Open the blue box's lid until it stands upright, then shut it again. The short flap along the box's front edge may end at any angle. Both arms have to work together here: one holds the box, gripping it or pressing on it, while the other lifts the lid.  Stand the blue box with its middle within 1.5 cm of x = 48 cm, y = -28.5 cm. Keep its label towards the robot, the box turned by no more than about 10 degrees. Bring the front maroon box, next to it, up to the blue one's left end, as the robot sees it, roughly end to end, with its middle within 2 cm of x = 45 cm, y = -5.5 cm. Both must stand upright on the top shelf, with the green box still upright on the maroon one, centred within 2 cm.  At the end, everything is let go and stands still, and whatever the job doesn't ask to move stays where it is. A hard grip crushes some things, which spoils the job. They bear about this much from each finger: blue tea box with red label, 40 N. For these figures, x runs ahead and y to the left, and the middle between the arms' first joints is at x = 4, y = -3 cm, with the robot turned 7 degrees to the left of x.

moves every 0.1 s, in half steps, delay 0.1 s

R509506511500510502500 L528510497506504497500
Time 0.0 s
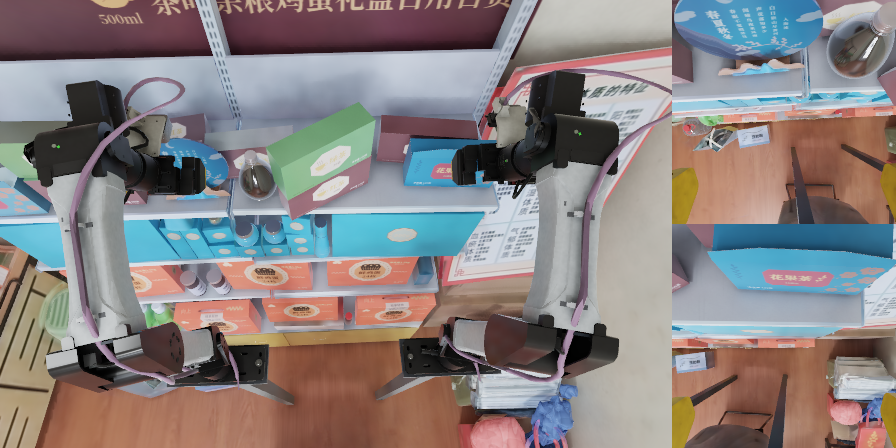C562 R568638351493587548600504509094 L424639347500587549600500500094

R516512520500522502500 L557522493513510495500
R523516530502530504500 L577526491519514492500
R529522535502536504500 L583516496527514492500
R531520537502538504500 L580510504531510491500
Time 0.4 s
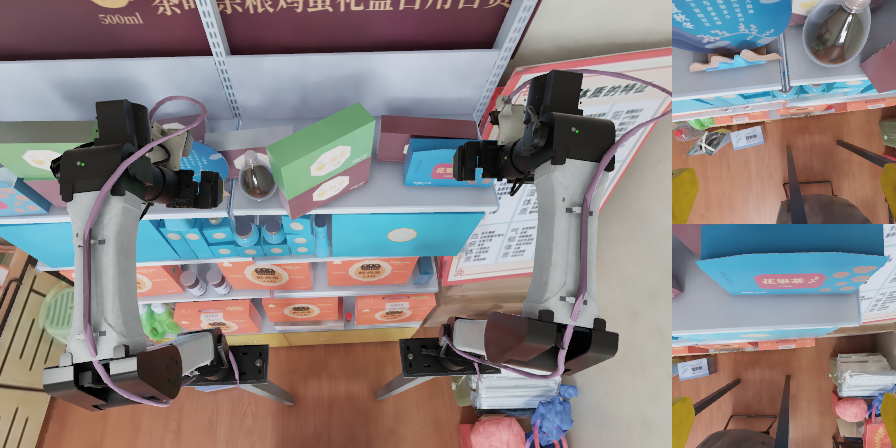C562 R570639353495587548600505501094 L432645344505587549600498493094

R532518539504540502500 L582512508531510489500
R534518539504540502500 L579514509531508489500
R535518537504540502500 L577512511531506489500
R535518537504540504500 L577510513531506487500
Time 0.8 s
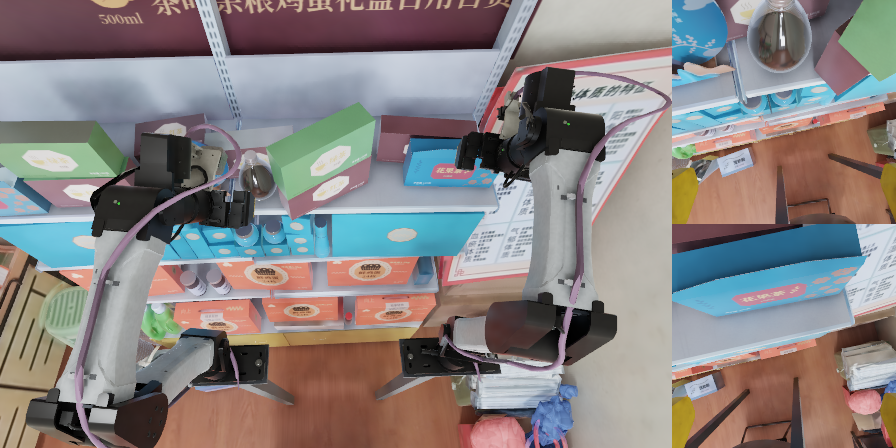C562 R573642358502587549598507484094 L447651342515581557598495482094

R535518537504540504495 L577508515531504487500
R535520537502542502495 L577508517532504485500
R535518535502542502500 L579506517534504485500
R535516535504542502500 L579504519534504485500
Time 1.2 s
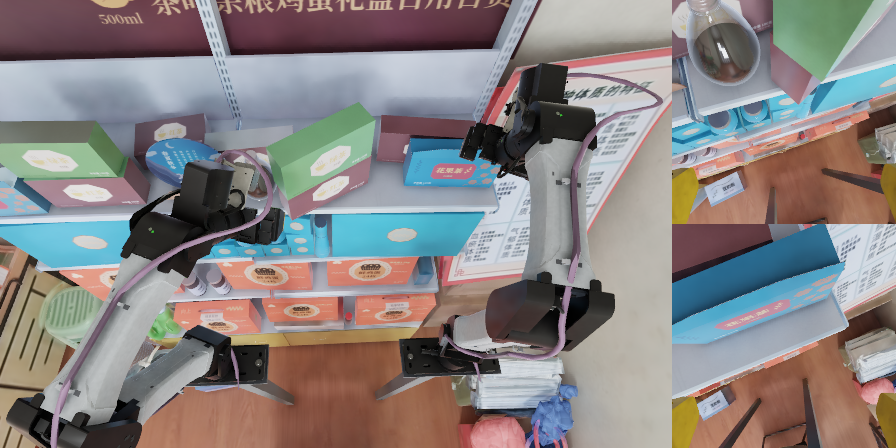C562 R577646364509588547594509466090 L461657340523574563596493472094

R535512535506542503500 L581502520534504483500
R535506537508542501500 L580500522534502483500
R536504540508542501500 L580500524534502481500
R538502540508542501500 L582498526534504481500
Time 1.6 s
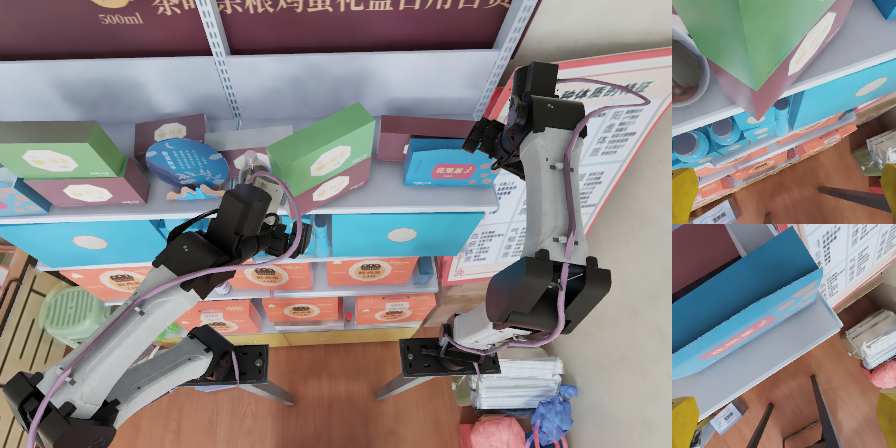C562 R580650368515589544586510449090 L474663339532566568593493463094

R536502540508542501500 L582496528534504479500
R537502538508542499500 L586498530534504479500
R539504536506542499500 L590496531534506479500
R539504536506542499500 L589494533532506479500
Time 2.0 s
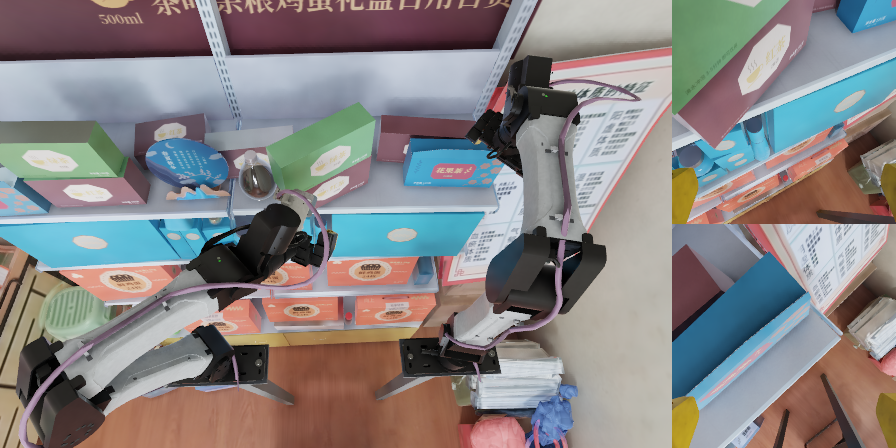C562 R584653374521589541575512435090 L487669340539557572590493456094

R539504536506542501495 L591490535532508477500
R539506532506542501495 L591488535534508477500
R539508530504542500500 L591488533534510477500
R536510525504542500500 L593488533534512477500
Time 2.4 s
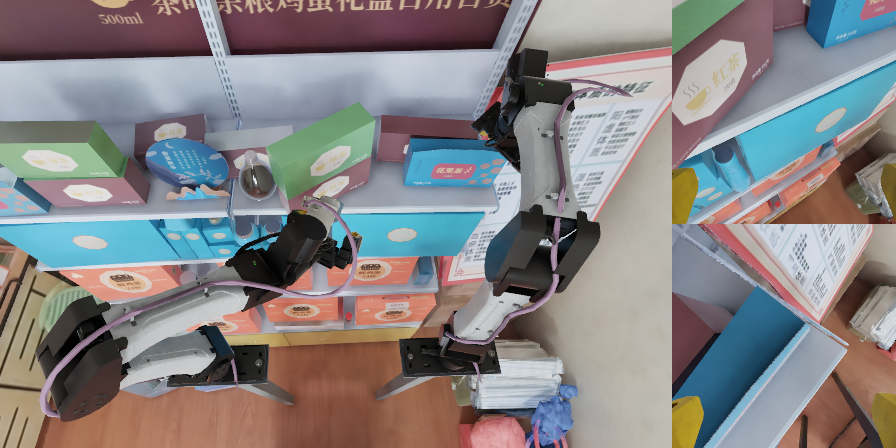C562 R588655380527588538562515423085 L500675344546549574586493450094

R534510523502542500500 L593484535534512477500
R530512519500542500500 L591482535534514477500
R529512517500542500500 L591482533534514477500
R525514512498544500500 L593478533534516475500
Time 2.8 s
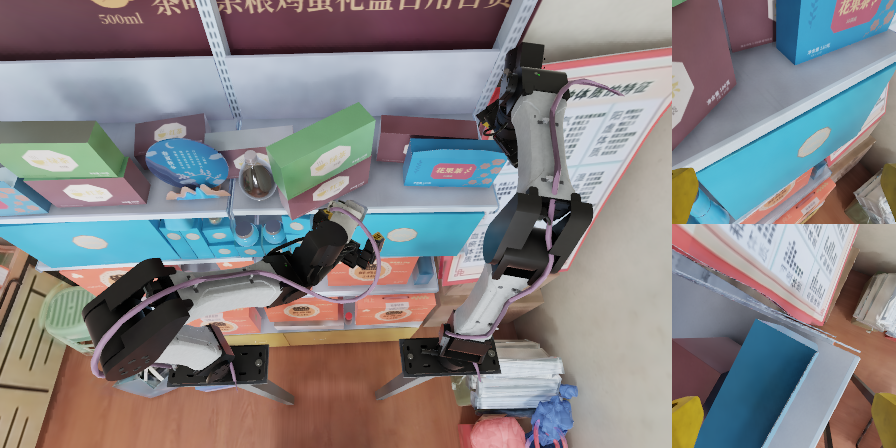C562 R591657386532588535547517413085 L513681348553539575583495444094

R523516508498544500500 L599474531534518475500
R519516508498542500500 L603466534535518473500
R516516503496542500500 L607460534537520471500
R514514503496540500500 L600462529535518473500
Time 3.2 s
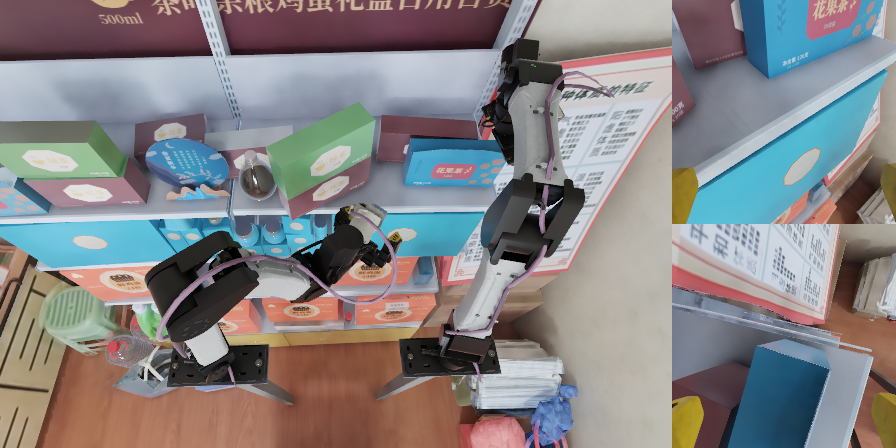C562 R594660390536589529529519406085 L526687353560530574578498438094

R510512497496532498500 L575460519528516479500
R507512495494526497500 L563462514524514480500
R503510492494522497500 L557462511522512482500
R502508498494520495500 L557472513520512484500
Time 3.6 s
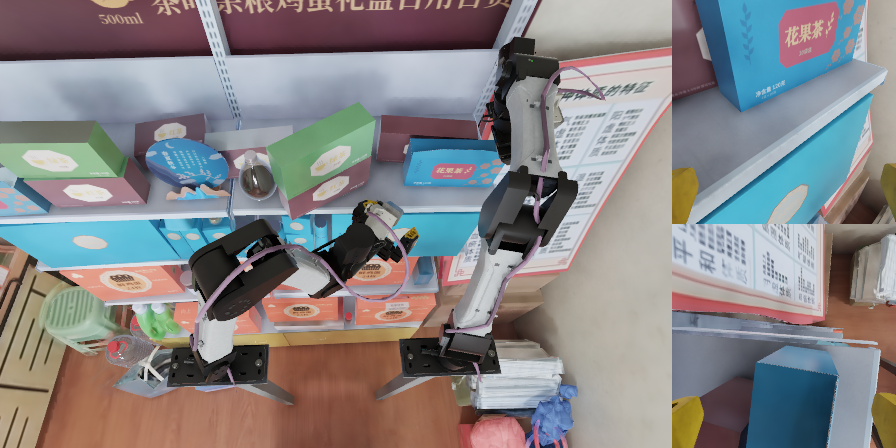C562 R595662392538589524514520403085 L536687357565519573575499433094

R502510496492518495500 L547482508517512488500
R505508494492516495500 L540484504515510489500
R505508492492514495500 L536480503515510489500
R505506490492512495500 L534480503513508489500
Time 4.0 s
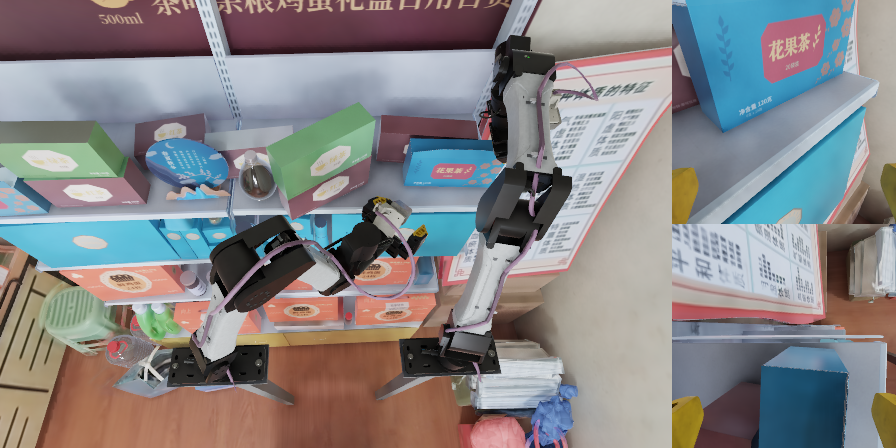C562 R595663393539590521506520402085 L541688359568514572572500431094

R505506492494510495500 L532482503513508491500
R505506494494510495500 L532484503511508491500
R505508494492510495500 L530486501511508491500
R503508494492506495500 L524484498509506493500
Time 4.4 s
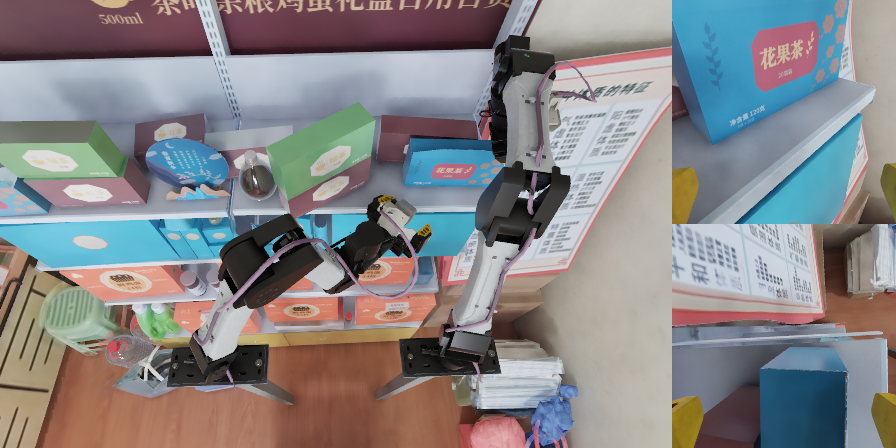C562 R595663393539590520502521402085 L544688360570510571571501430094

R503508492492504495500 L518484498509506493500
R503504490493502493500 L516482496507504493500
R503504490493502493500 L516482498507504493500
R503504490493502493500 L514484497507504495500
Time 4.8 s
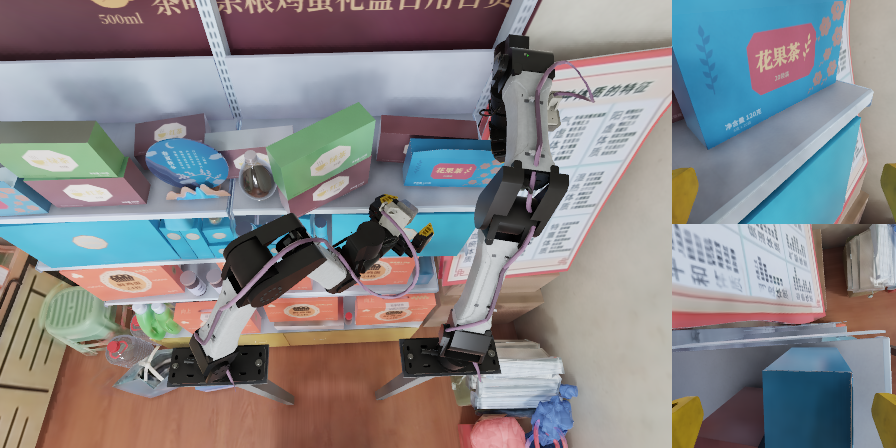C562 R595663394540590519500521402085 L545688360571509570570501429094

R501504492492502495500 L514486497507504495500
R503506494494502497500 L512488497506504497500
R502504498 L508492497
L504496498
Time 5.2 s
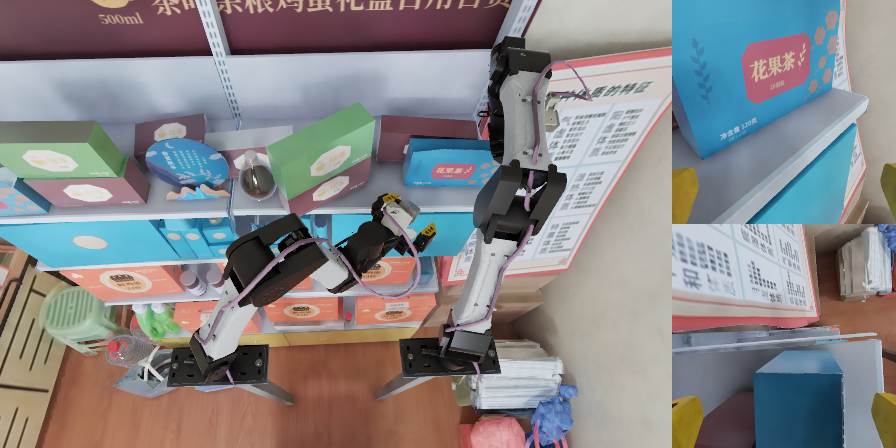C562 R595664393542590516500517402085 L547687360572506569570502428094

R502496500
R500496502
hold
hold
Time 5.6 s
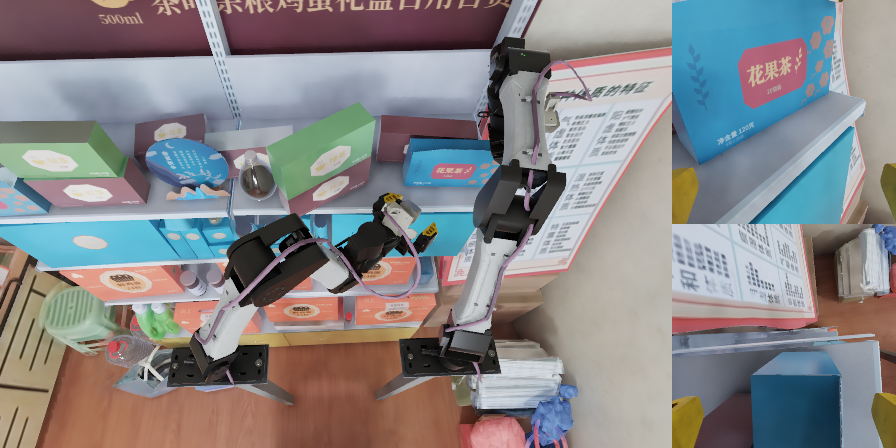C562 R595664392542589515499517401085 L547686360572505569569502428094

hold
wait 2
R500518500492498499495
R502538498482498498495
R500554498476498500493
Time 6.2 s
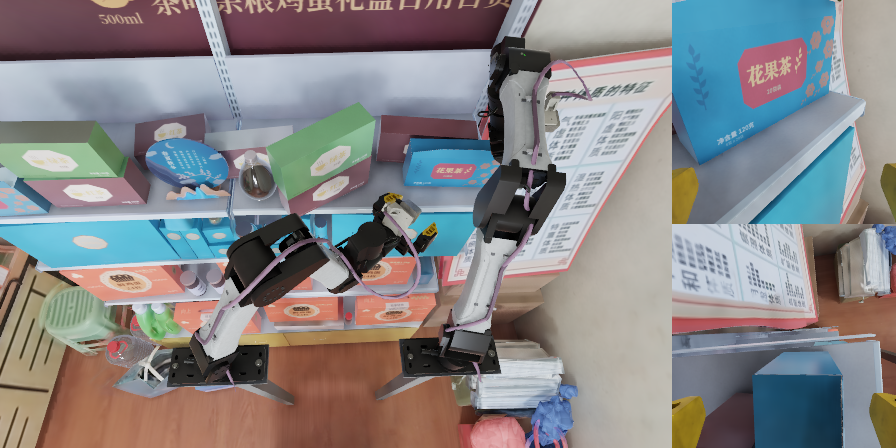C562 R595664393542589515499517401082 L547686360572505569569502428094

R500564496472498501500
R499560492478498502495
R499552490484498500500
R499532490490498499500
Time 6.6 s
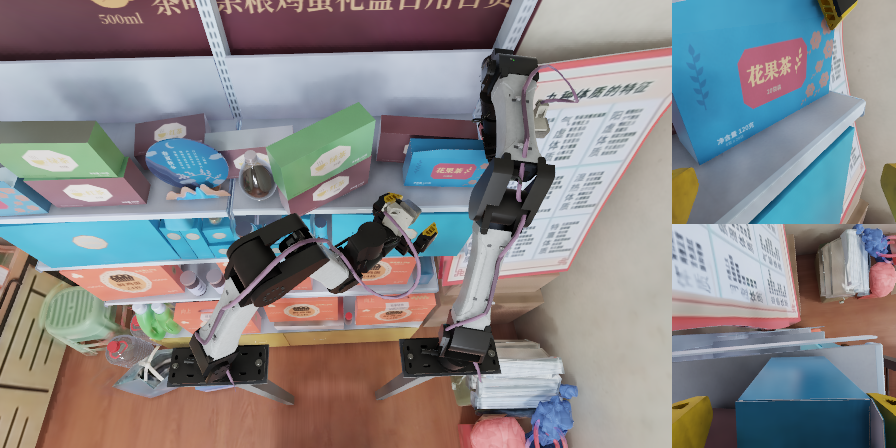C562 R596674394541591505499505400075 L547686360572505569569502428094

R499518494
R500504498500498498495
R498504498498498498495
R498502496498498500491
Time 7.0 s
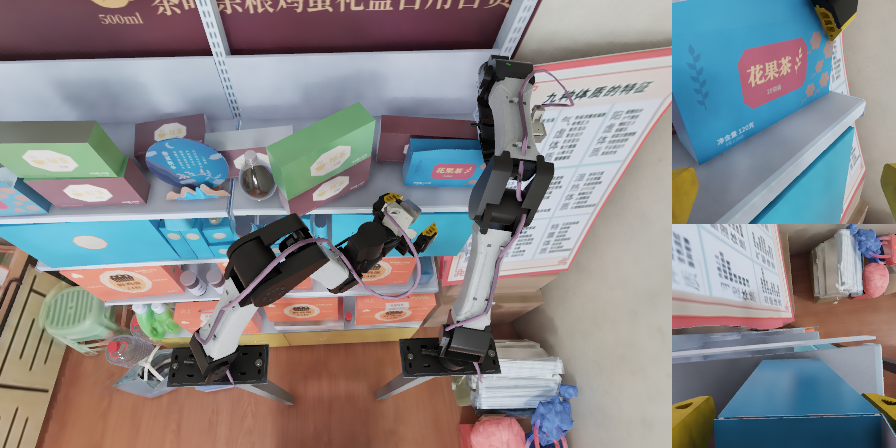C562 R595677393541591503499503400071 L547686360572505569569502428094

R498500496498498500491
R499500494498498500491
R500500496500498500491
R500498498500498500491
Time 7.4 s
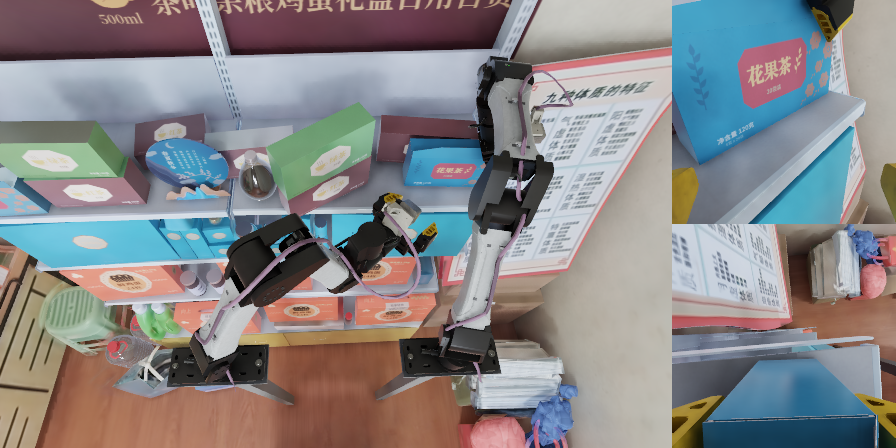C562 R595678393542591501500501400058 L547686360572505569569502428094

R500490502504500500491
R500490502504500500495
R500490502504500500495
R501476494502494500495
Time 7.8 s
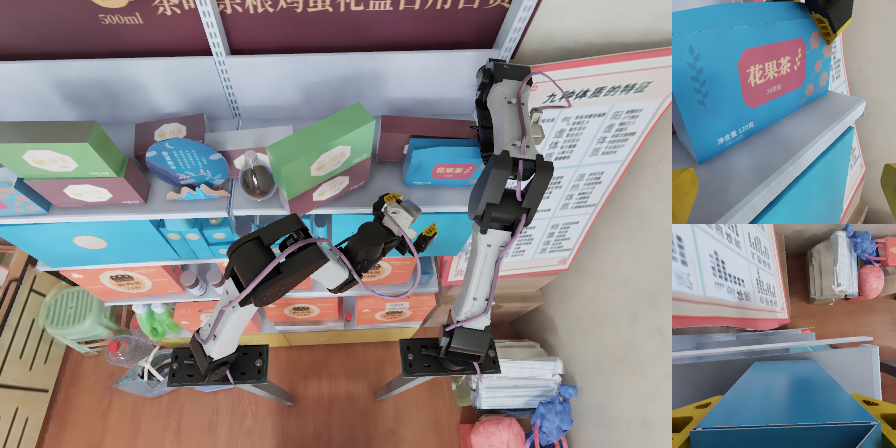C562 R595679392542591501500501400056 L547686360572505569569502428094

R501462488502490500506
R503464472502482500500
R504468458504476500500
R504474454504472500500
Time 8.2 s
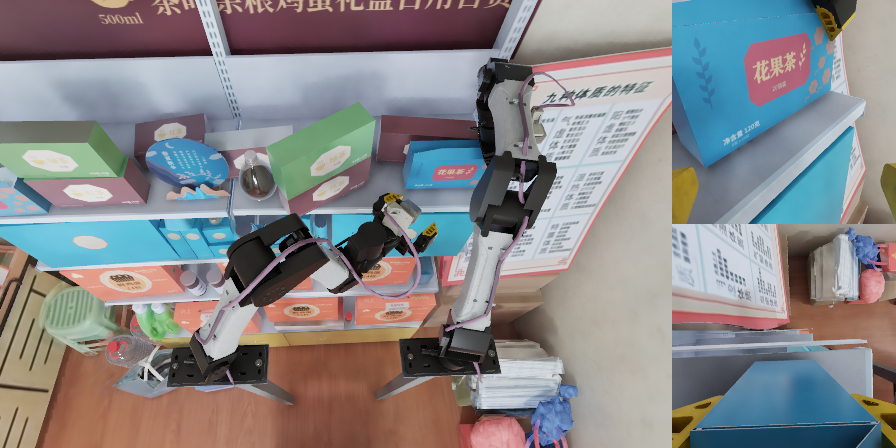C562 R595678391542591502504500400056 L547686360572505569569502428094

R503476470508472501500
R505484486510476501500
R503492492508480503500
R501498494506484505500
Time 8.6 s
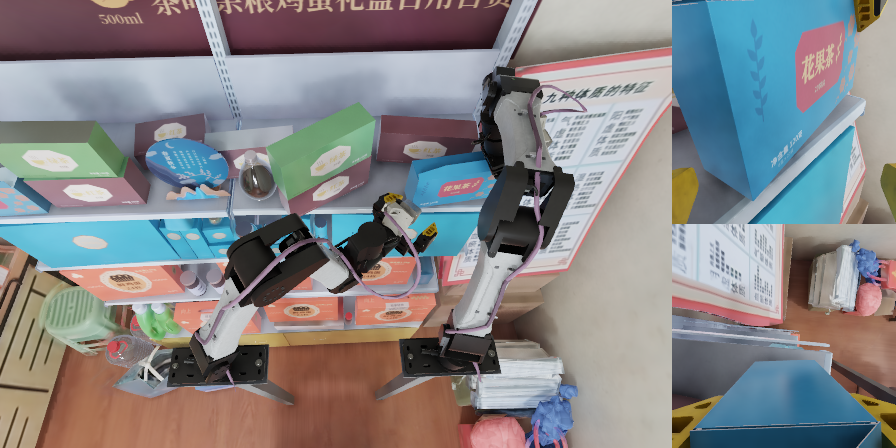C562 R595675382542591507519499402056 L547686360572506569569502428094

R500496498506488505500
R502500502506492505500
R502502504506496503500
R502508504506500503500
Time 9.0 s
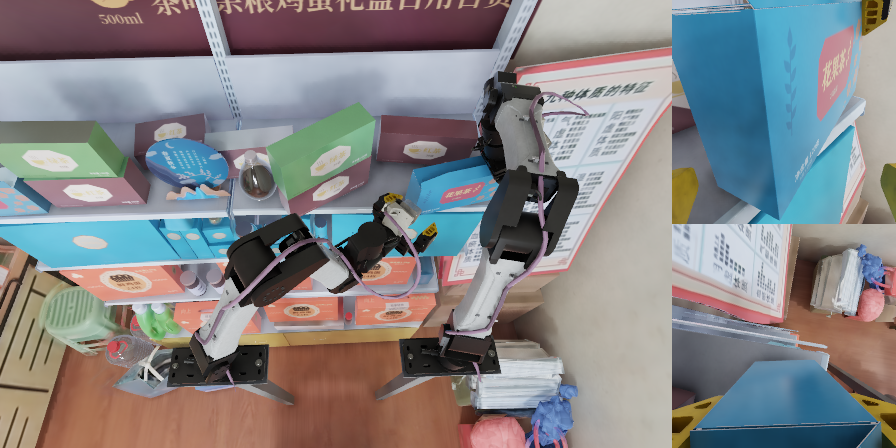C562 R594676381541591510526499403056 L547686360572506569569502428094

R502504502506500503500
R502496502506502503500
R502490502506502503500
R502488502506502503500
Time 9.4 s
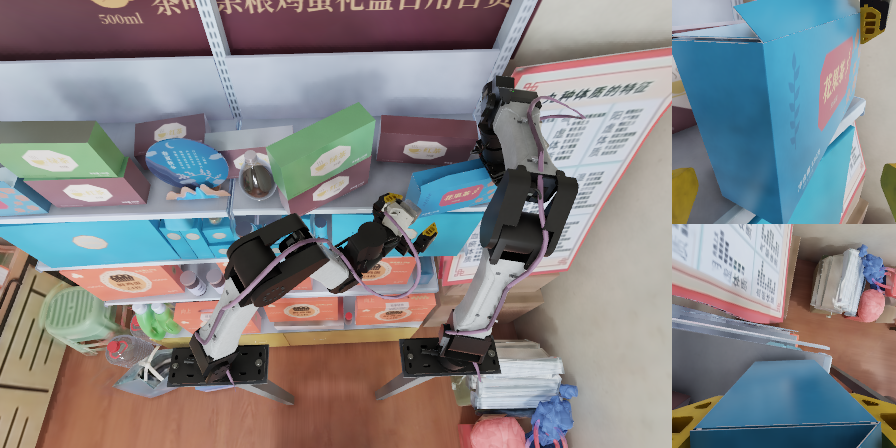C562 R594678381541591510527499404056 L547686360572506569569502428094

R502488502506502503500
R502488502506502503500
R502490502506502503500
R502492502
R502496502
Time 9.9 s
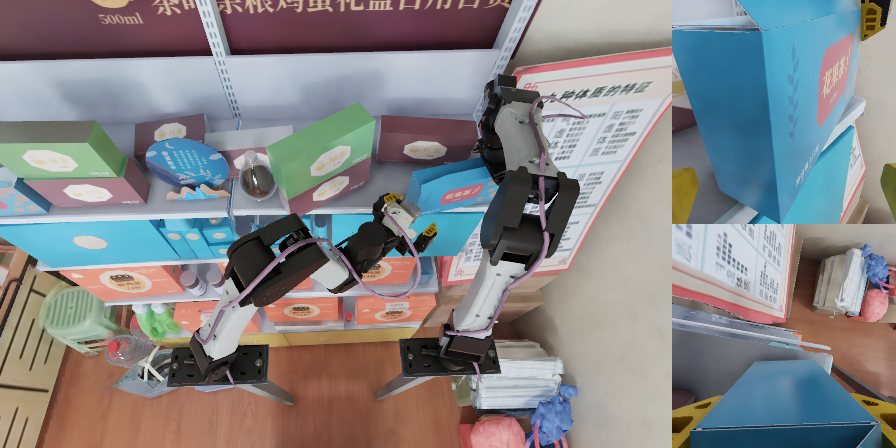C562 R595677381540591512526501403056 L547686360572506569569502428094

hold
hold
hold
R500508502500500500504 L506490523502506496500
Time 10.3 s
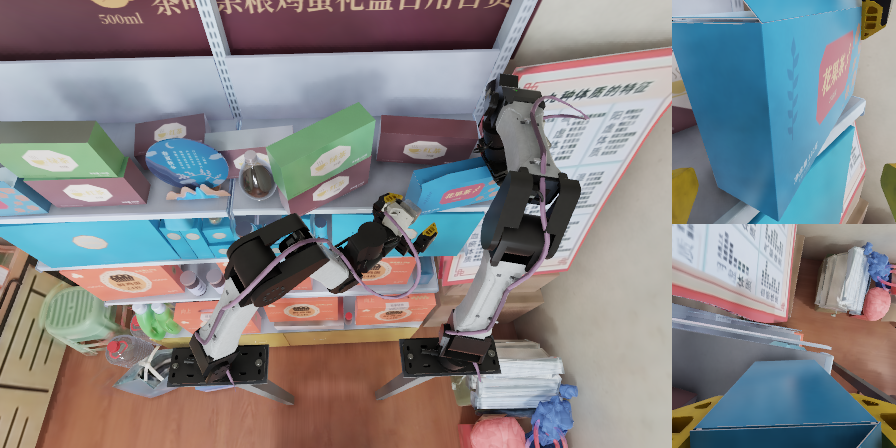C562 R595677381540591512526502403056 L547686360572506569569502428094

R500516502 L514482545505512492500
R500516500500500500514 L514482547507524491500
R500516498498500502510 L504490545507534493500
R510510499499502506523 L506496519505544492500
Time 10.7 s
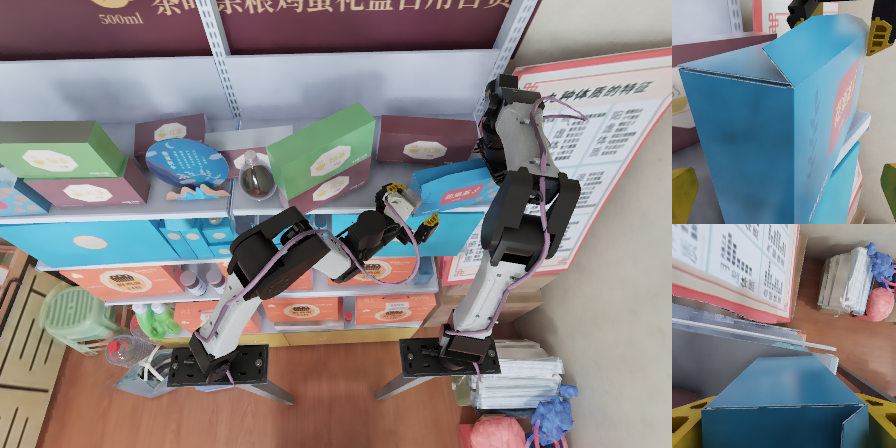C562 R595677382540591513526503403064 L548685367576502565565501424094

R520506500503504510515 L520494502507550491500
R543502508508508523519 L529486489507554489494
R561494518515508534511 L530482485509554489494
R547500512518510540507 L526480484507554491489
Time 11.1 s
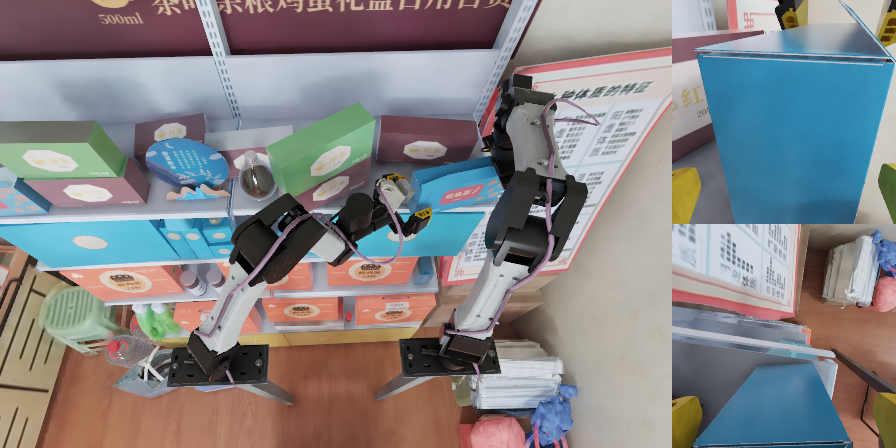C562 R600675382534593516521509403089 L550686371587500549549500413090

R518526498516508548500 L519482488505554492491
R485552485511504553500 L513486487503540494489
R469552483513502553500 L508496483500528498489
R467538483519506554500 L506504480498516500489
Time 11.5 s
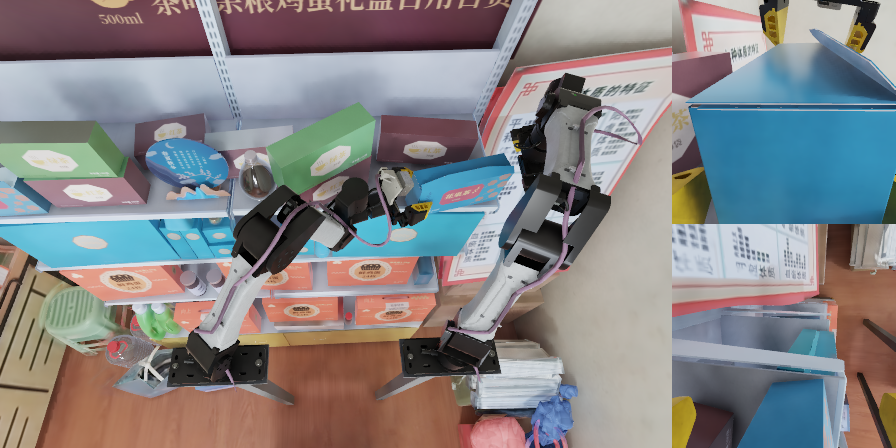C562 R607675380516596524509523403093 L552683372595494530530502405075

R473524485525510551500 L503506486496510500489
R477518486527512551500 L503506490496506500489
R477520488527512551500 L503504494498504500489
R477522490527512553500 L500500496498502500489
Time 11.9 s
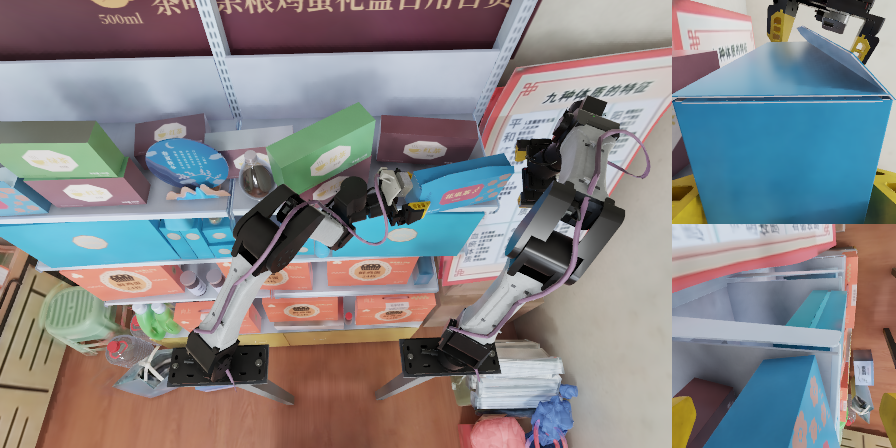C562 R606678375496594534496534406093 L552684371596495526526501403058

R475522492525510551500 L500500496500502500489
R476518498518506540500 L500500496500502500494
R474512502515502528500 L500500498500502500494
R470508503512500521500 L500500498500502500494
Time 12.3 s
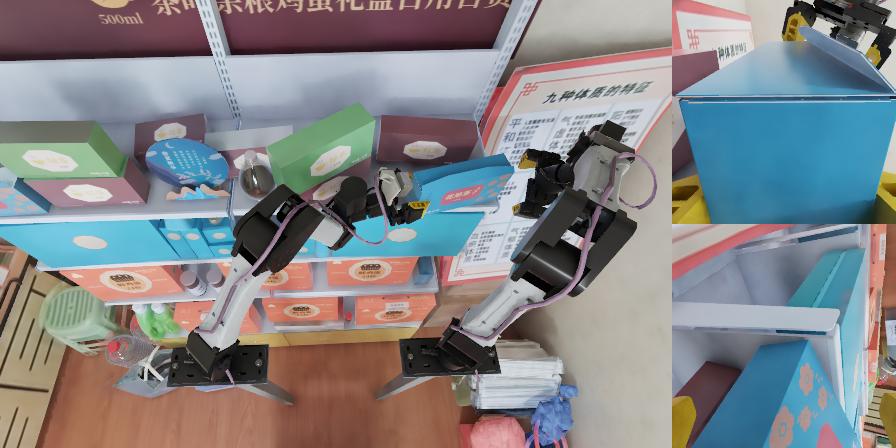C562 R606680372480587545481542411093 L552684371596495526526500403056

R468510497508500519500 L500500498500502500504
R470510497506502517500
R472512495504502516500
R478514496503502514500
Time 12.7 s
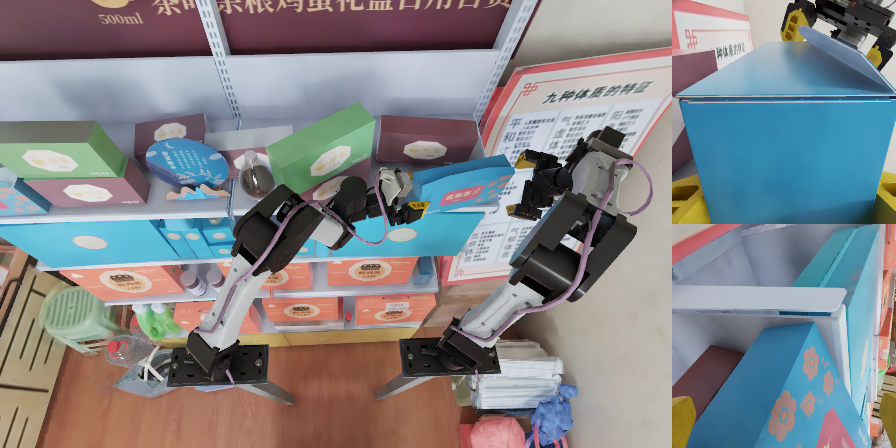C562 R602680372475583549478545413093 L552684371597495525525500403056

R484512498501502510500
R488514499499500508500
R490514497499500508500
R490514497499500508500
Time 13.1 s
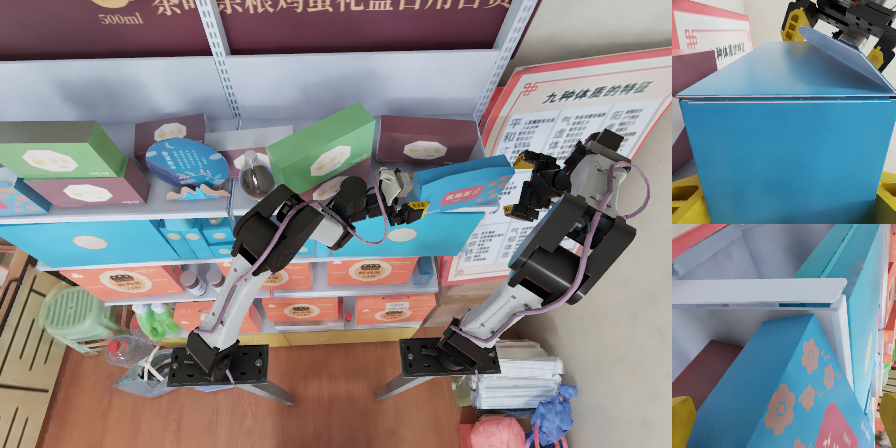C562 R601679371473582551476545414093 L552684371597495525525500403056

R490514497499500508500
R492512497
R494508499
R498506500
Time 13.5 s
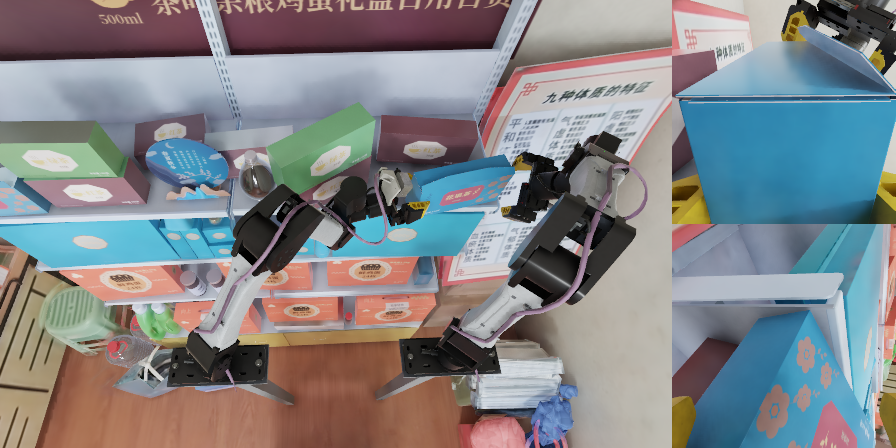C562 R600680371471581551475545414093 L552684371597495525525500403056

R498506500
R500506500
R500506500
R500504500
R500504500
R500504500
R500504500
R500504500
R500504500
hold
R490502497 L502506500497500506500
R482498494 L500514500497500512500
R469498491 L500514500497500512500
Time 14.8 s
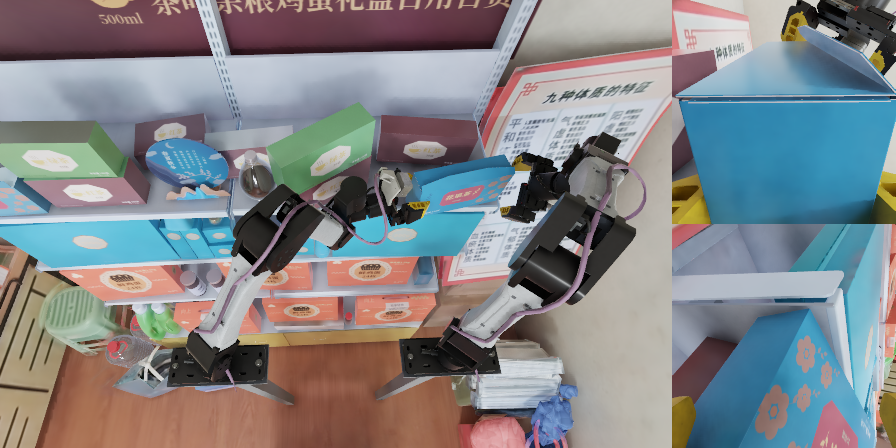C562 R600681371470581551474544414093 L552684371597495525525500403056

R461492490 L500514500497498512500
R468482495503500494500 L498514500497498510500
R472480495502496496500 L498512500495498510500
R470480497502494498500 L498512500495498510500
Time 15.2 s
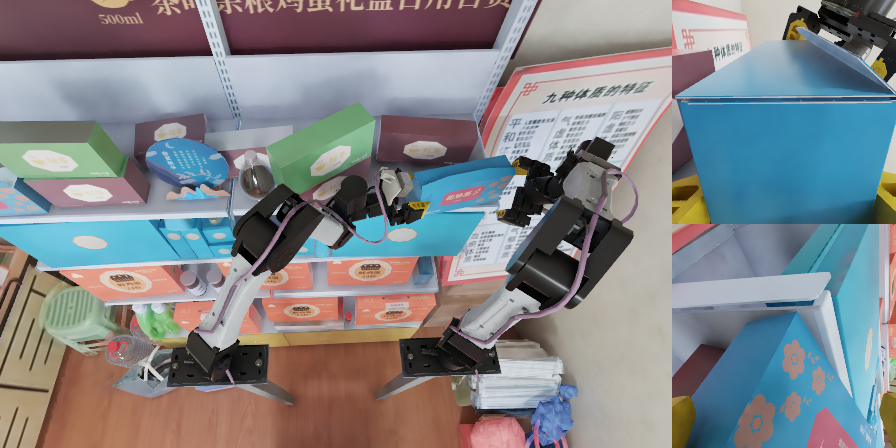C562 R599683370473582551471544415093 L553684371597495524524501403056

R470482497502492500500 L500514500495498510500
R470470497502492500500 L498514500495498512500
R470460497502490500500 L498514500495498512500
R470452499502490504500 L500514500495498512500
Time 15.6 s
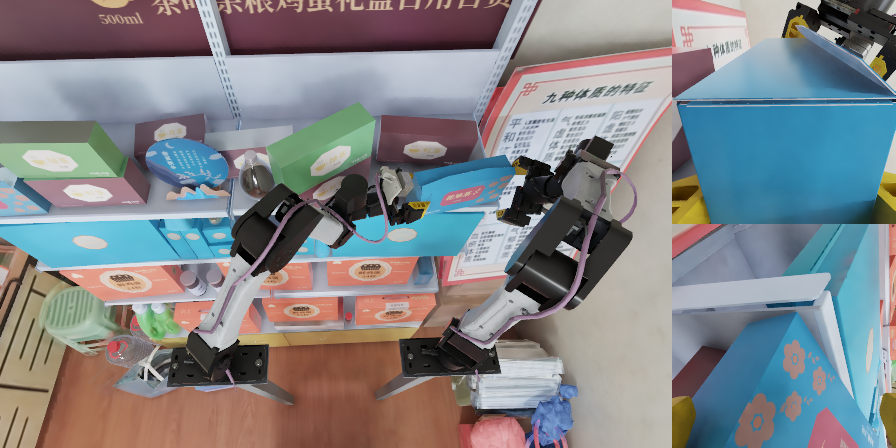C562 R599683370475582551470544415094 L552684371597497524524501403056

R468444501501490508500 L500514498495498512500
R466442503501490512500 L500512498495498510500
R468444503503490514500 L500512498495498508500
R468452503500492516500 L500512498495498506500
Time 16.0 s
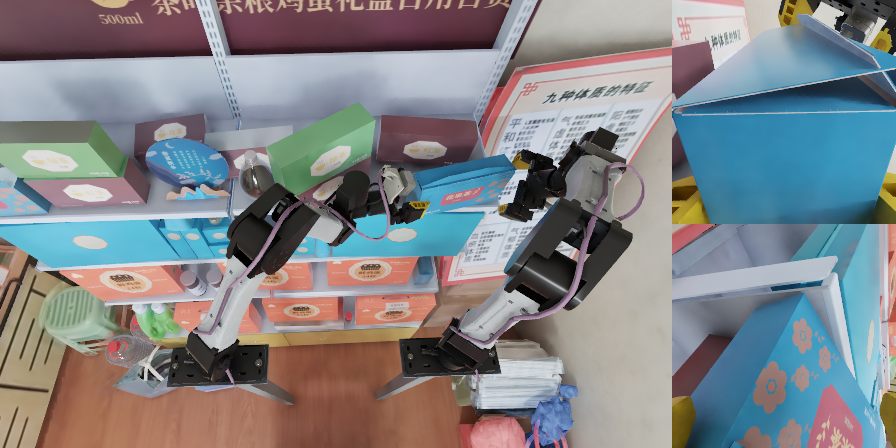C562 R598677371473582551470543415094 L552684371597502524524501403056

R468460503498492518500 L500512498495498506500
R470468503498492516500 L500512498496498504500
R470476503497492514500 L500512500494498503500
R491488505497492512500 L500512500
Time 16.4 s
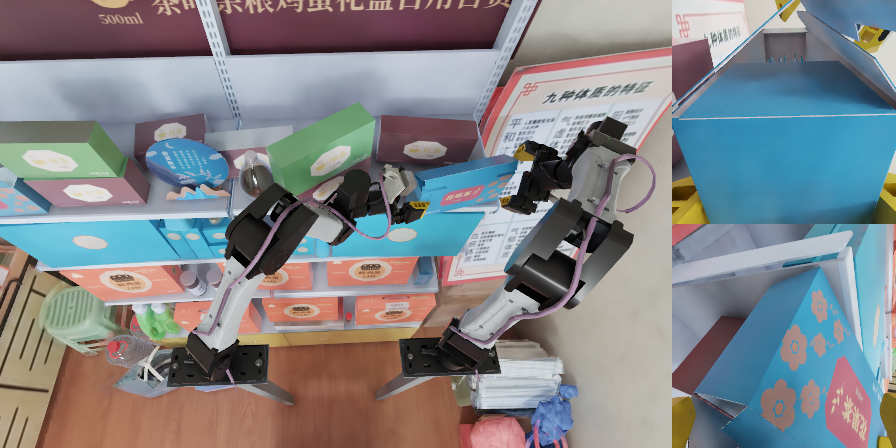C562 R597671372471581551470543415094 L552684370597503524524502403056

R507490509497494512500 L500512500
R509494507499494510500 L500510500
R516498505498498522500 L498506498
R522500504495504532500 L498502498
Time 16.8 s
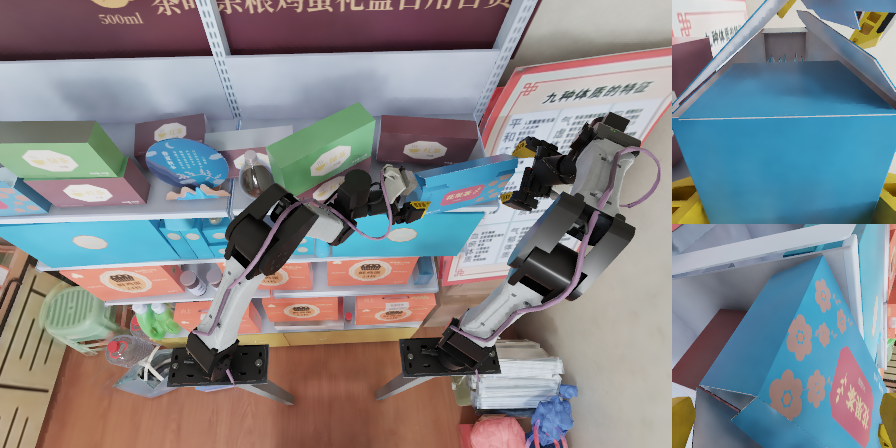C562 R597670373465580549470540413094 L553684371597504525525501403056

R518498504492508541500
R504496496492510545500 L498504500
R487488489491510549500 L498504500
R481480488491510551500 L498504498
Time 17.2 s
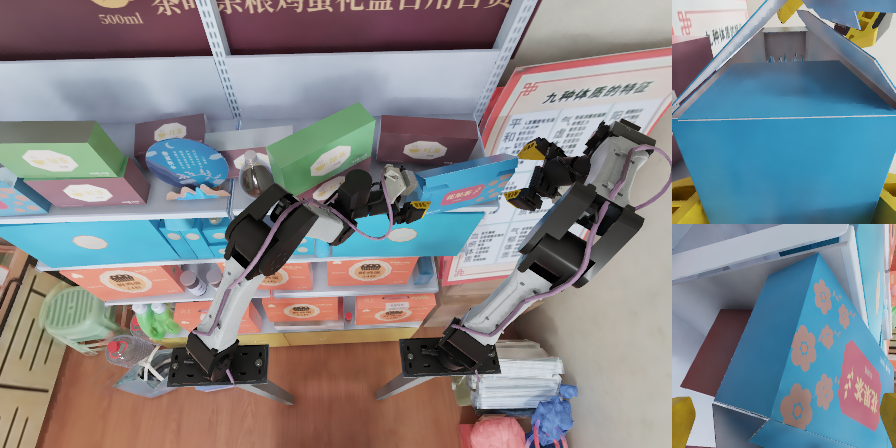C562 R600671374453574548460531414094 L553684371597504525525501403056

R481478490491512551500 L498502500
R483482490489514553500 L498502500
R487486491490512541500 L498504500
R489484491490512541500 L498502500
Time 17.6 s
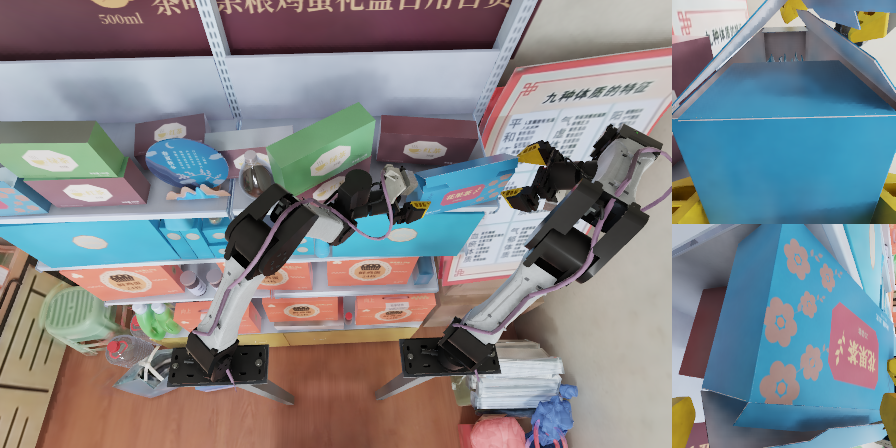C562 R598669372440564548451518415094 L553684371597504525525501403056

R489482491490514543500
R493484493493512535500
R498490496494510526500
R500492498496506518500
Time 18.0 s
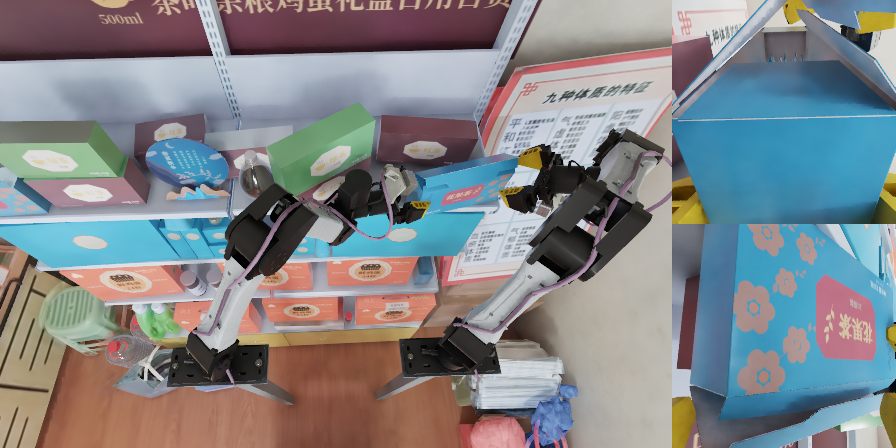C562 R596668371433556549445507417094 L553684371597505525525501403056

R502496498495504514500
R504498498495504512500
R506498499495504510500
R506498499497504506500
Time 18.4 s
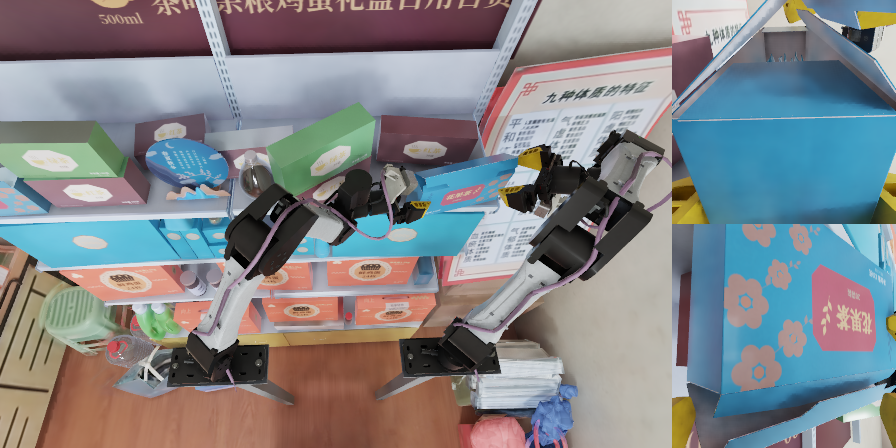C562 R596668371431553549444504417094 L553684371597505525525501403056

hold
hold
hold
hold
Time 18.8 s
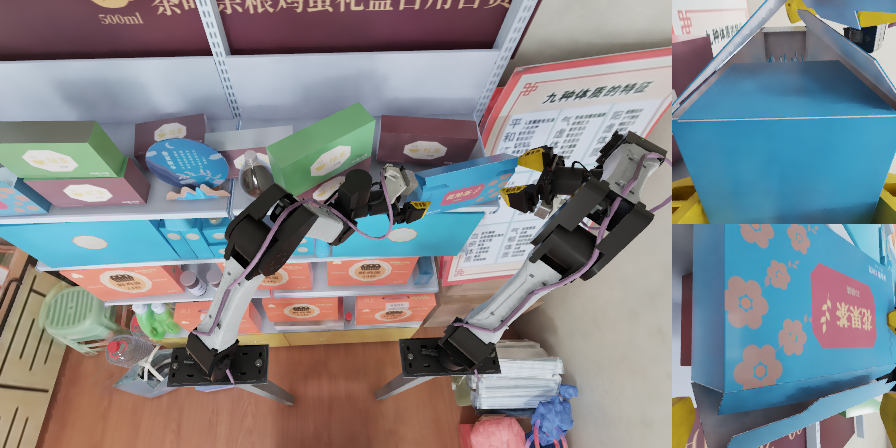C562 R596667371431552550443502418094 L553684371597505525525501403056

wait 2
R488502499500496500500
R476502498500494500500
R468500495500492500500
R462500494500492502500
R468494497502494500500
R476486498
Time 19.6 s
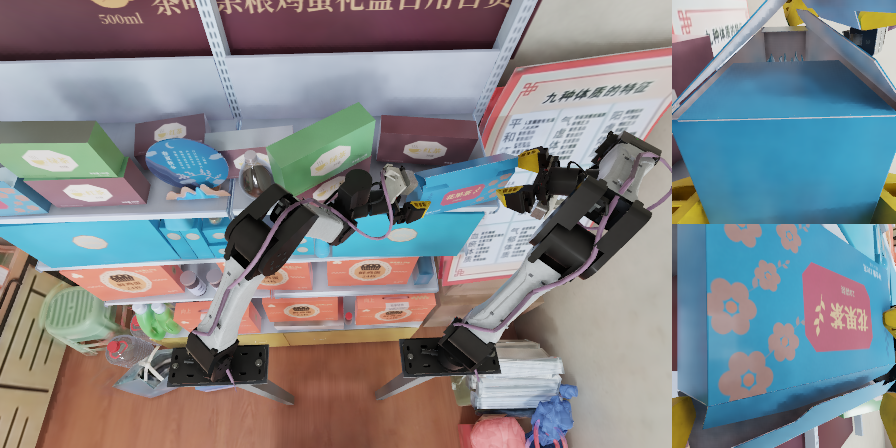C562 R594668371429552548444500417094 L553684371597505525525500403056

R477482506
R477476512502496496500
R475472528502496496500
R474468540504494496500
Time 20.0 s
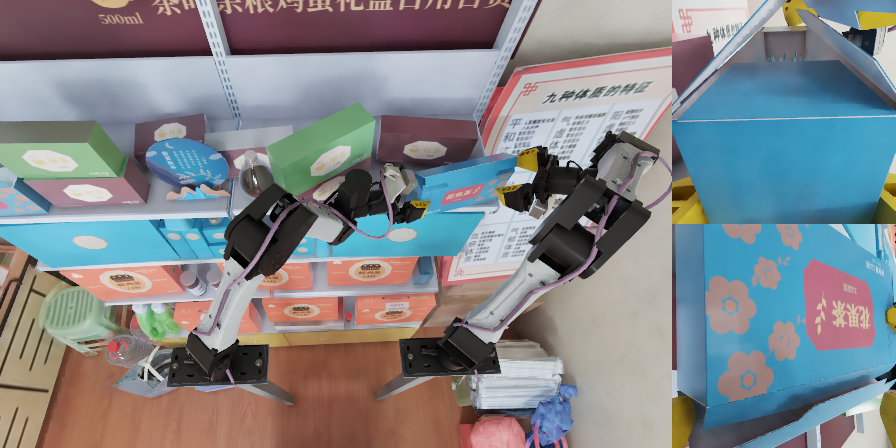C562 R594667372429551548444499417094 L553684371597505525525500403056

R481474534504496496500
R488488525
R491500511
R495504510
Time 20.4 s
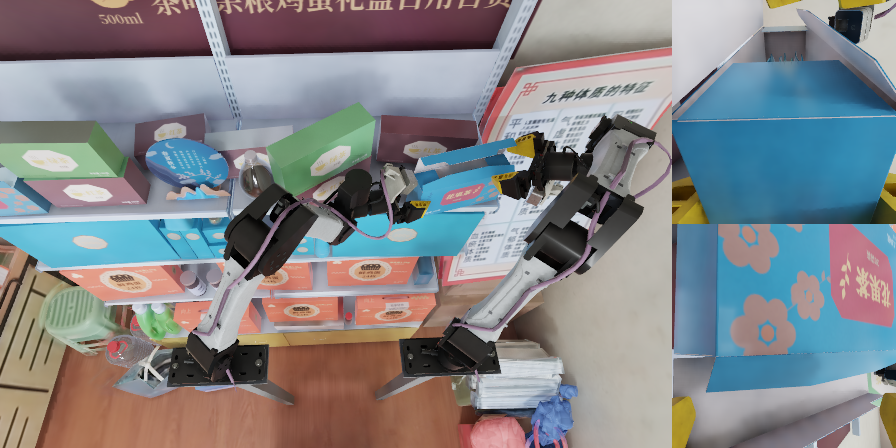C562 R591663377429552548446503416094 L553684371597505525525499403056

R509502509500502498500
R525498510500504498500
R531488511496512500500
R533480509490518503500
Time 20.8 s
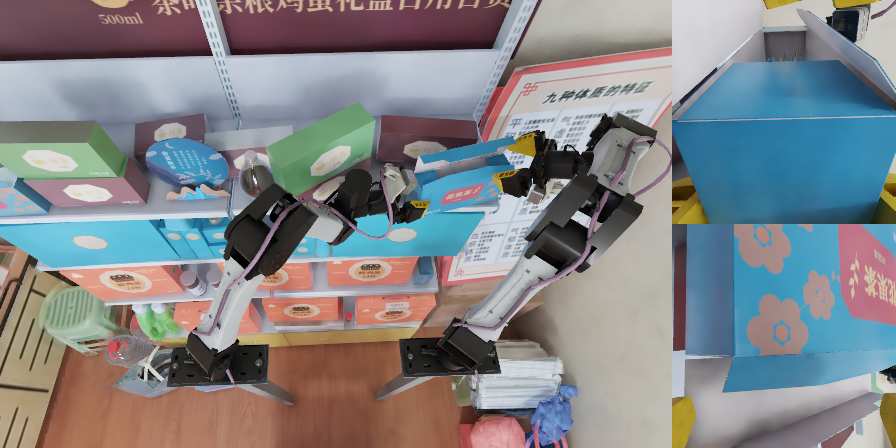C562 R593663378430552549444502417094 L553684371597505525525500403056

R519480512487518505500
R504482518487512505500
R494492522489508505500
R492496521491504505500
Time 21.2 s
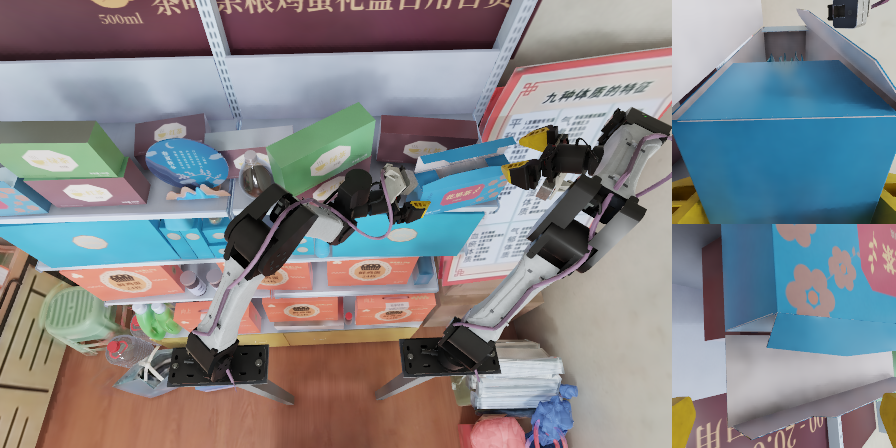C562 R597659380433553552437497422094 L553684371597505525525500403056

R486498519494502503500
R488496521494502503500
R488496519496502504500
R490494519
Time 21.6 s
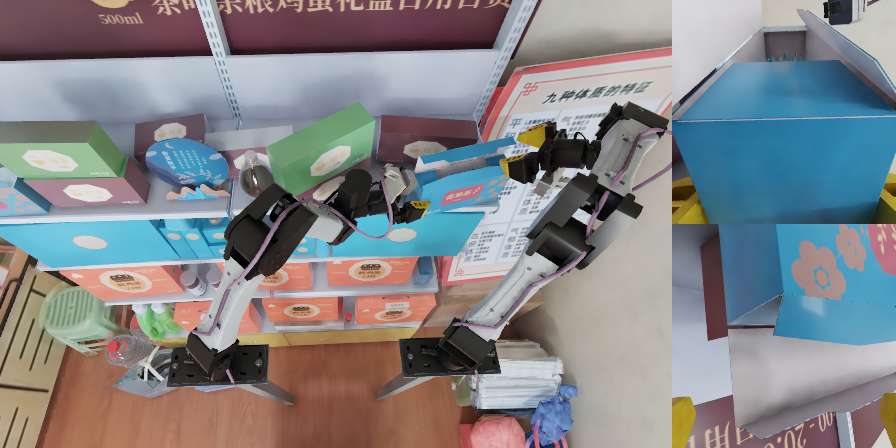C562 R596658382433553552436493424094 L553684371597505525525500403056

R491498513
R493500509
R493502507
R495502508
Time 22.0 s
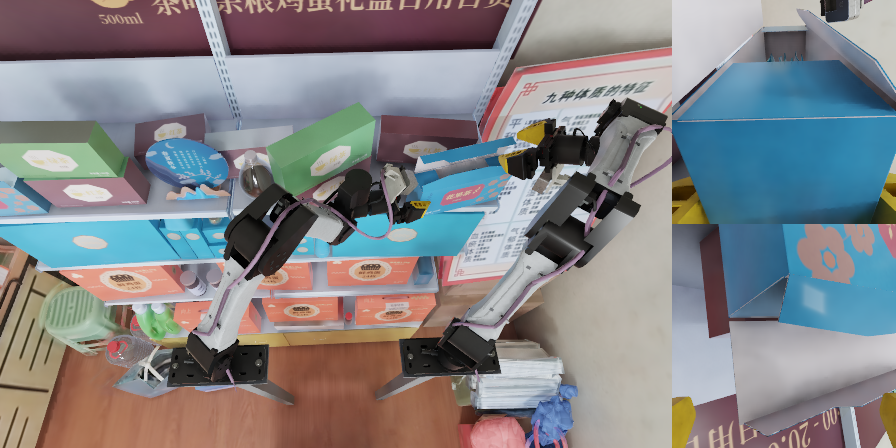C562 R595658384433553552435491424094 L553684371597505525525500403056

R495502508
R495502508
R495502506
R498500504
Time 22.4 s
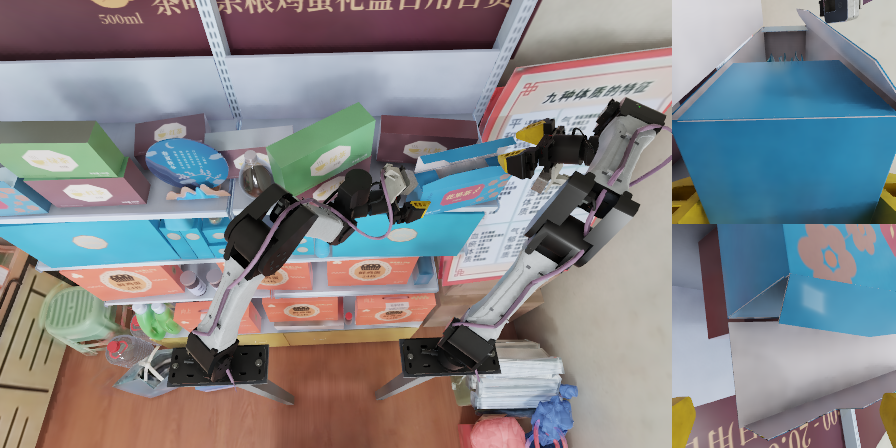C562 R595658384432553551435491424094 L553684371597505525525500403056

R500500504
hold
hold
hold
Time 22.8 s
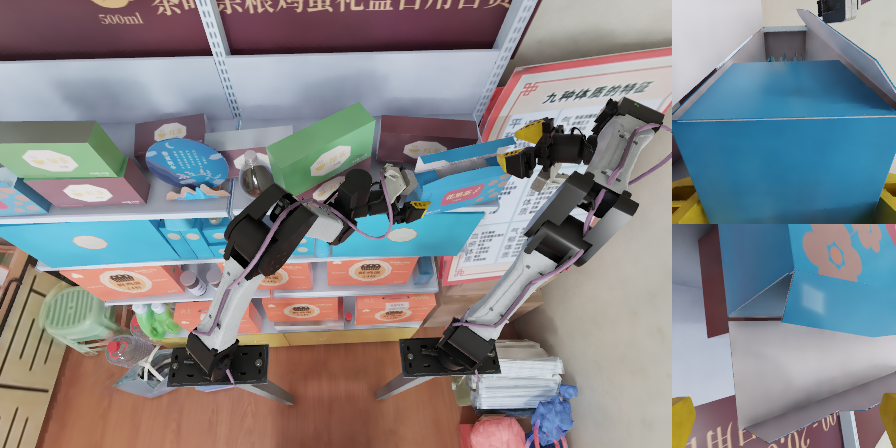C562 R595658384432553551436491424094 L553684371597505525525500403056

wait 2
R482500498500496500500
R464500495500490502500
R460500480500490502500
R463498464500492502500
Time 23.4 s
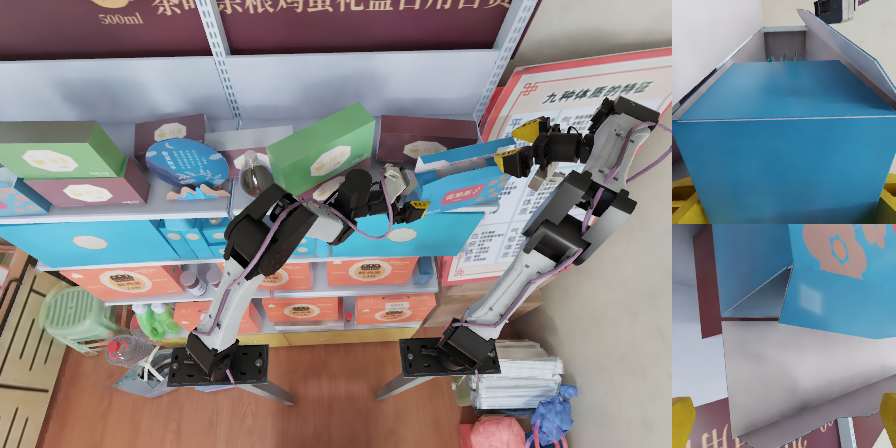C562 R592659385431553550437491422094 L553684371597505525525500403056

R483494448504496496500
R497482442511496491500
R506486440519492486500
R508500438519490486500
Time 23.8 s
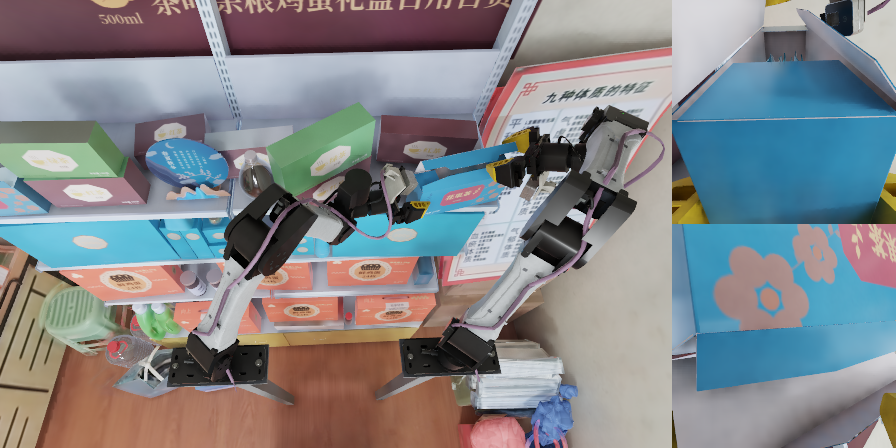C562 R589661380429552547440489421094 L552684370597505524524501403056

R507518444517488488500
R506528452515486487500
R505532468513488489500
R502534478511490489500
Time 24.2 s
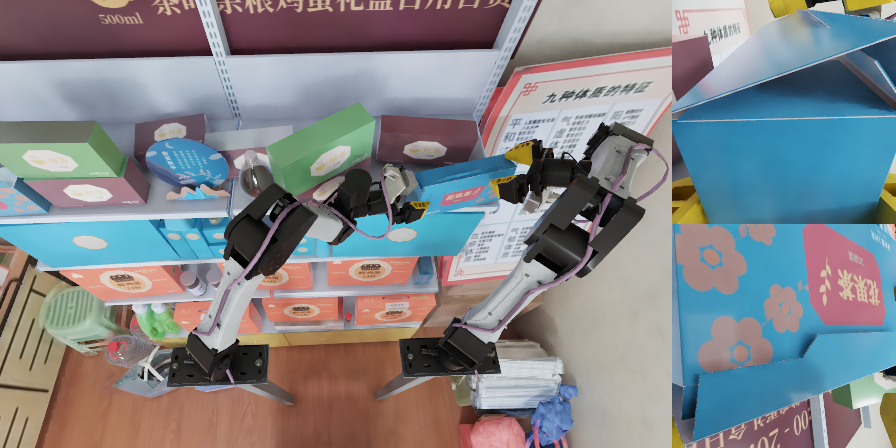C562 R590665374428550548443496418094 L552684370597505524524501403056

R502534484507494491500
R503534486505496490500
R505532484499496490500
R505528484495498489500
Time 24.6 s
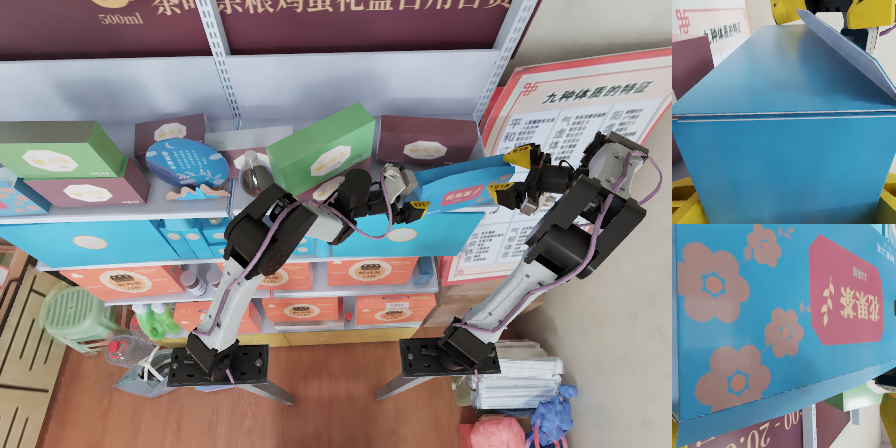C562 R590667373427546550444502417094 L552684370597505524524500403056

R506528482491498489500
R506528482491498491500
R510506483491498491500
R511484485489498489500
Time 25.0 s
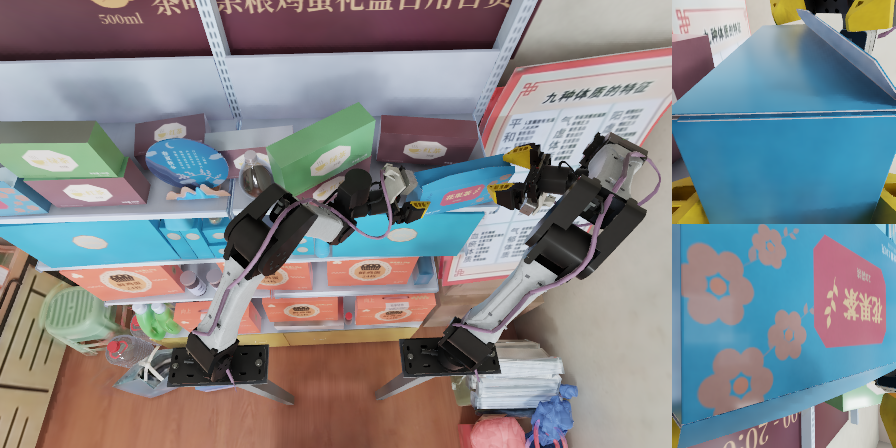C562 R590668373427546551444503417094 L552684370597505524524500403056

R523474492489502489500
R532466501489508491500
R542476500490512497500 L500500500502500500524
R551490497488516501500 L500500500502500500524
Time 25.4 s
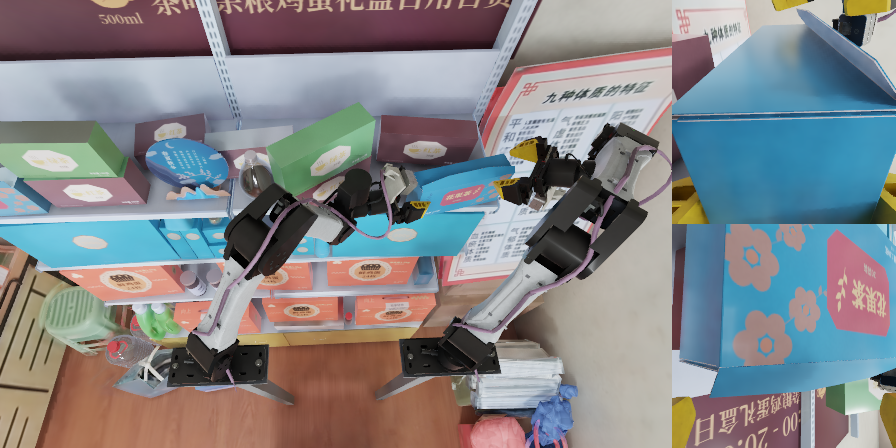C562 R593663374431551551444507417094 L552685370597506524524499403060

R540498480498510496500 L502490502506500497515
R527498464513504489500 L507452507517500488500
R514492455524498482500 L495432506522484484509
R509482451534494475500 L484430504524468484509
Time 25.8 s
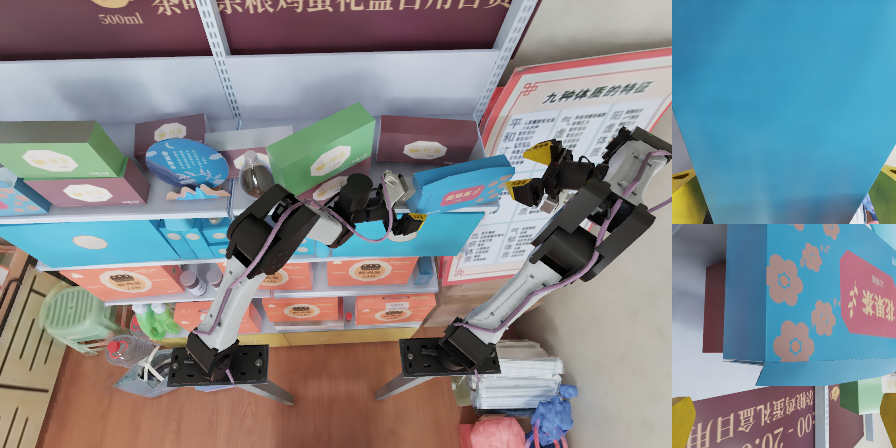C562 R600665372434552554439506421094 L551693369596515525526493404081

R503474448545490468500 L474434500521454486510
R499476446549490466500 L470424503521446486505
R486494440547490470500 L475422506522442484500
R476508437545490472500 L481420508522440484500
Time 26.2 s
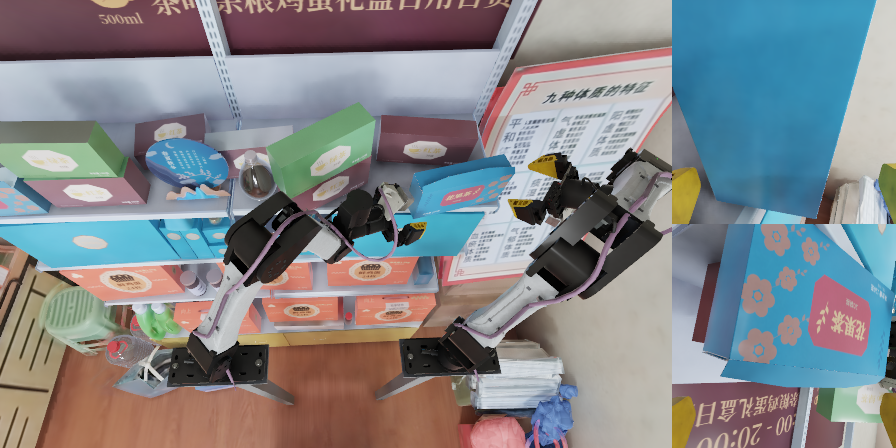C562 R600666363438551560443524422094 L548695366589517542543497410092

R478504456536492477500 L487418513522454482500
R478506456536492477500 L484414504524454484500
R478510452538492476500 L476412498525452486500
R480506456532494479500 L476414498525460486500
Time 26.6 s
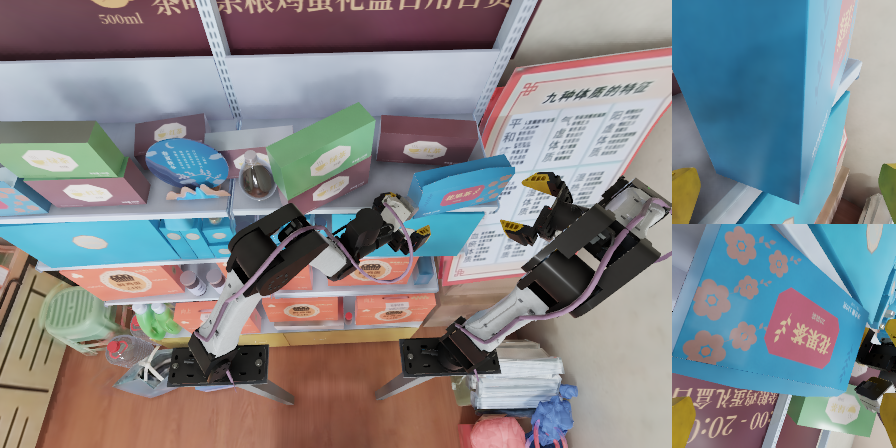C562 R595671354440547565448538424094 L547696363577518561561502421092

R490494477552474455500 L461412484533474495500
R498482498575454427500 L440412478542482506500
R500480502568458434500 L445416483538488506500
R498480500575452425500 L448410479543492508500
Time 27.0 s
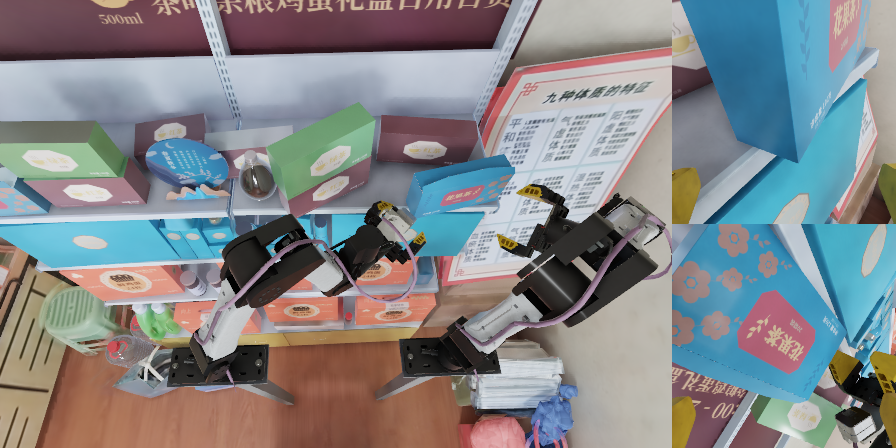C562 R594673349441545567461557427094 L542695358570519569569511428092

R496480498582444415500 L448410471547496512500
R496480498571454428500 L456422472541498510500
R494480499578448423500 L455418470543498512500
R494482499584442414500 L451418467545498514500
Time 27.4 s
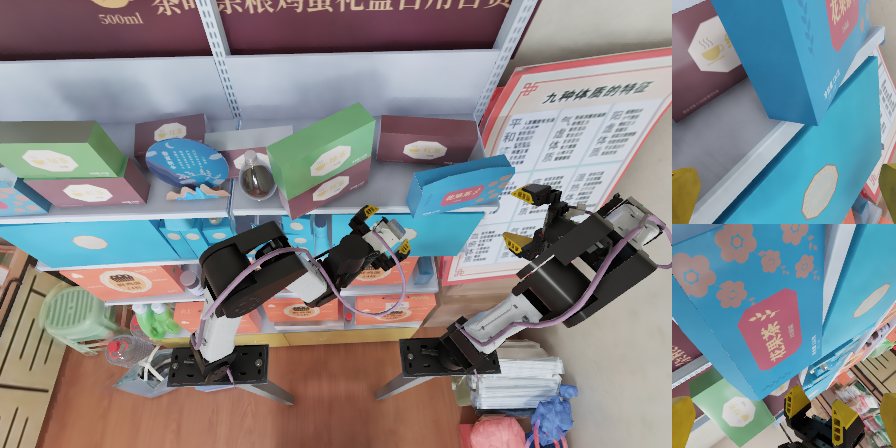C562 R594673349440544567506586449094 L532691353566518573567531432092

R494482499571452428500 L456426472539498510500
R496482498578448423500 L455424468543498510500
R496480498584442414500 L451424465545498514500
R496480498571452428500 L457432470539498510500
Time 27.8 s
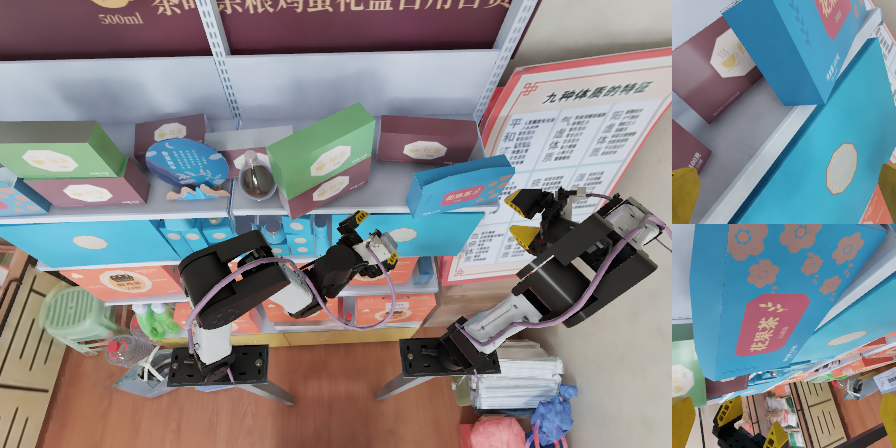C562 R594674349439544566546587485094 L524689347564518575560549437092

R466490499562462444500 L452426473541498512500
R438502498552470457500 L444426475545498516500
R444498499539478470500 L454436480537498512500
R443496505541480470500 L449436485539498512500
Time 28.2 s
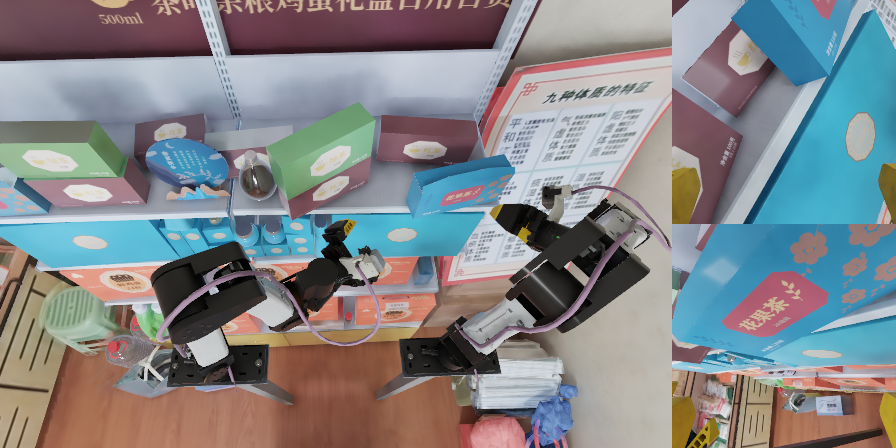C562 R588677347437544564567573516094 L515687341562517576551566444092

R445500509545482470500 L440440492543498516500
R449502505536484477500 L448446493535498511500
R449500509538484476500 L443440507539498512500
R451500513543484474500 L436440520541498514500
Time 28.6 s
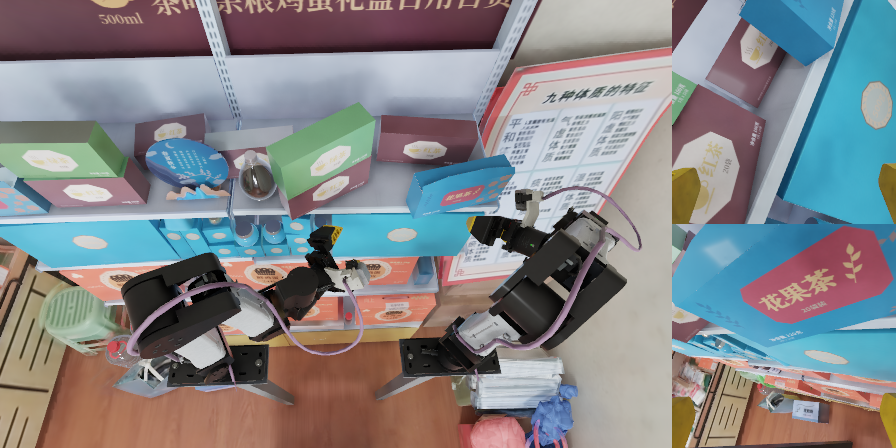C562 R579680347436543563572561532094 L507685338561516578540578452092

R451500507536486479500 L442448517535498511500
R453496510536486481500 L446448521537502514500
R457496512536488481500 L447446527539506514500
R451500509534486481500 L443452531539506516500
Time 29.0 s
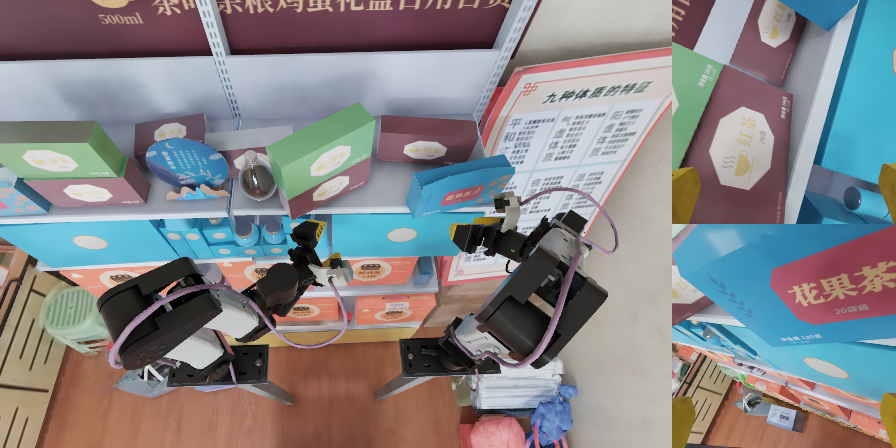C562 R570683347435541563575548546094 L495684342556515581531587462092

R449500509536486481500 L441450531541506516500
R451500513538486479500 L447446529542512518500
R453502512536488481500 L449444527543512516500
R453500514536488479500 L449446525542512518500
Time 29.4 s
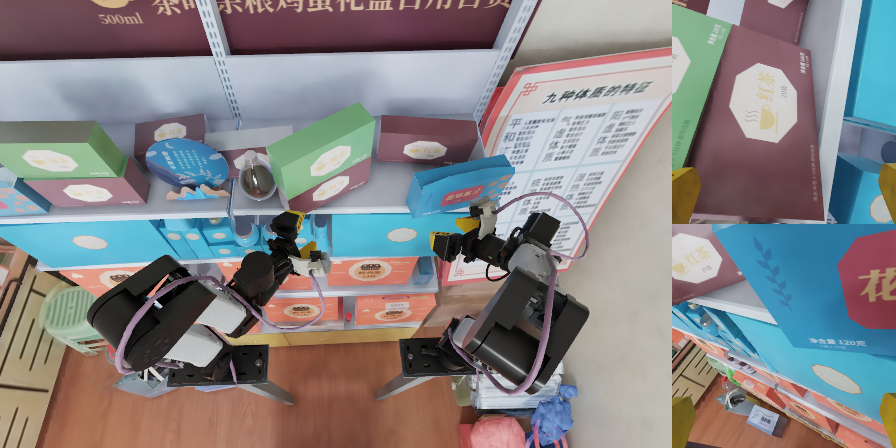C562 R560687346432539562573536558094 L482685349551515585520594472092

R460498516534490479500 L460448520542516518500
R466498517532490479500 L462452519541514518500
R478496516528494483500 L475454514537514516500
R482494516528496483500 L494450503533516509500
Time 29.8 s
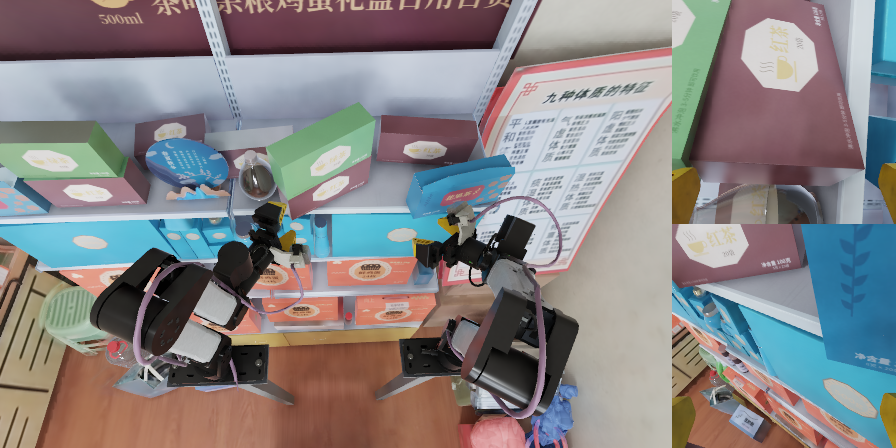C562 R552690346429537561570524567094 L472685354550512586509598480092

R481494514526496484500 L506450497530514505500
R481494512524496484500 L511452495524512500500
R487492513521498486500 L508456497522508498500
R491492511521500488500 L506458499520506498500
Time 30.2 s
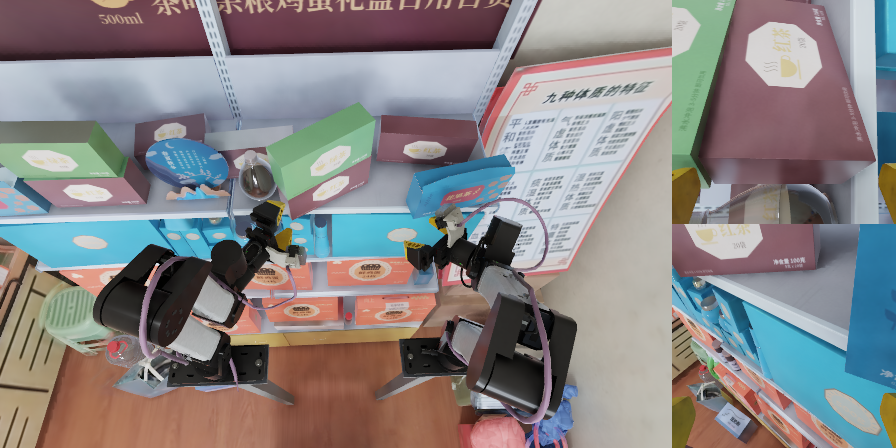C562 R548692346429536560568515572094 L472684354554510584505599485092

R491492511521500490500 L504458500520504498500
R489492511519500490500 L502462500516502498500
R489490511519498490500 L500470502512500497500
R495490512517500492500 L498478502510500497500
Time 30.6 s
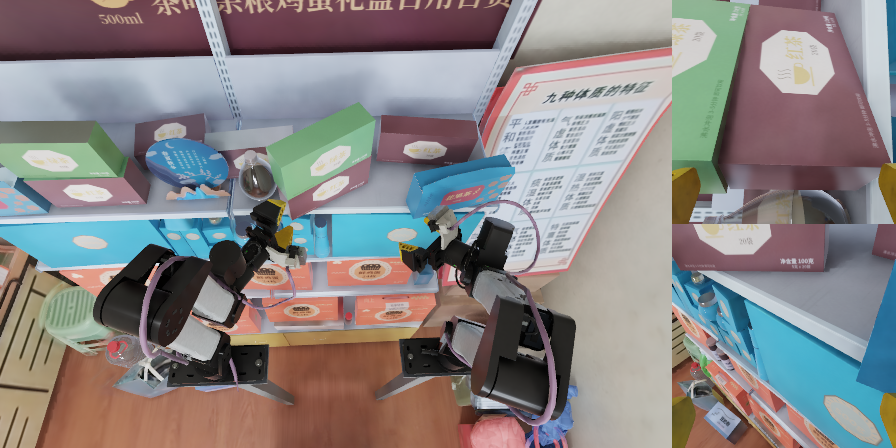C562 R545693346429536560567509574094 L472681354556506583505599490092

R501490510513502493500 L498486502506500499500
R503490508511502495500 L500494502
R503492506508502497500
R502492504508502497500
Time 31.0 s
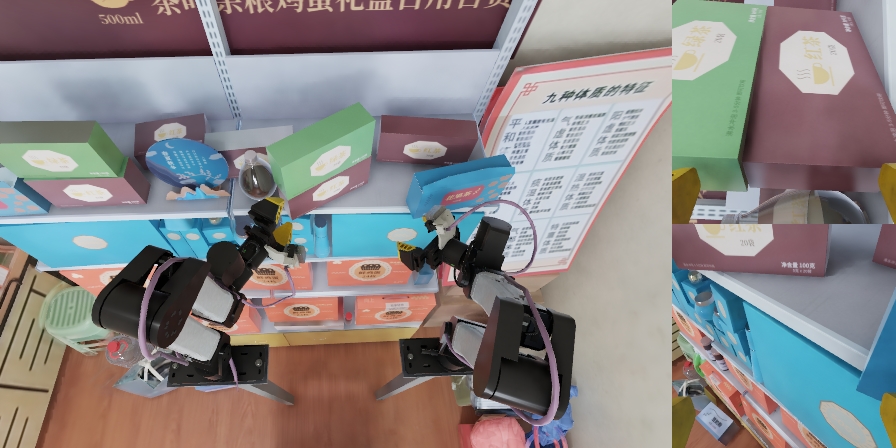C562 R544693347429535561567505574094 L472678354556502583506600494092

R502492504508502497500
R502492504506500497500
R502492504506500499500
R502494502
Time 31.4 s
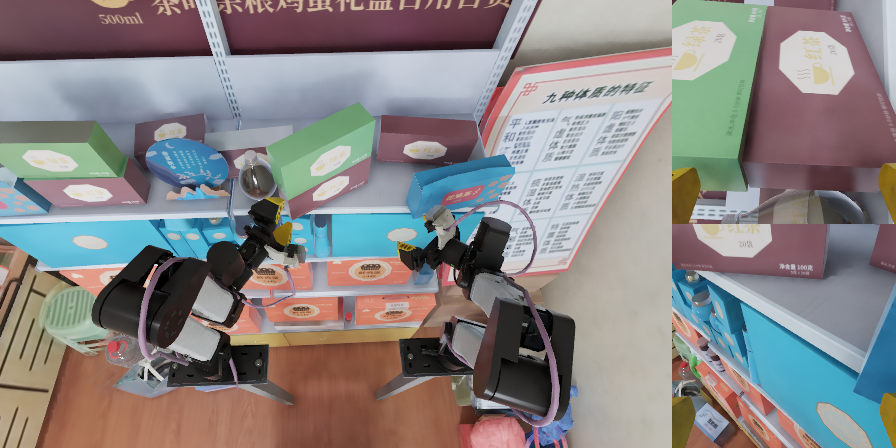C562 R544692347430535562567503574094 L472678354556502583506600494092

R502494502
hold
hold
hold
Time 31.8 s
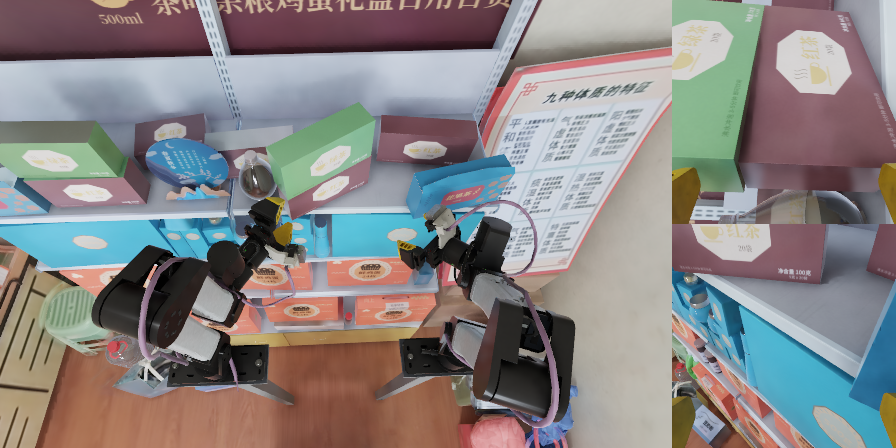C562 R545692348430534563567502574094 L472678354556503583506600493092

hold
R495496514
R489492527
R488492541
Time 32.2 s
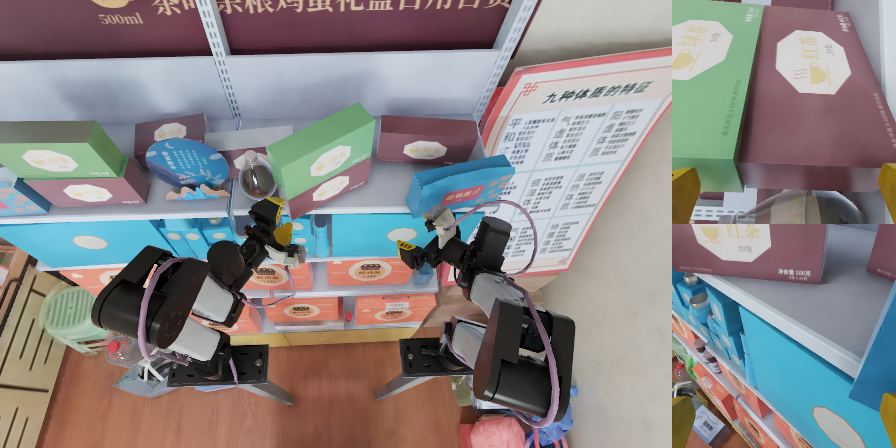C562 R544692348430534562567502574094 L472678354556503583506600493092

R491490551
R497486558
R499486558504504498500
R499486558504506498500
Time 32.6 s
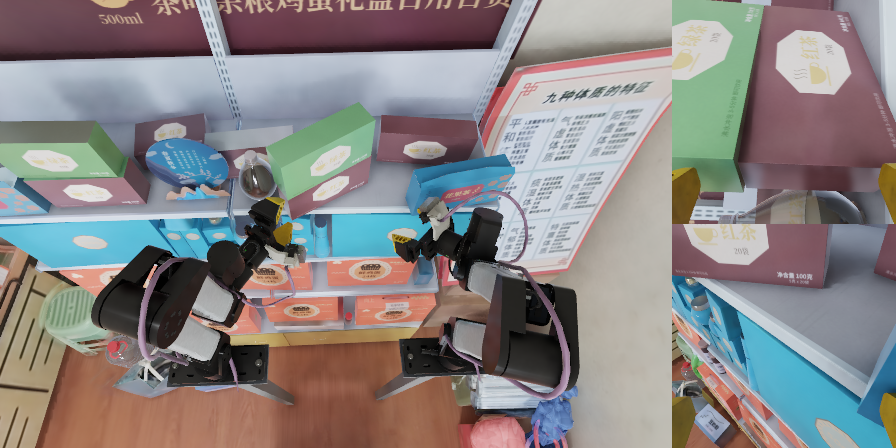C562 R542692353428535560566504575094 L472678354556503583506600493092

R497488558504506498500
R497490556504504498500
R497490556504504498500
R497488558504504498500
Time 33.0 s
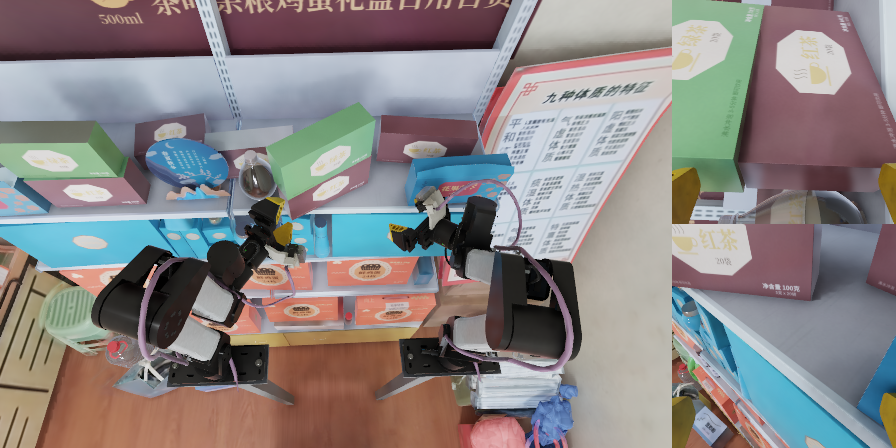C562 R541692359429535561566504575094 L472678354556503583506600493092

R495490556504504498500
R498492542
R501494528
R492494501504502500500
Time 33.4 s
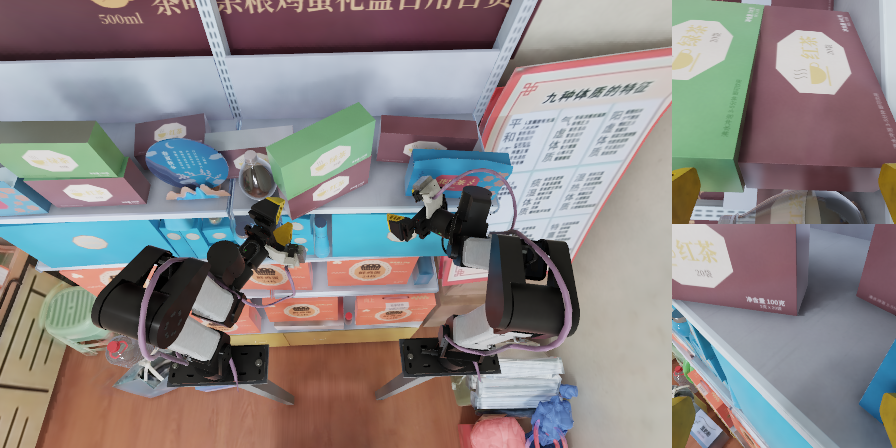C562 R540692365429535561566503575094 L472678354556503583506600493092

R482494482504500502500
R451496483507492507500
R428496493511486511500
R439492508513488511500
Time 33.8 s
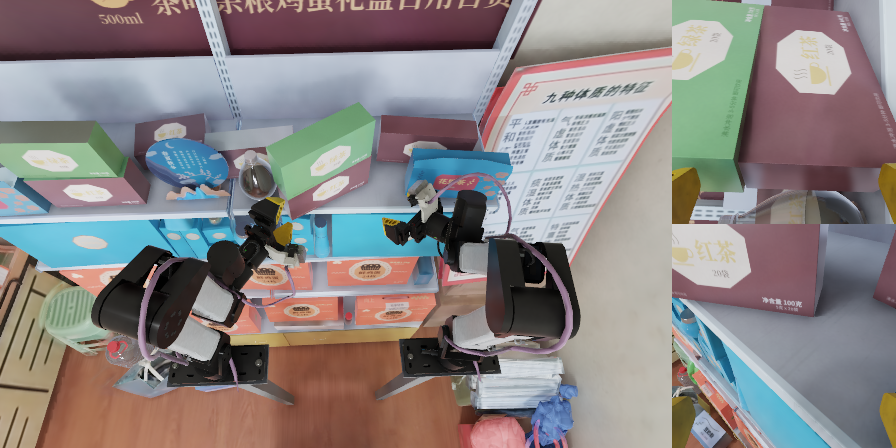C562 R535692362426533559563503577094 L472678354556503583506600493092

R438494514513490513500
R434490518515490515500
R440488514513492513500
R457488534513496511500
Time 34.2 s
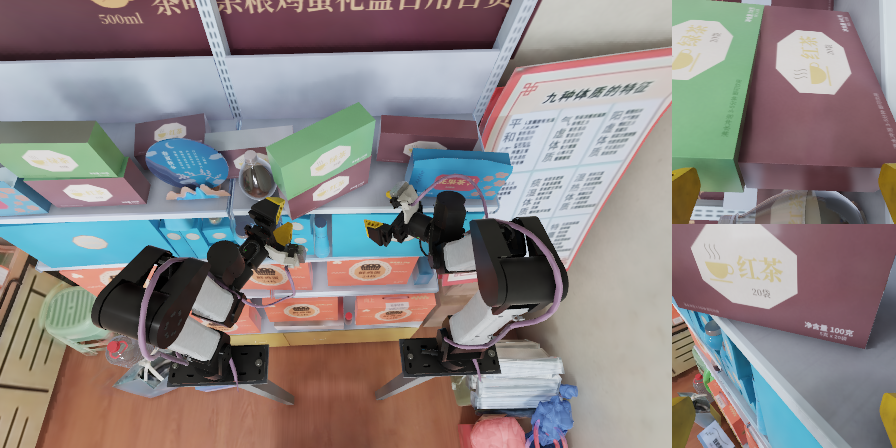C562 R523693362419526552555504583094 L472678354556503583506600493092

R472482558513500509500
R481486575512502505500
R485492575508502503500
R493494552506504503500 L491498515
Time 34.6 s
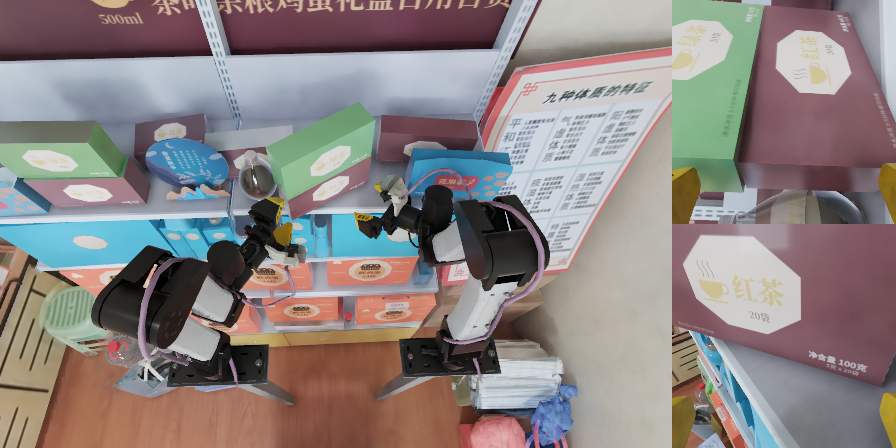C562 R519693369417521551553502585094 L472678354556503583506600493092

R497500528 L481494530
R499504512 L483496527
R499504510 L495510512
R496506524 L499522508492506501500
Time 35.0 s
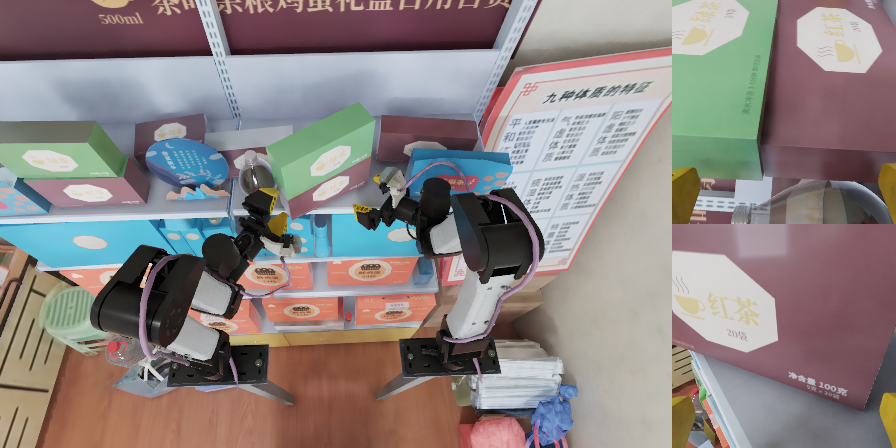C562 R518692373417519552553501585094 L469675358553499584507600497092

R495506534 L492524517490504501500
R494504538 L492520521492504501500
R491500533 L492514519494504501500
R488504525 L499518514492504501500
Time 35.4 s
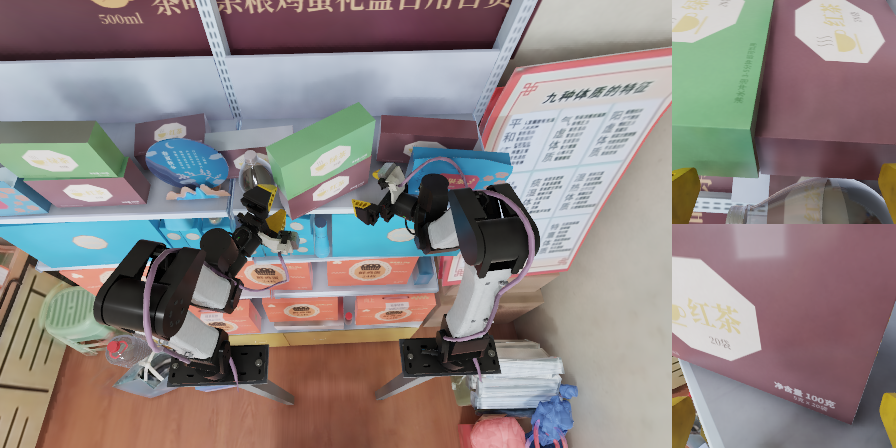C562 R518692377417518553553500585094 L468675361554499584506600497092

R486510521 L499520514492504501500
R486512519494500499500 L499522514492504501500
R488512519494502499500 L497524516492502501500
R486510521494502499500 L497522516492502501500
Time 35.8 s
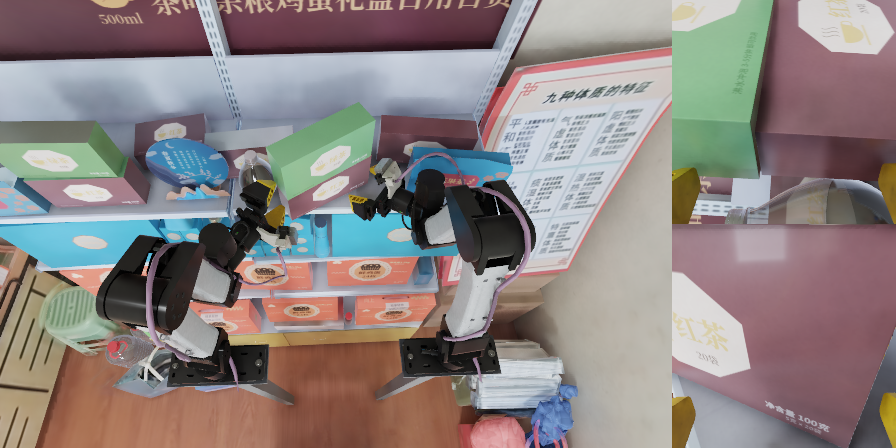C562 R516691380417518552553499585094 L467675363555499584506600497092

R489512515494502499500 L499518510492502501500
R493512511494502497500 L499518506494502499500
R497514508494502497500 L500520500492502501500
R499512508494502497500 L500520500492502501500
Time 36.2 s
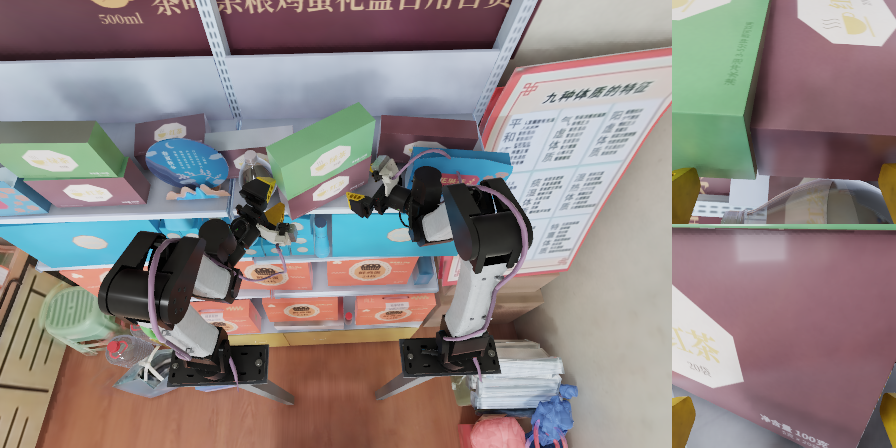C562 R514691381417518552553500585094 L467676365555500583506600496092

R497508508 L500514500
R497508506 L500514500
R498508504 L500512500
R500508502 L500508500
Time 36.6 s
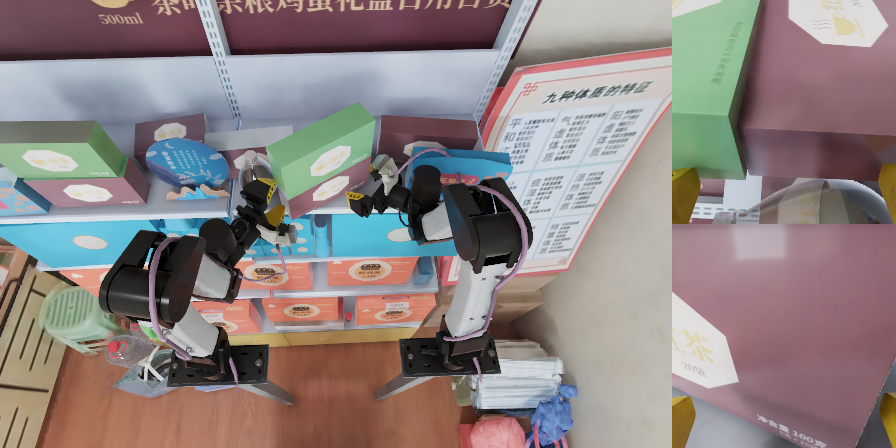C562 R514692382417519552553501584094 L467677365556502583506600494092

R500506502 L500508500
L500506500
hold
hold
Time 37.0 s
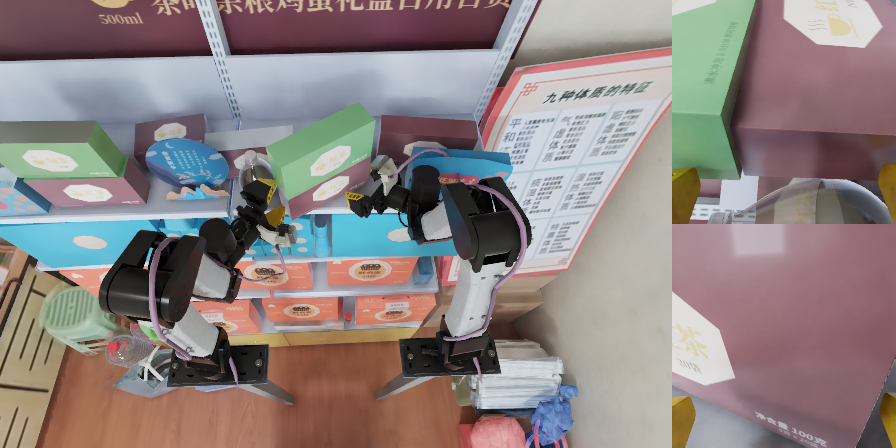C562 R514693382417520552554502584094 L467677365556502583506600493092

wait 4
R487498493 L511500507504500502500
R473496483 L525500512507500507500
R468496479 L531498515509500511500
R472496479 L533490511513500513500
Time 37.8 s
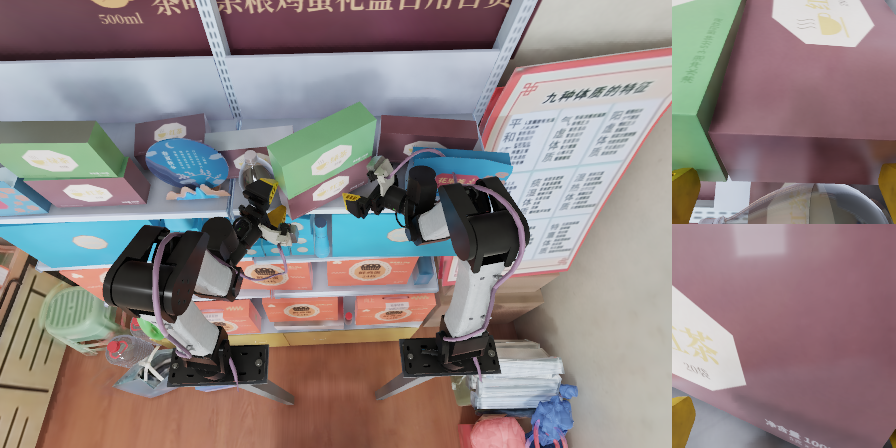C562 R512693382418521553554501584094 L468679366555504583504600492092

R476494476 L526488506511500509500
R477492472500492504500 L522488504510502505500
R477492470499488506500 L518488502506504503500
R477492468499488506500 L518488500506506501500
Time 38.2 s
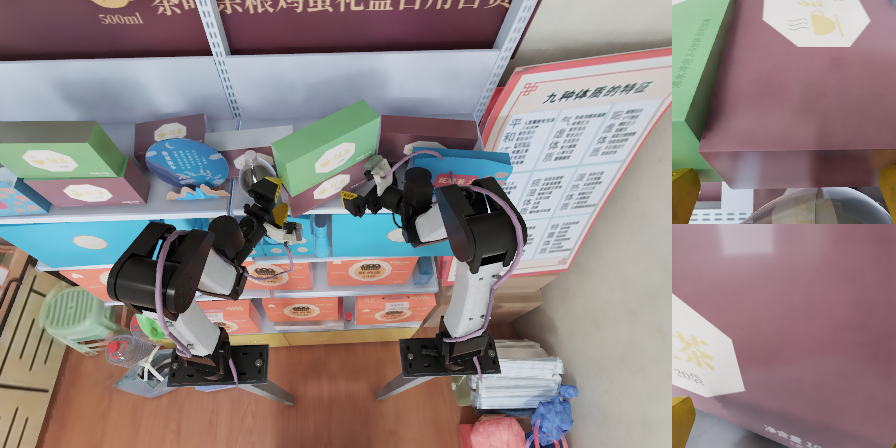C562 R512693383421522558559499581094 L469679368553505585500600495092

R475492468499486506500 L518488500506506501500
R475492468499486506500 L518488500506506501500
R479490466500492504500 L518488502506506501500
R483488466500498504500 L518488506504506498500
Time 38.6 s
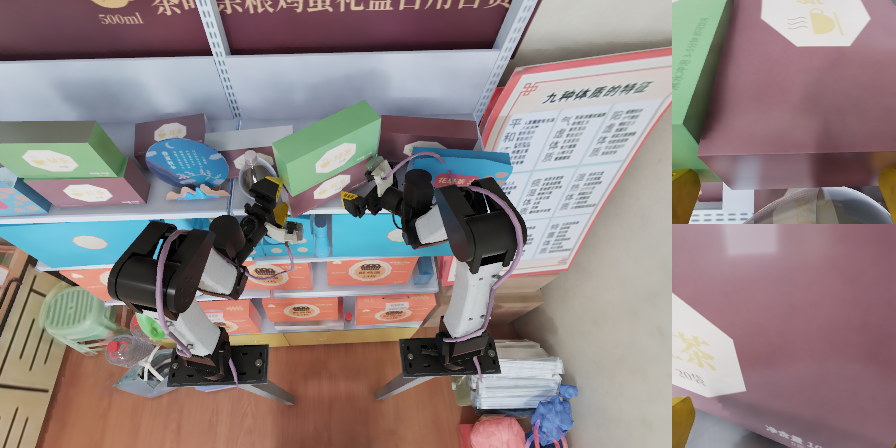C562 R512693382422521559560500580094 L469679368553505585499600495092

R493486463498512504500 L521488514504506498500
R499482464500522504500 L524488522504506498500
R505482464502528504500 L532488525504508498500
R509480469504530504500 L540486524504510496500
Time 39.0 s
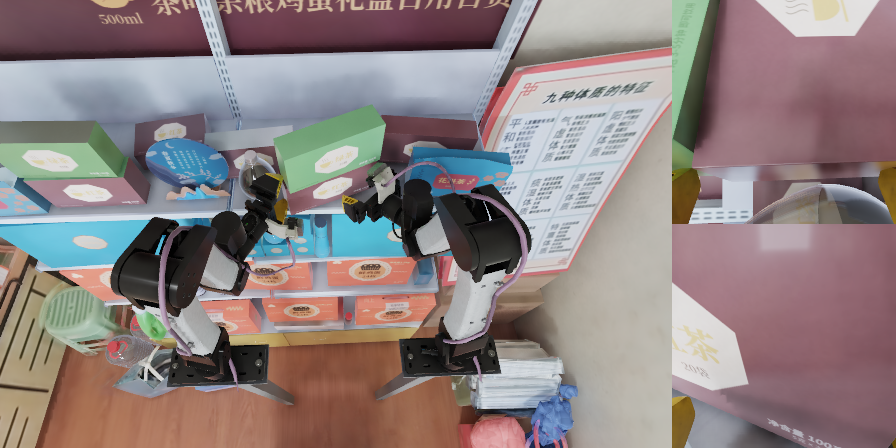C562 R514694378430523567569501572094 L469680371550505586498600496092

R512480475504530504500 L550486519502514496500
R518478482506530505500 L559486516502514496500
R521480486506526505500 L565486510502516496500
R525480490508524503500 L570488509503516494500
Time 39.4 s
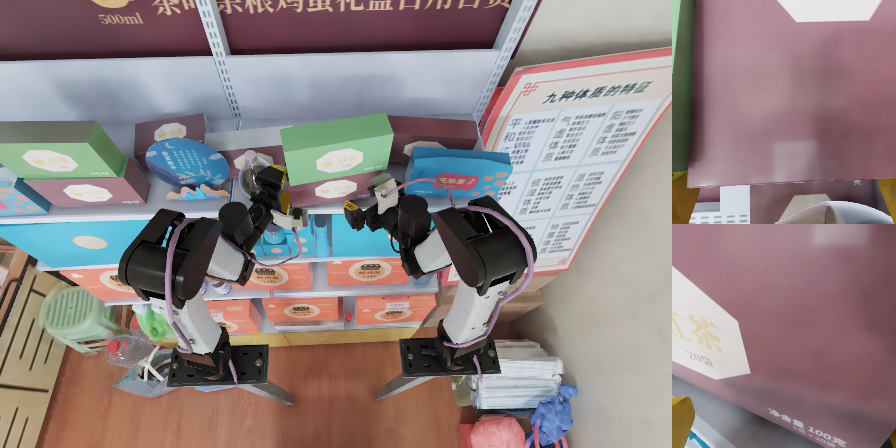C562 R518694373443524579581501558094 L471680377548505588497600496092

R527480492508520505500 L572488505503518494500
R529480493508516505500 L574488501503518494500
R529480495510510505500 L575488495503518494500
R530478497510506505500 L575488493503518494500
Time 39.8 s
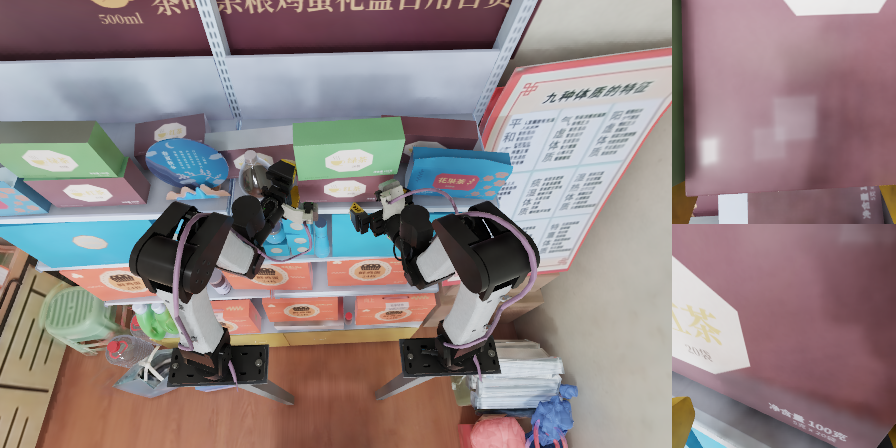C562 R523695371454525585588500548094 L477680381548505588496600496092

R526476502510502505500 L569486488503518494500
R518476504510500503500 L564488486503518492500
R506474505510496503500 L550488485503516492500
R498472504510494503500 L542486486503516492500
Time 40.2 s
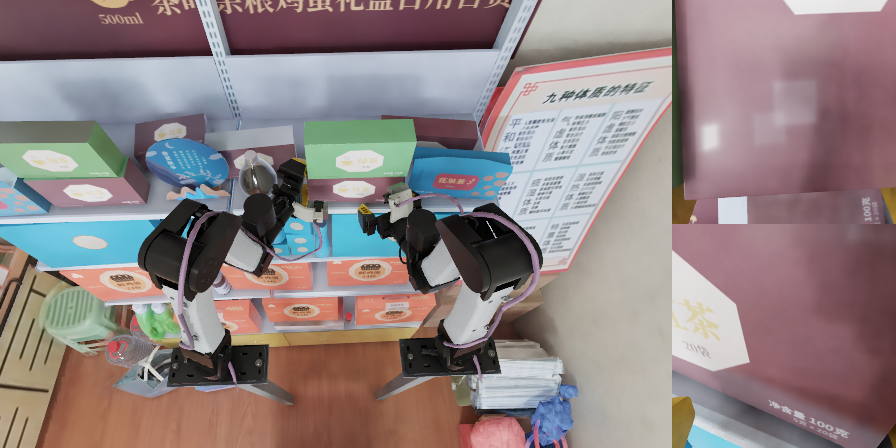C562 R528696370458525587590501543094 L482680382548505587496600496092

R512472503510492503500 L517488486497516486500
R530472505510492505500 L495488487492518477500
R544472506510494503500 L479488486492518477500
R556474507510498501500 L465488487496514484500
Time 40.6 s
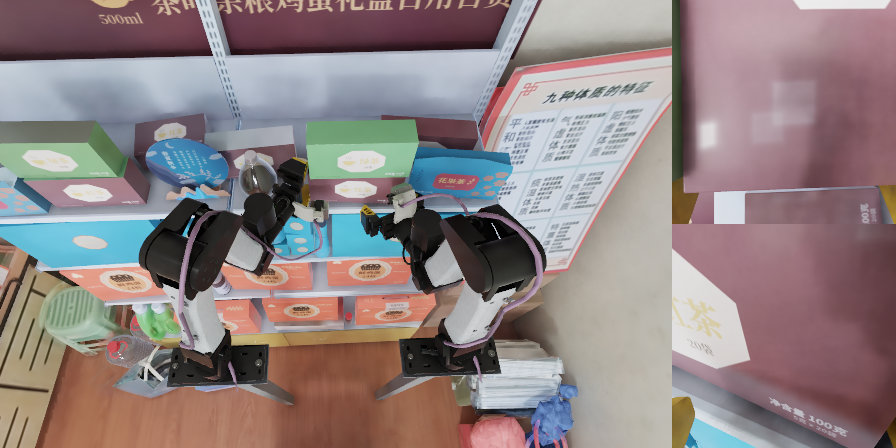C562 R529695369454524585588503547094 L482680382551505586500600494092

R550476503510504499500 L472488477499510490500
R545482496508508497500 L477490470501504492500
R532474481505508494500 L486476453503502494500
R531468473503512492500 L487464447505500494500
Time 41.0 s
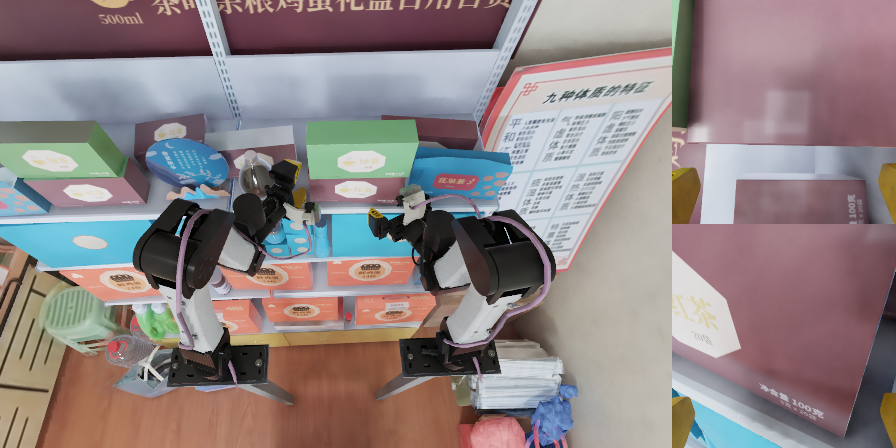C562 R532694367449523583586504551094 L479681379555506583503600491092

R532470479501514492500 L488460455505500494500
R532470475487514487500 L490448453
R535472467472516481500 L491446449
R534484477473518483500 L490464457494496497500
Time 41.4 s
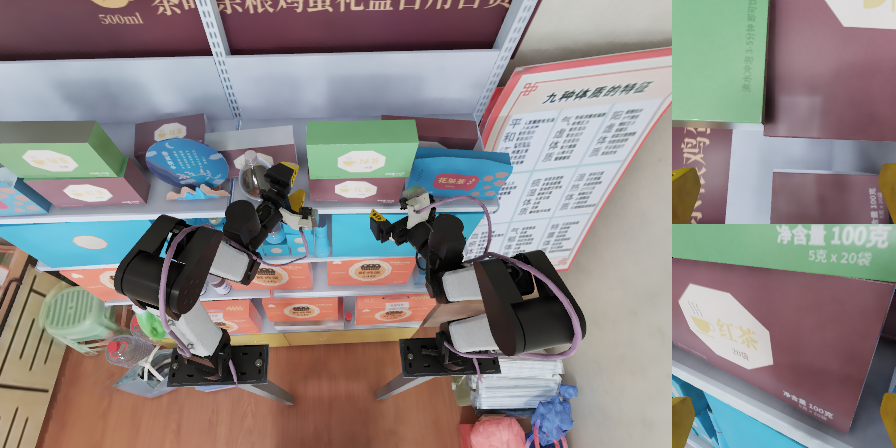C562 R532684361447520583584502553094 L479673373557501582505600496092

R535512495475518486500 L490490475492496499500
R537556508471520485500 L487530493484494500500
R539558510475520486500 L484544498482492502500
R539520514491520489500 L484532498486492501500
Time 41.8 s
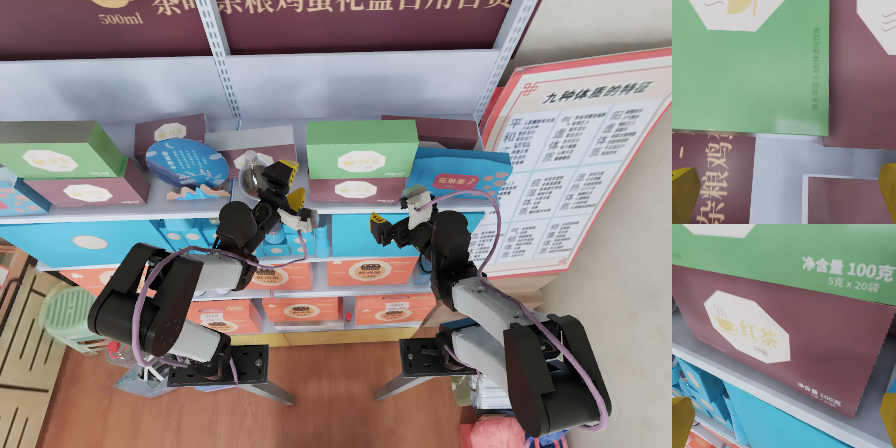C562 R531681357447526581584503554094 L480665369558498581506600499092

R537502518499518492500 L484526497490492499500
R530494519503516494500 L486520497492494499500
R523486516504512496500 L490508499
R513484513506508499500 L494500501
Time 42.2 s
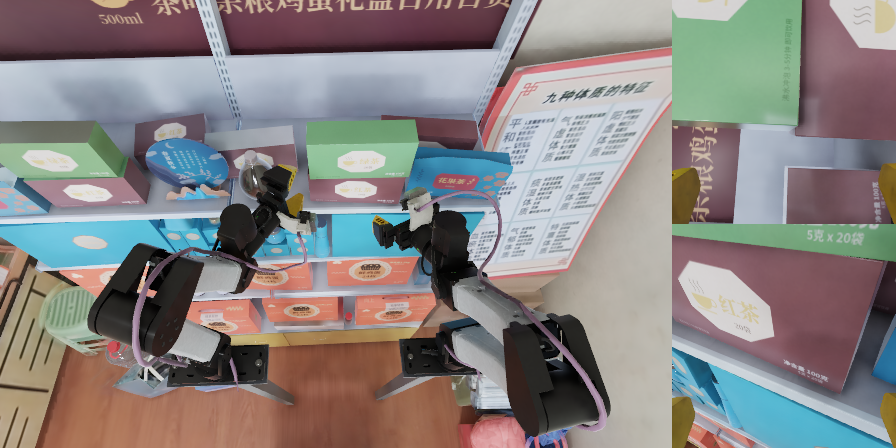C562 R534685357453534581587503549094 L479670368556503583505600493092

R507488509504504498500 L498496500
R504494504 L500496500
R500496502 L500496500
L500494500
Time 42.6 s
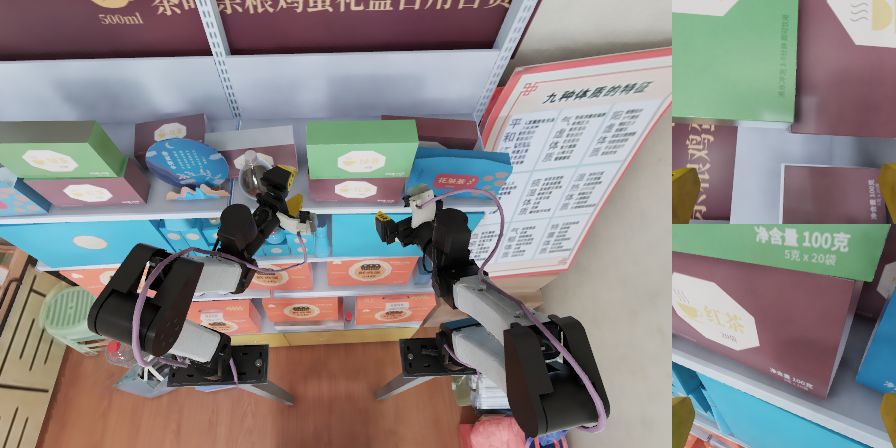C562 R536684359455533583588501547094 L478670368555503583506600492092

L500496500
L500496500
L500496498
L502496498
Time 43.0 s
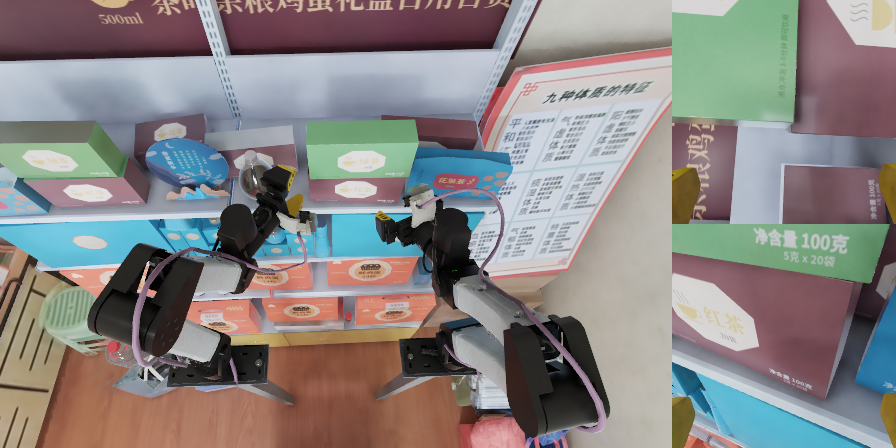C562 R536683359456533583588501547094 L478670368555503583506600492092

L502496498
L500496500
L500496500
L500496500
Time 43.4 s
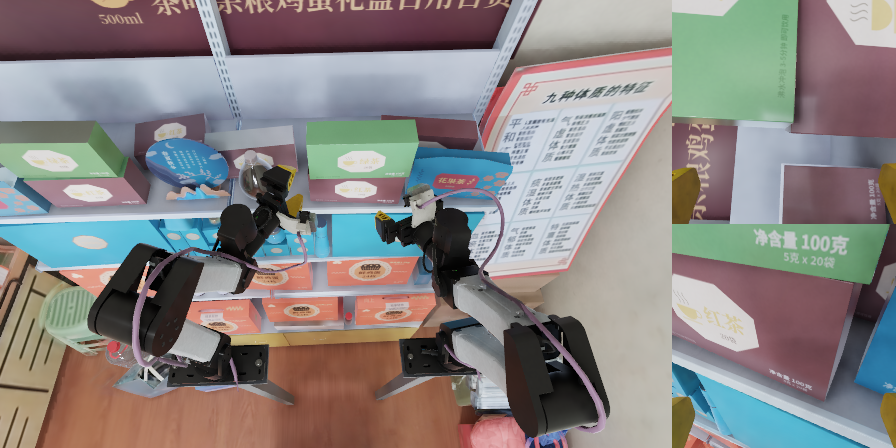C562 R536683359456532583588501547094 L478670368555503583506600492092

L500496500
L500496500
hold
hold
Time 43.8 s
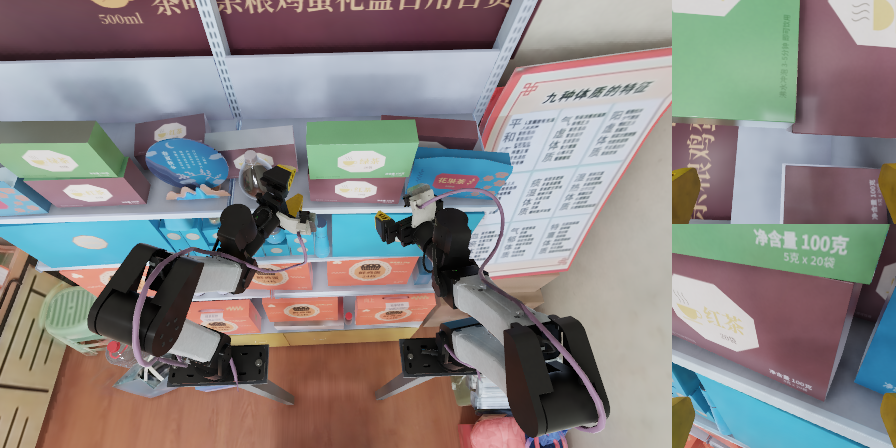C562 R536683359456532583588501547094 L478670368555503583506600493092

done
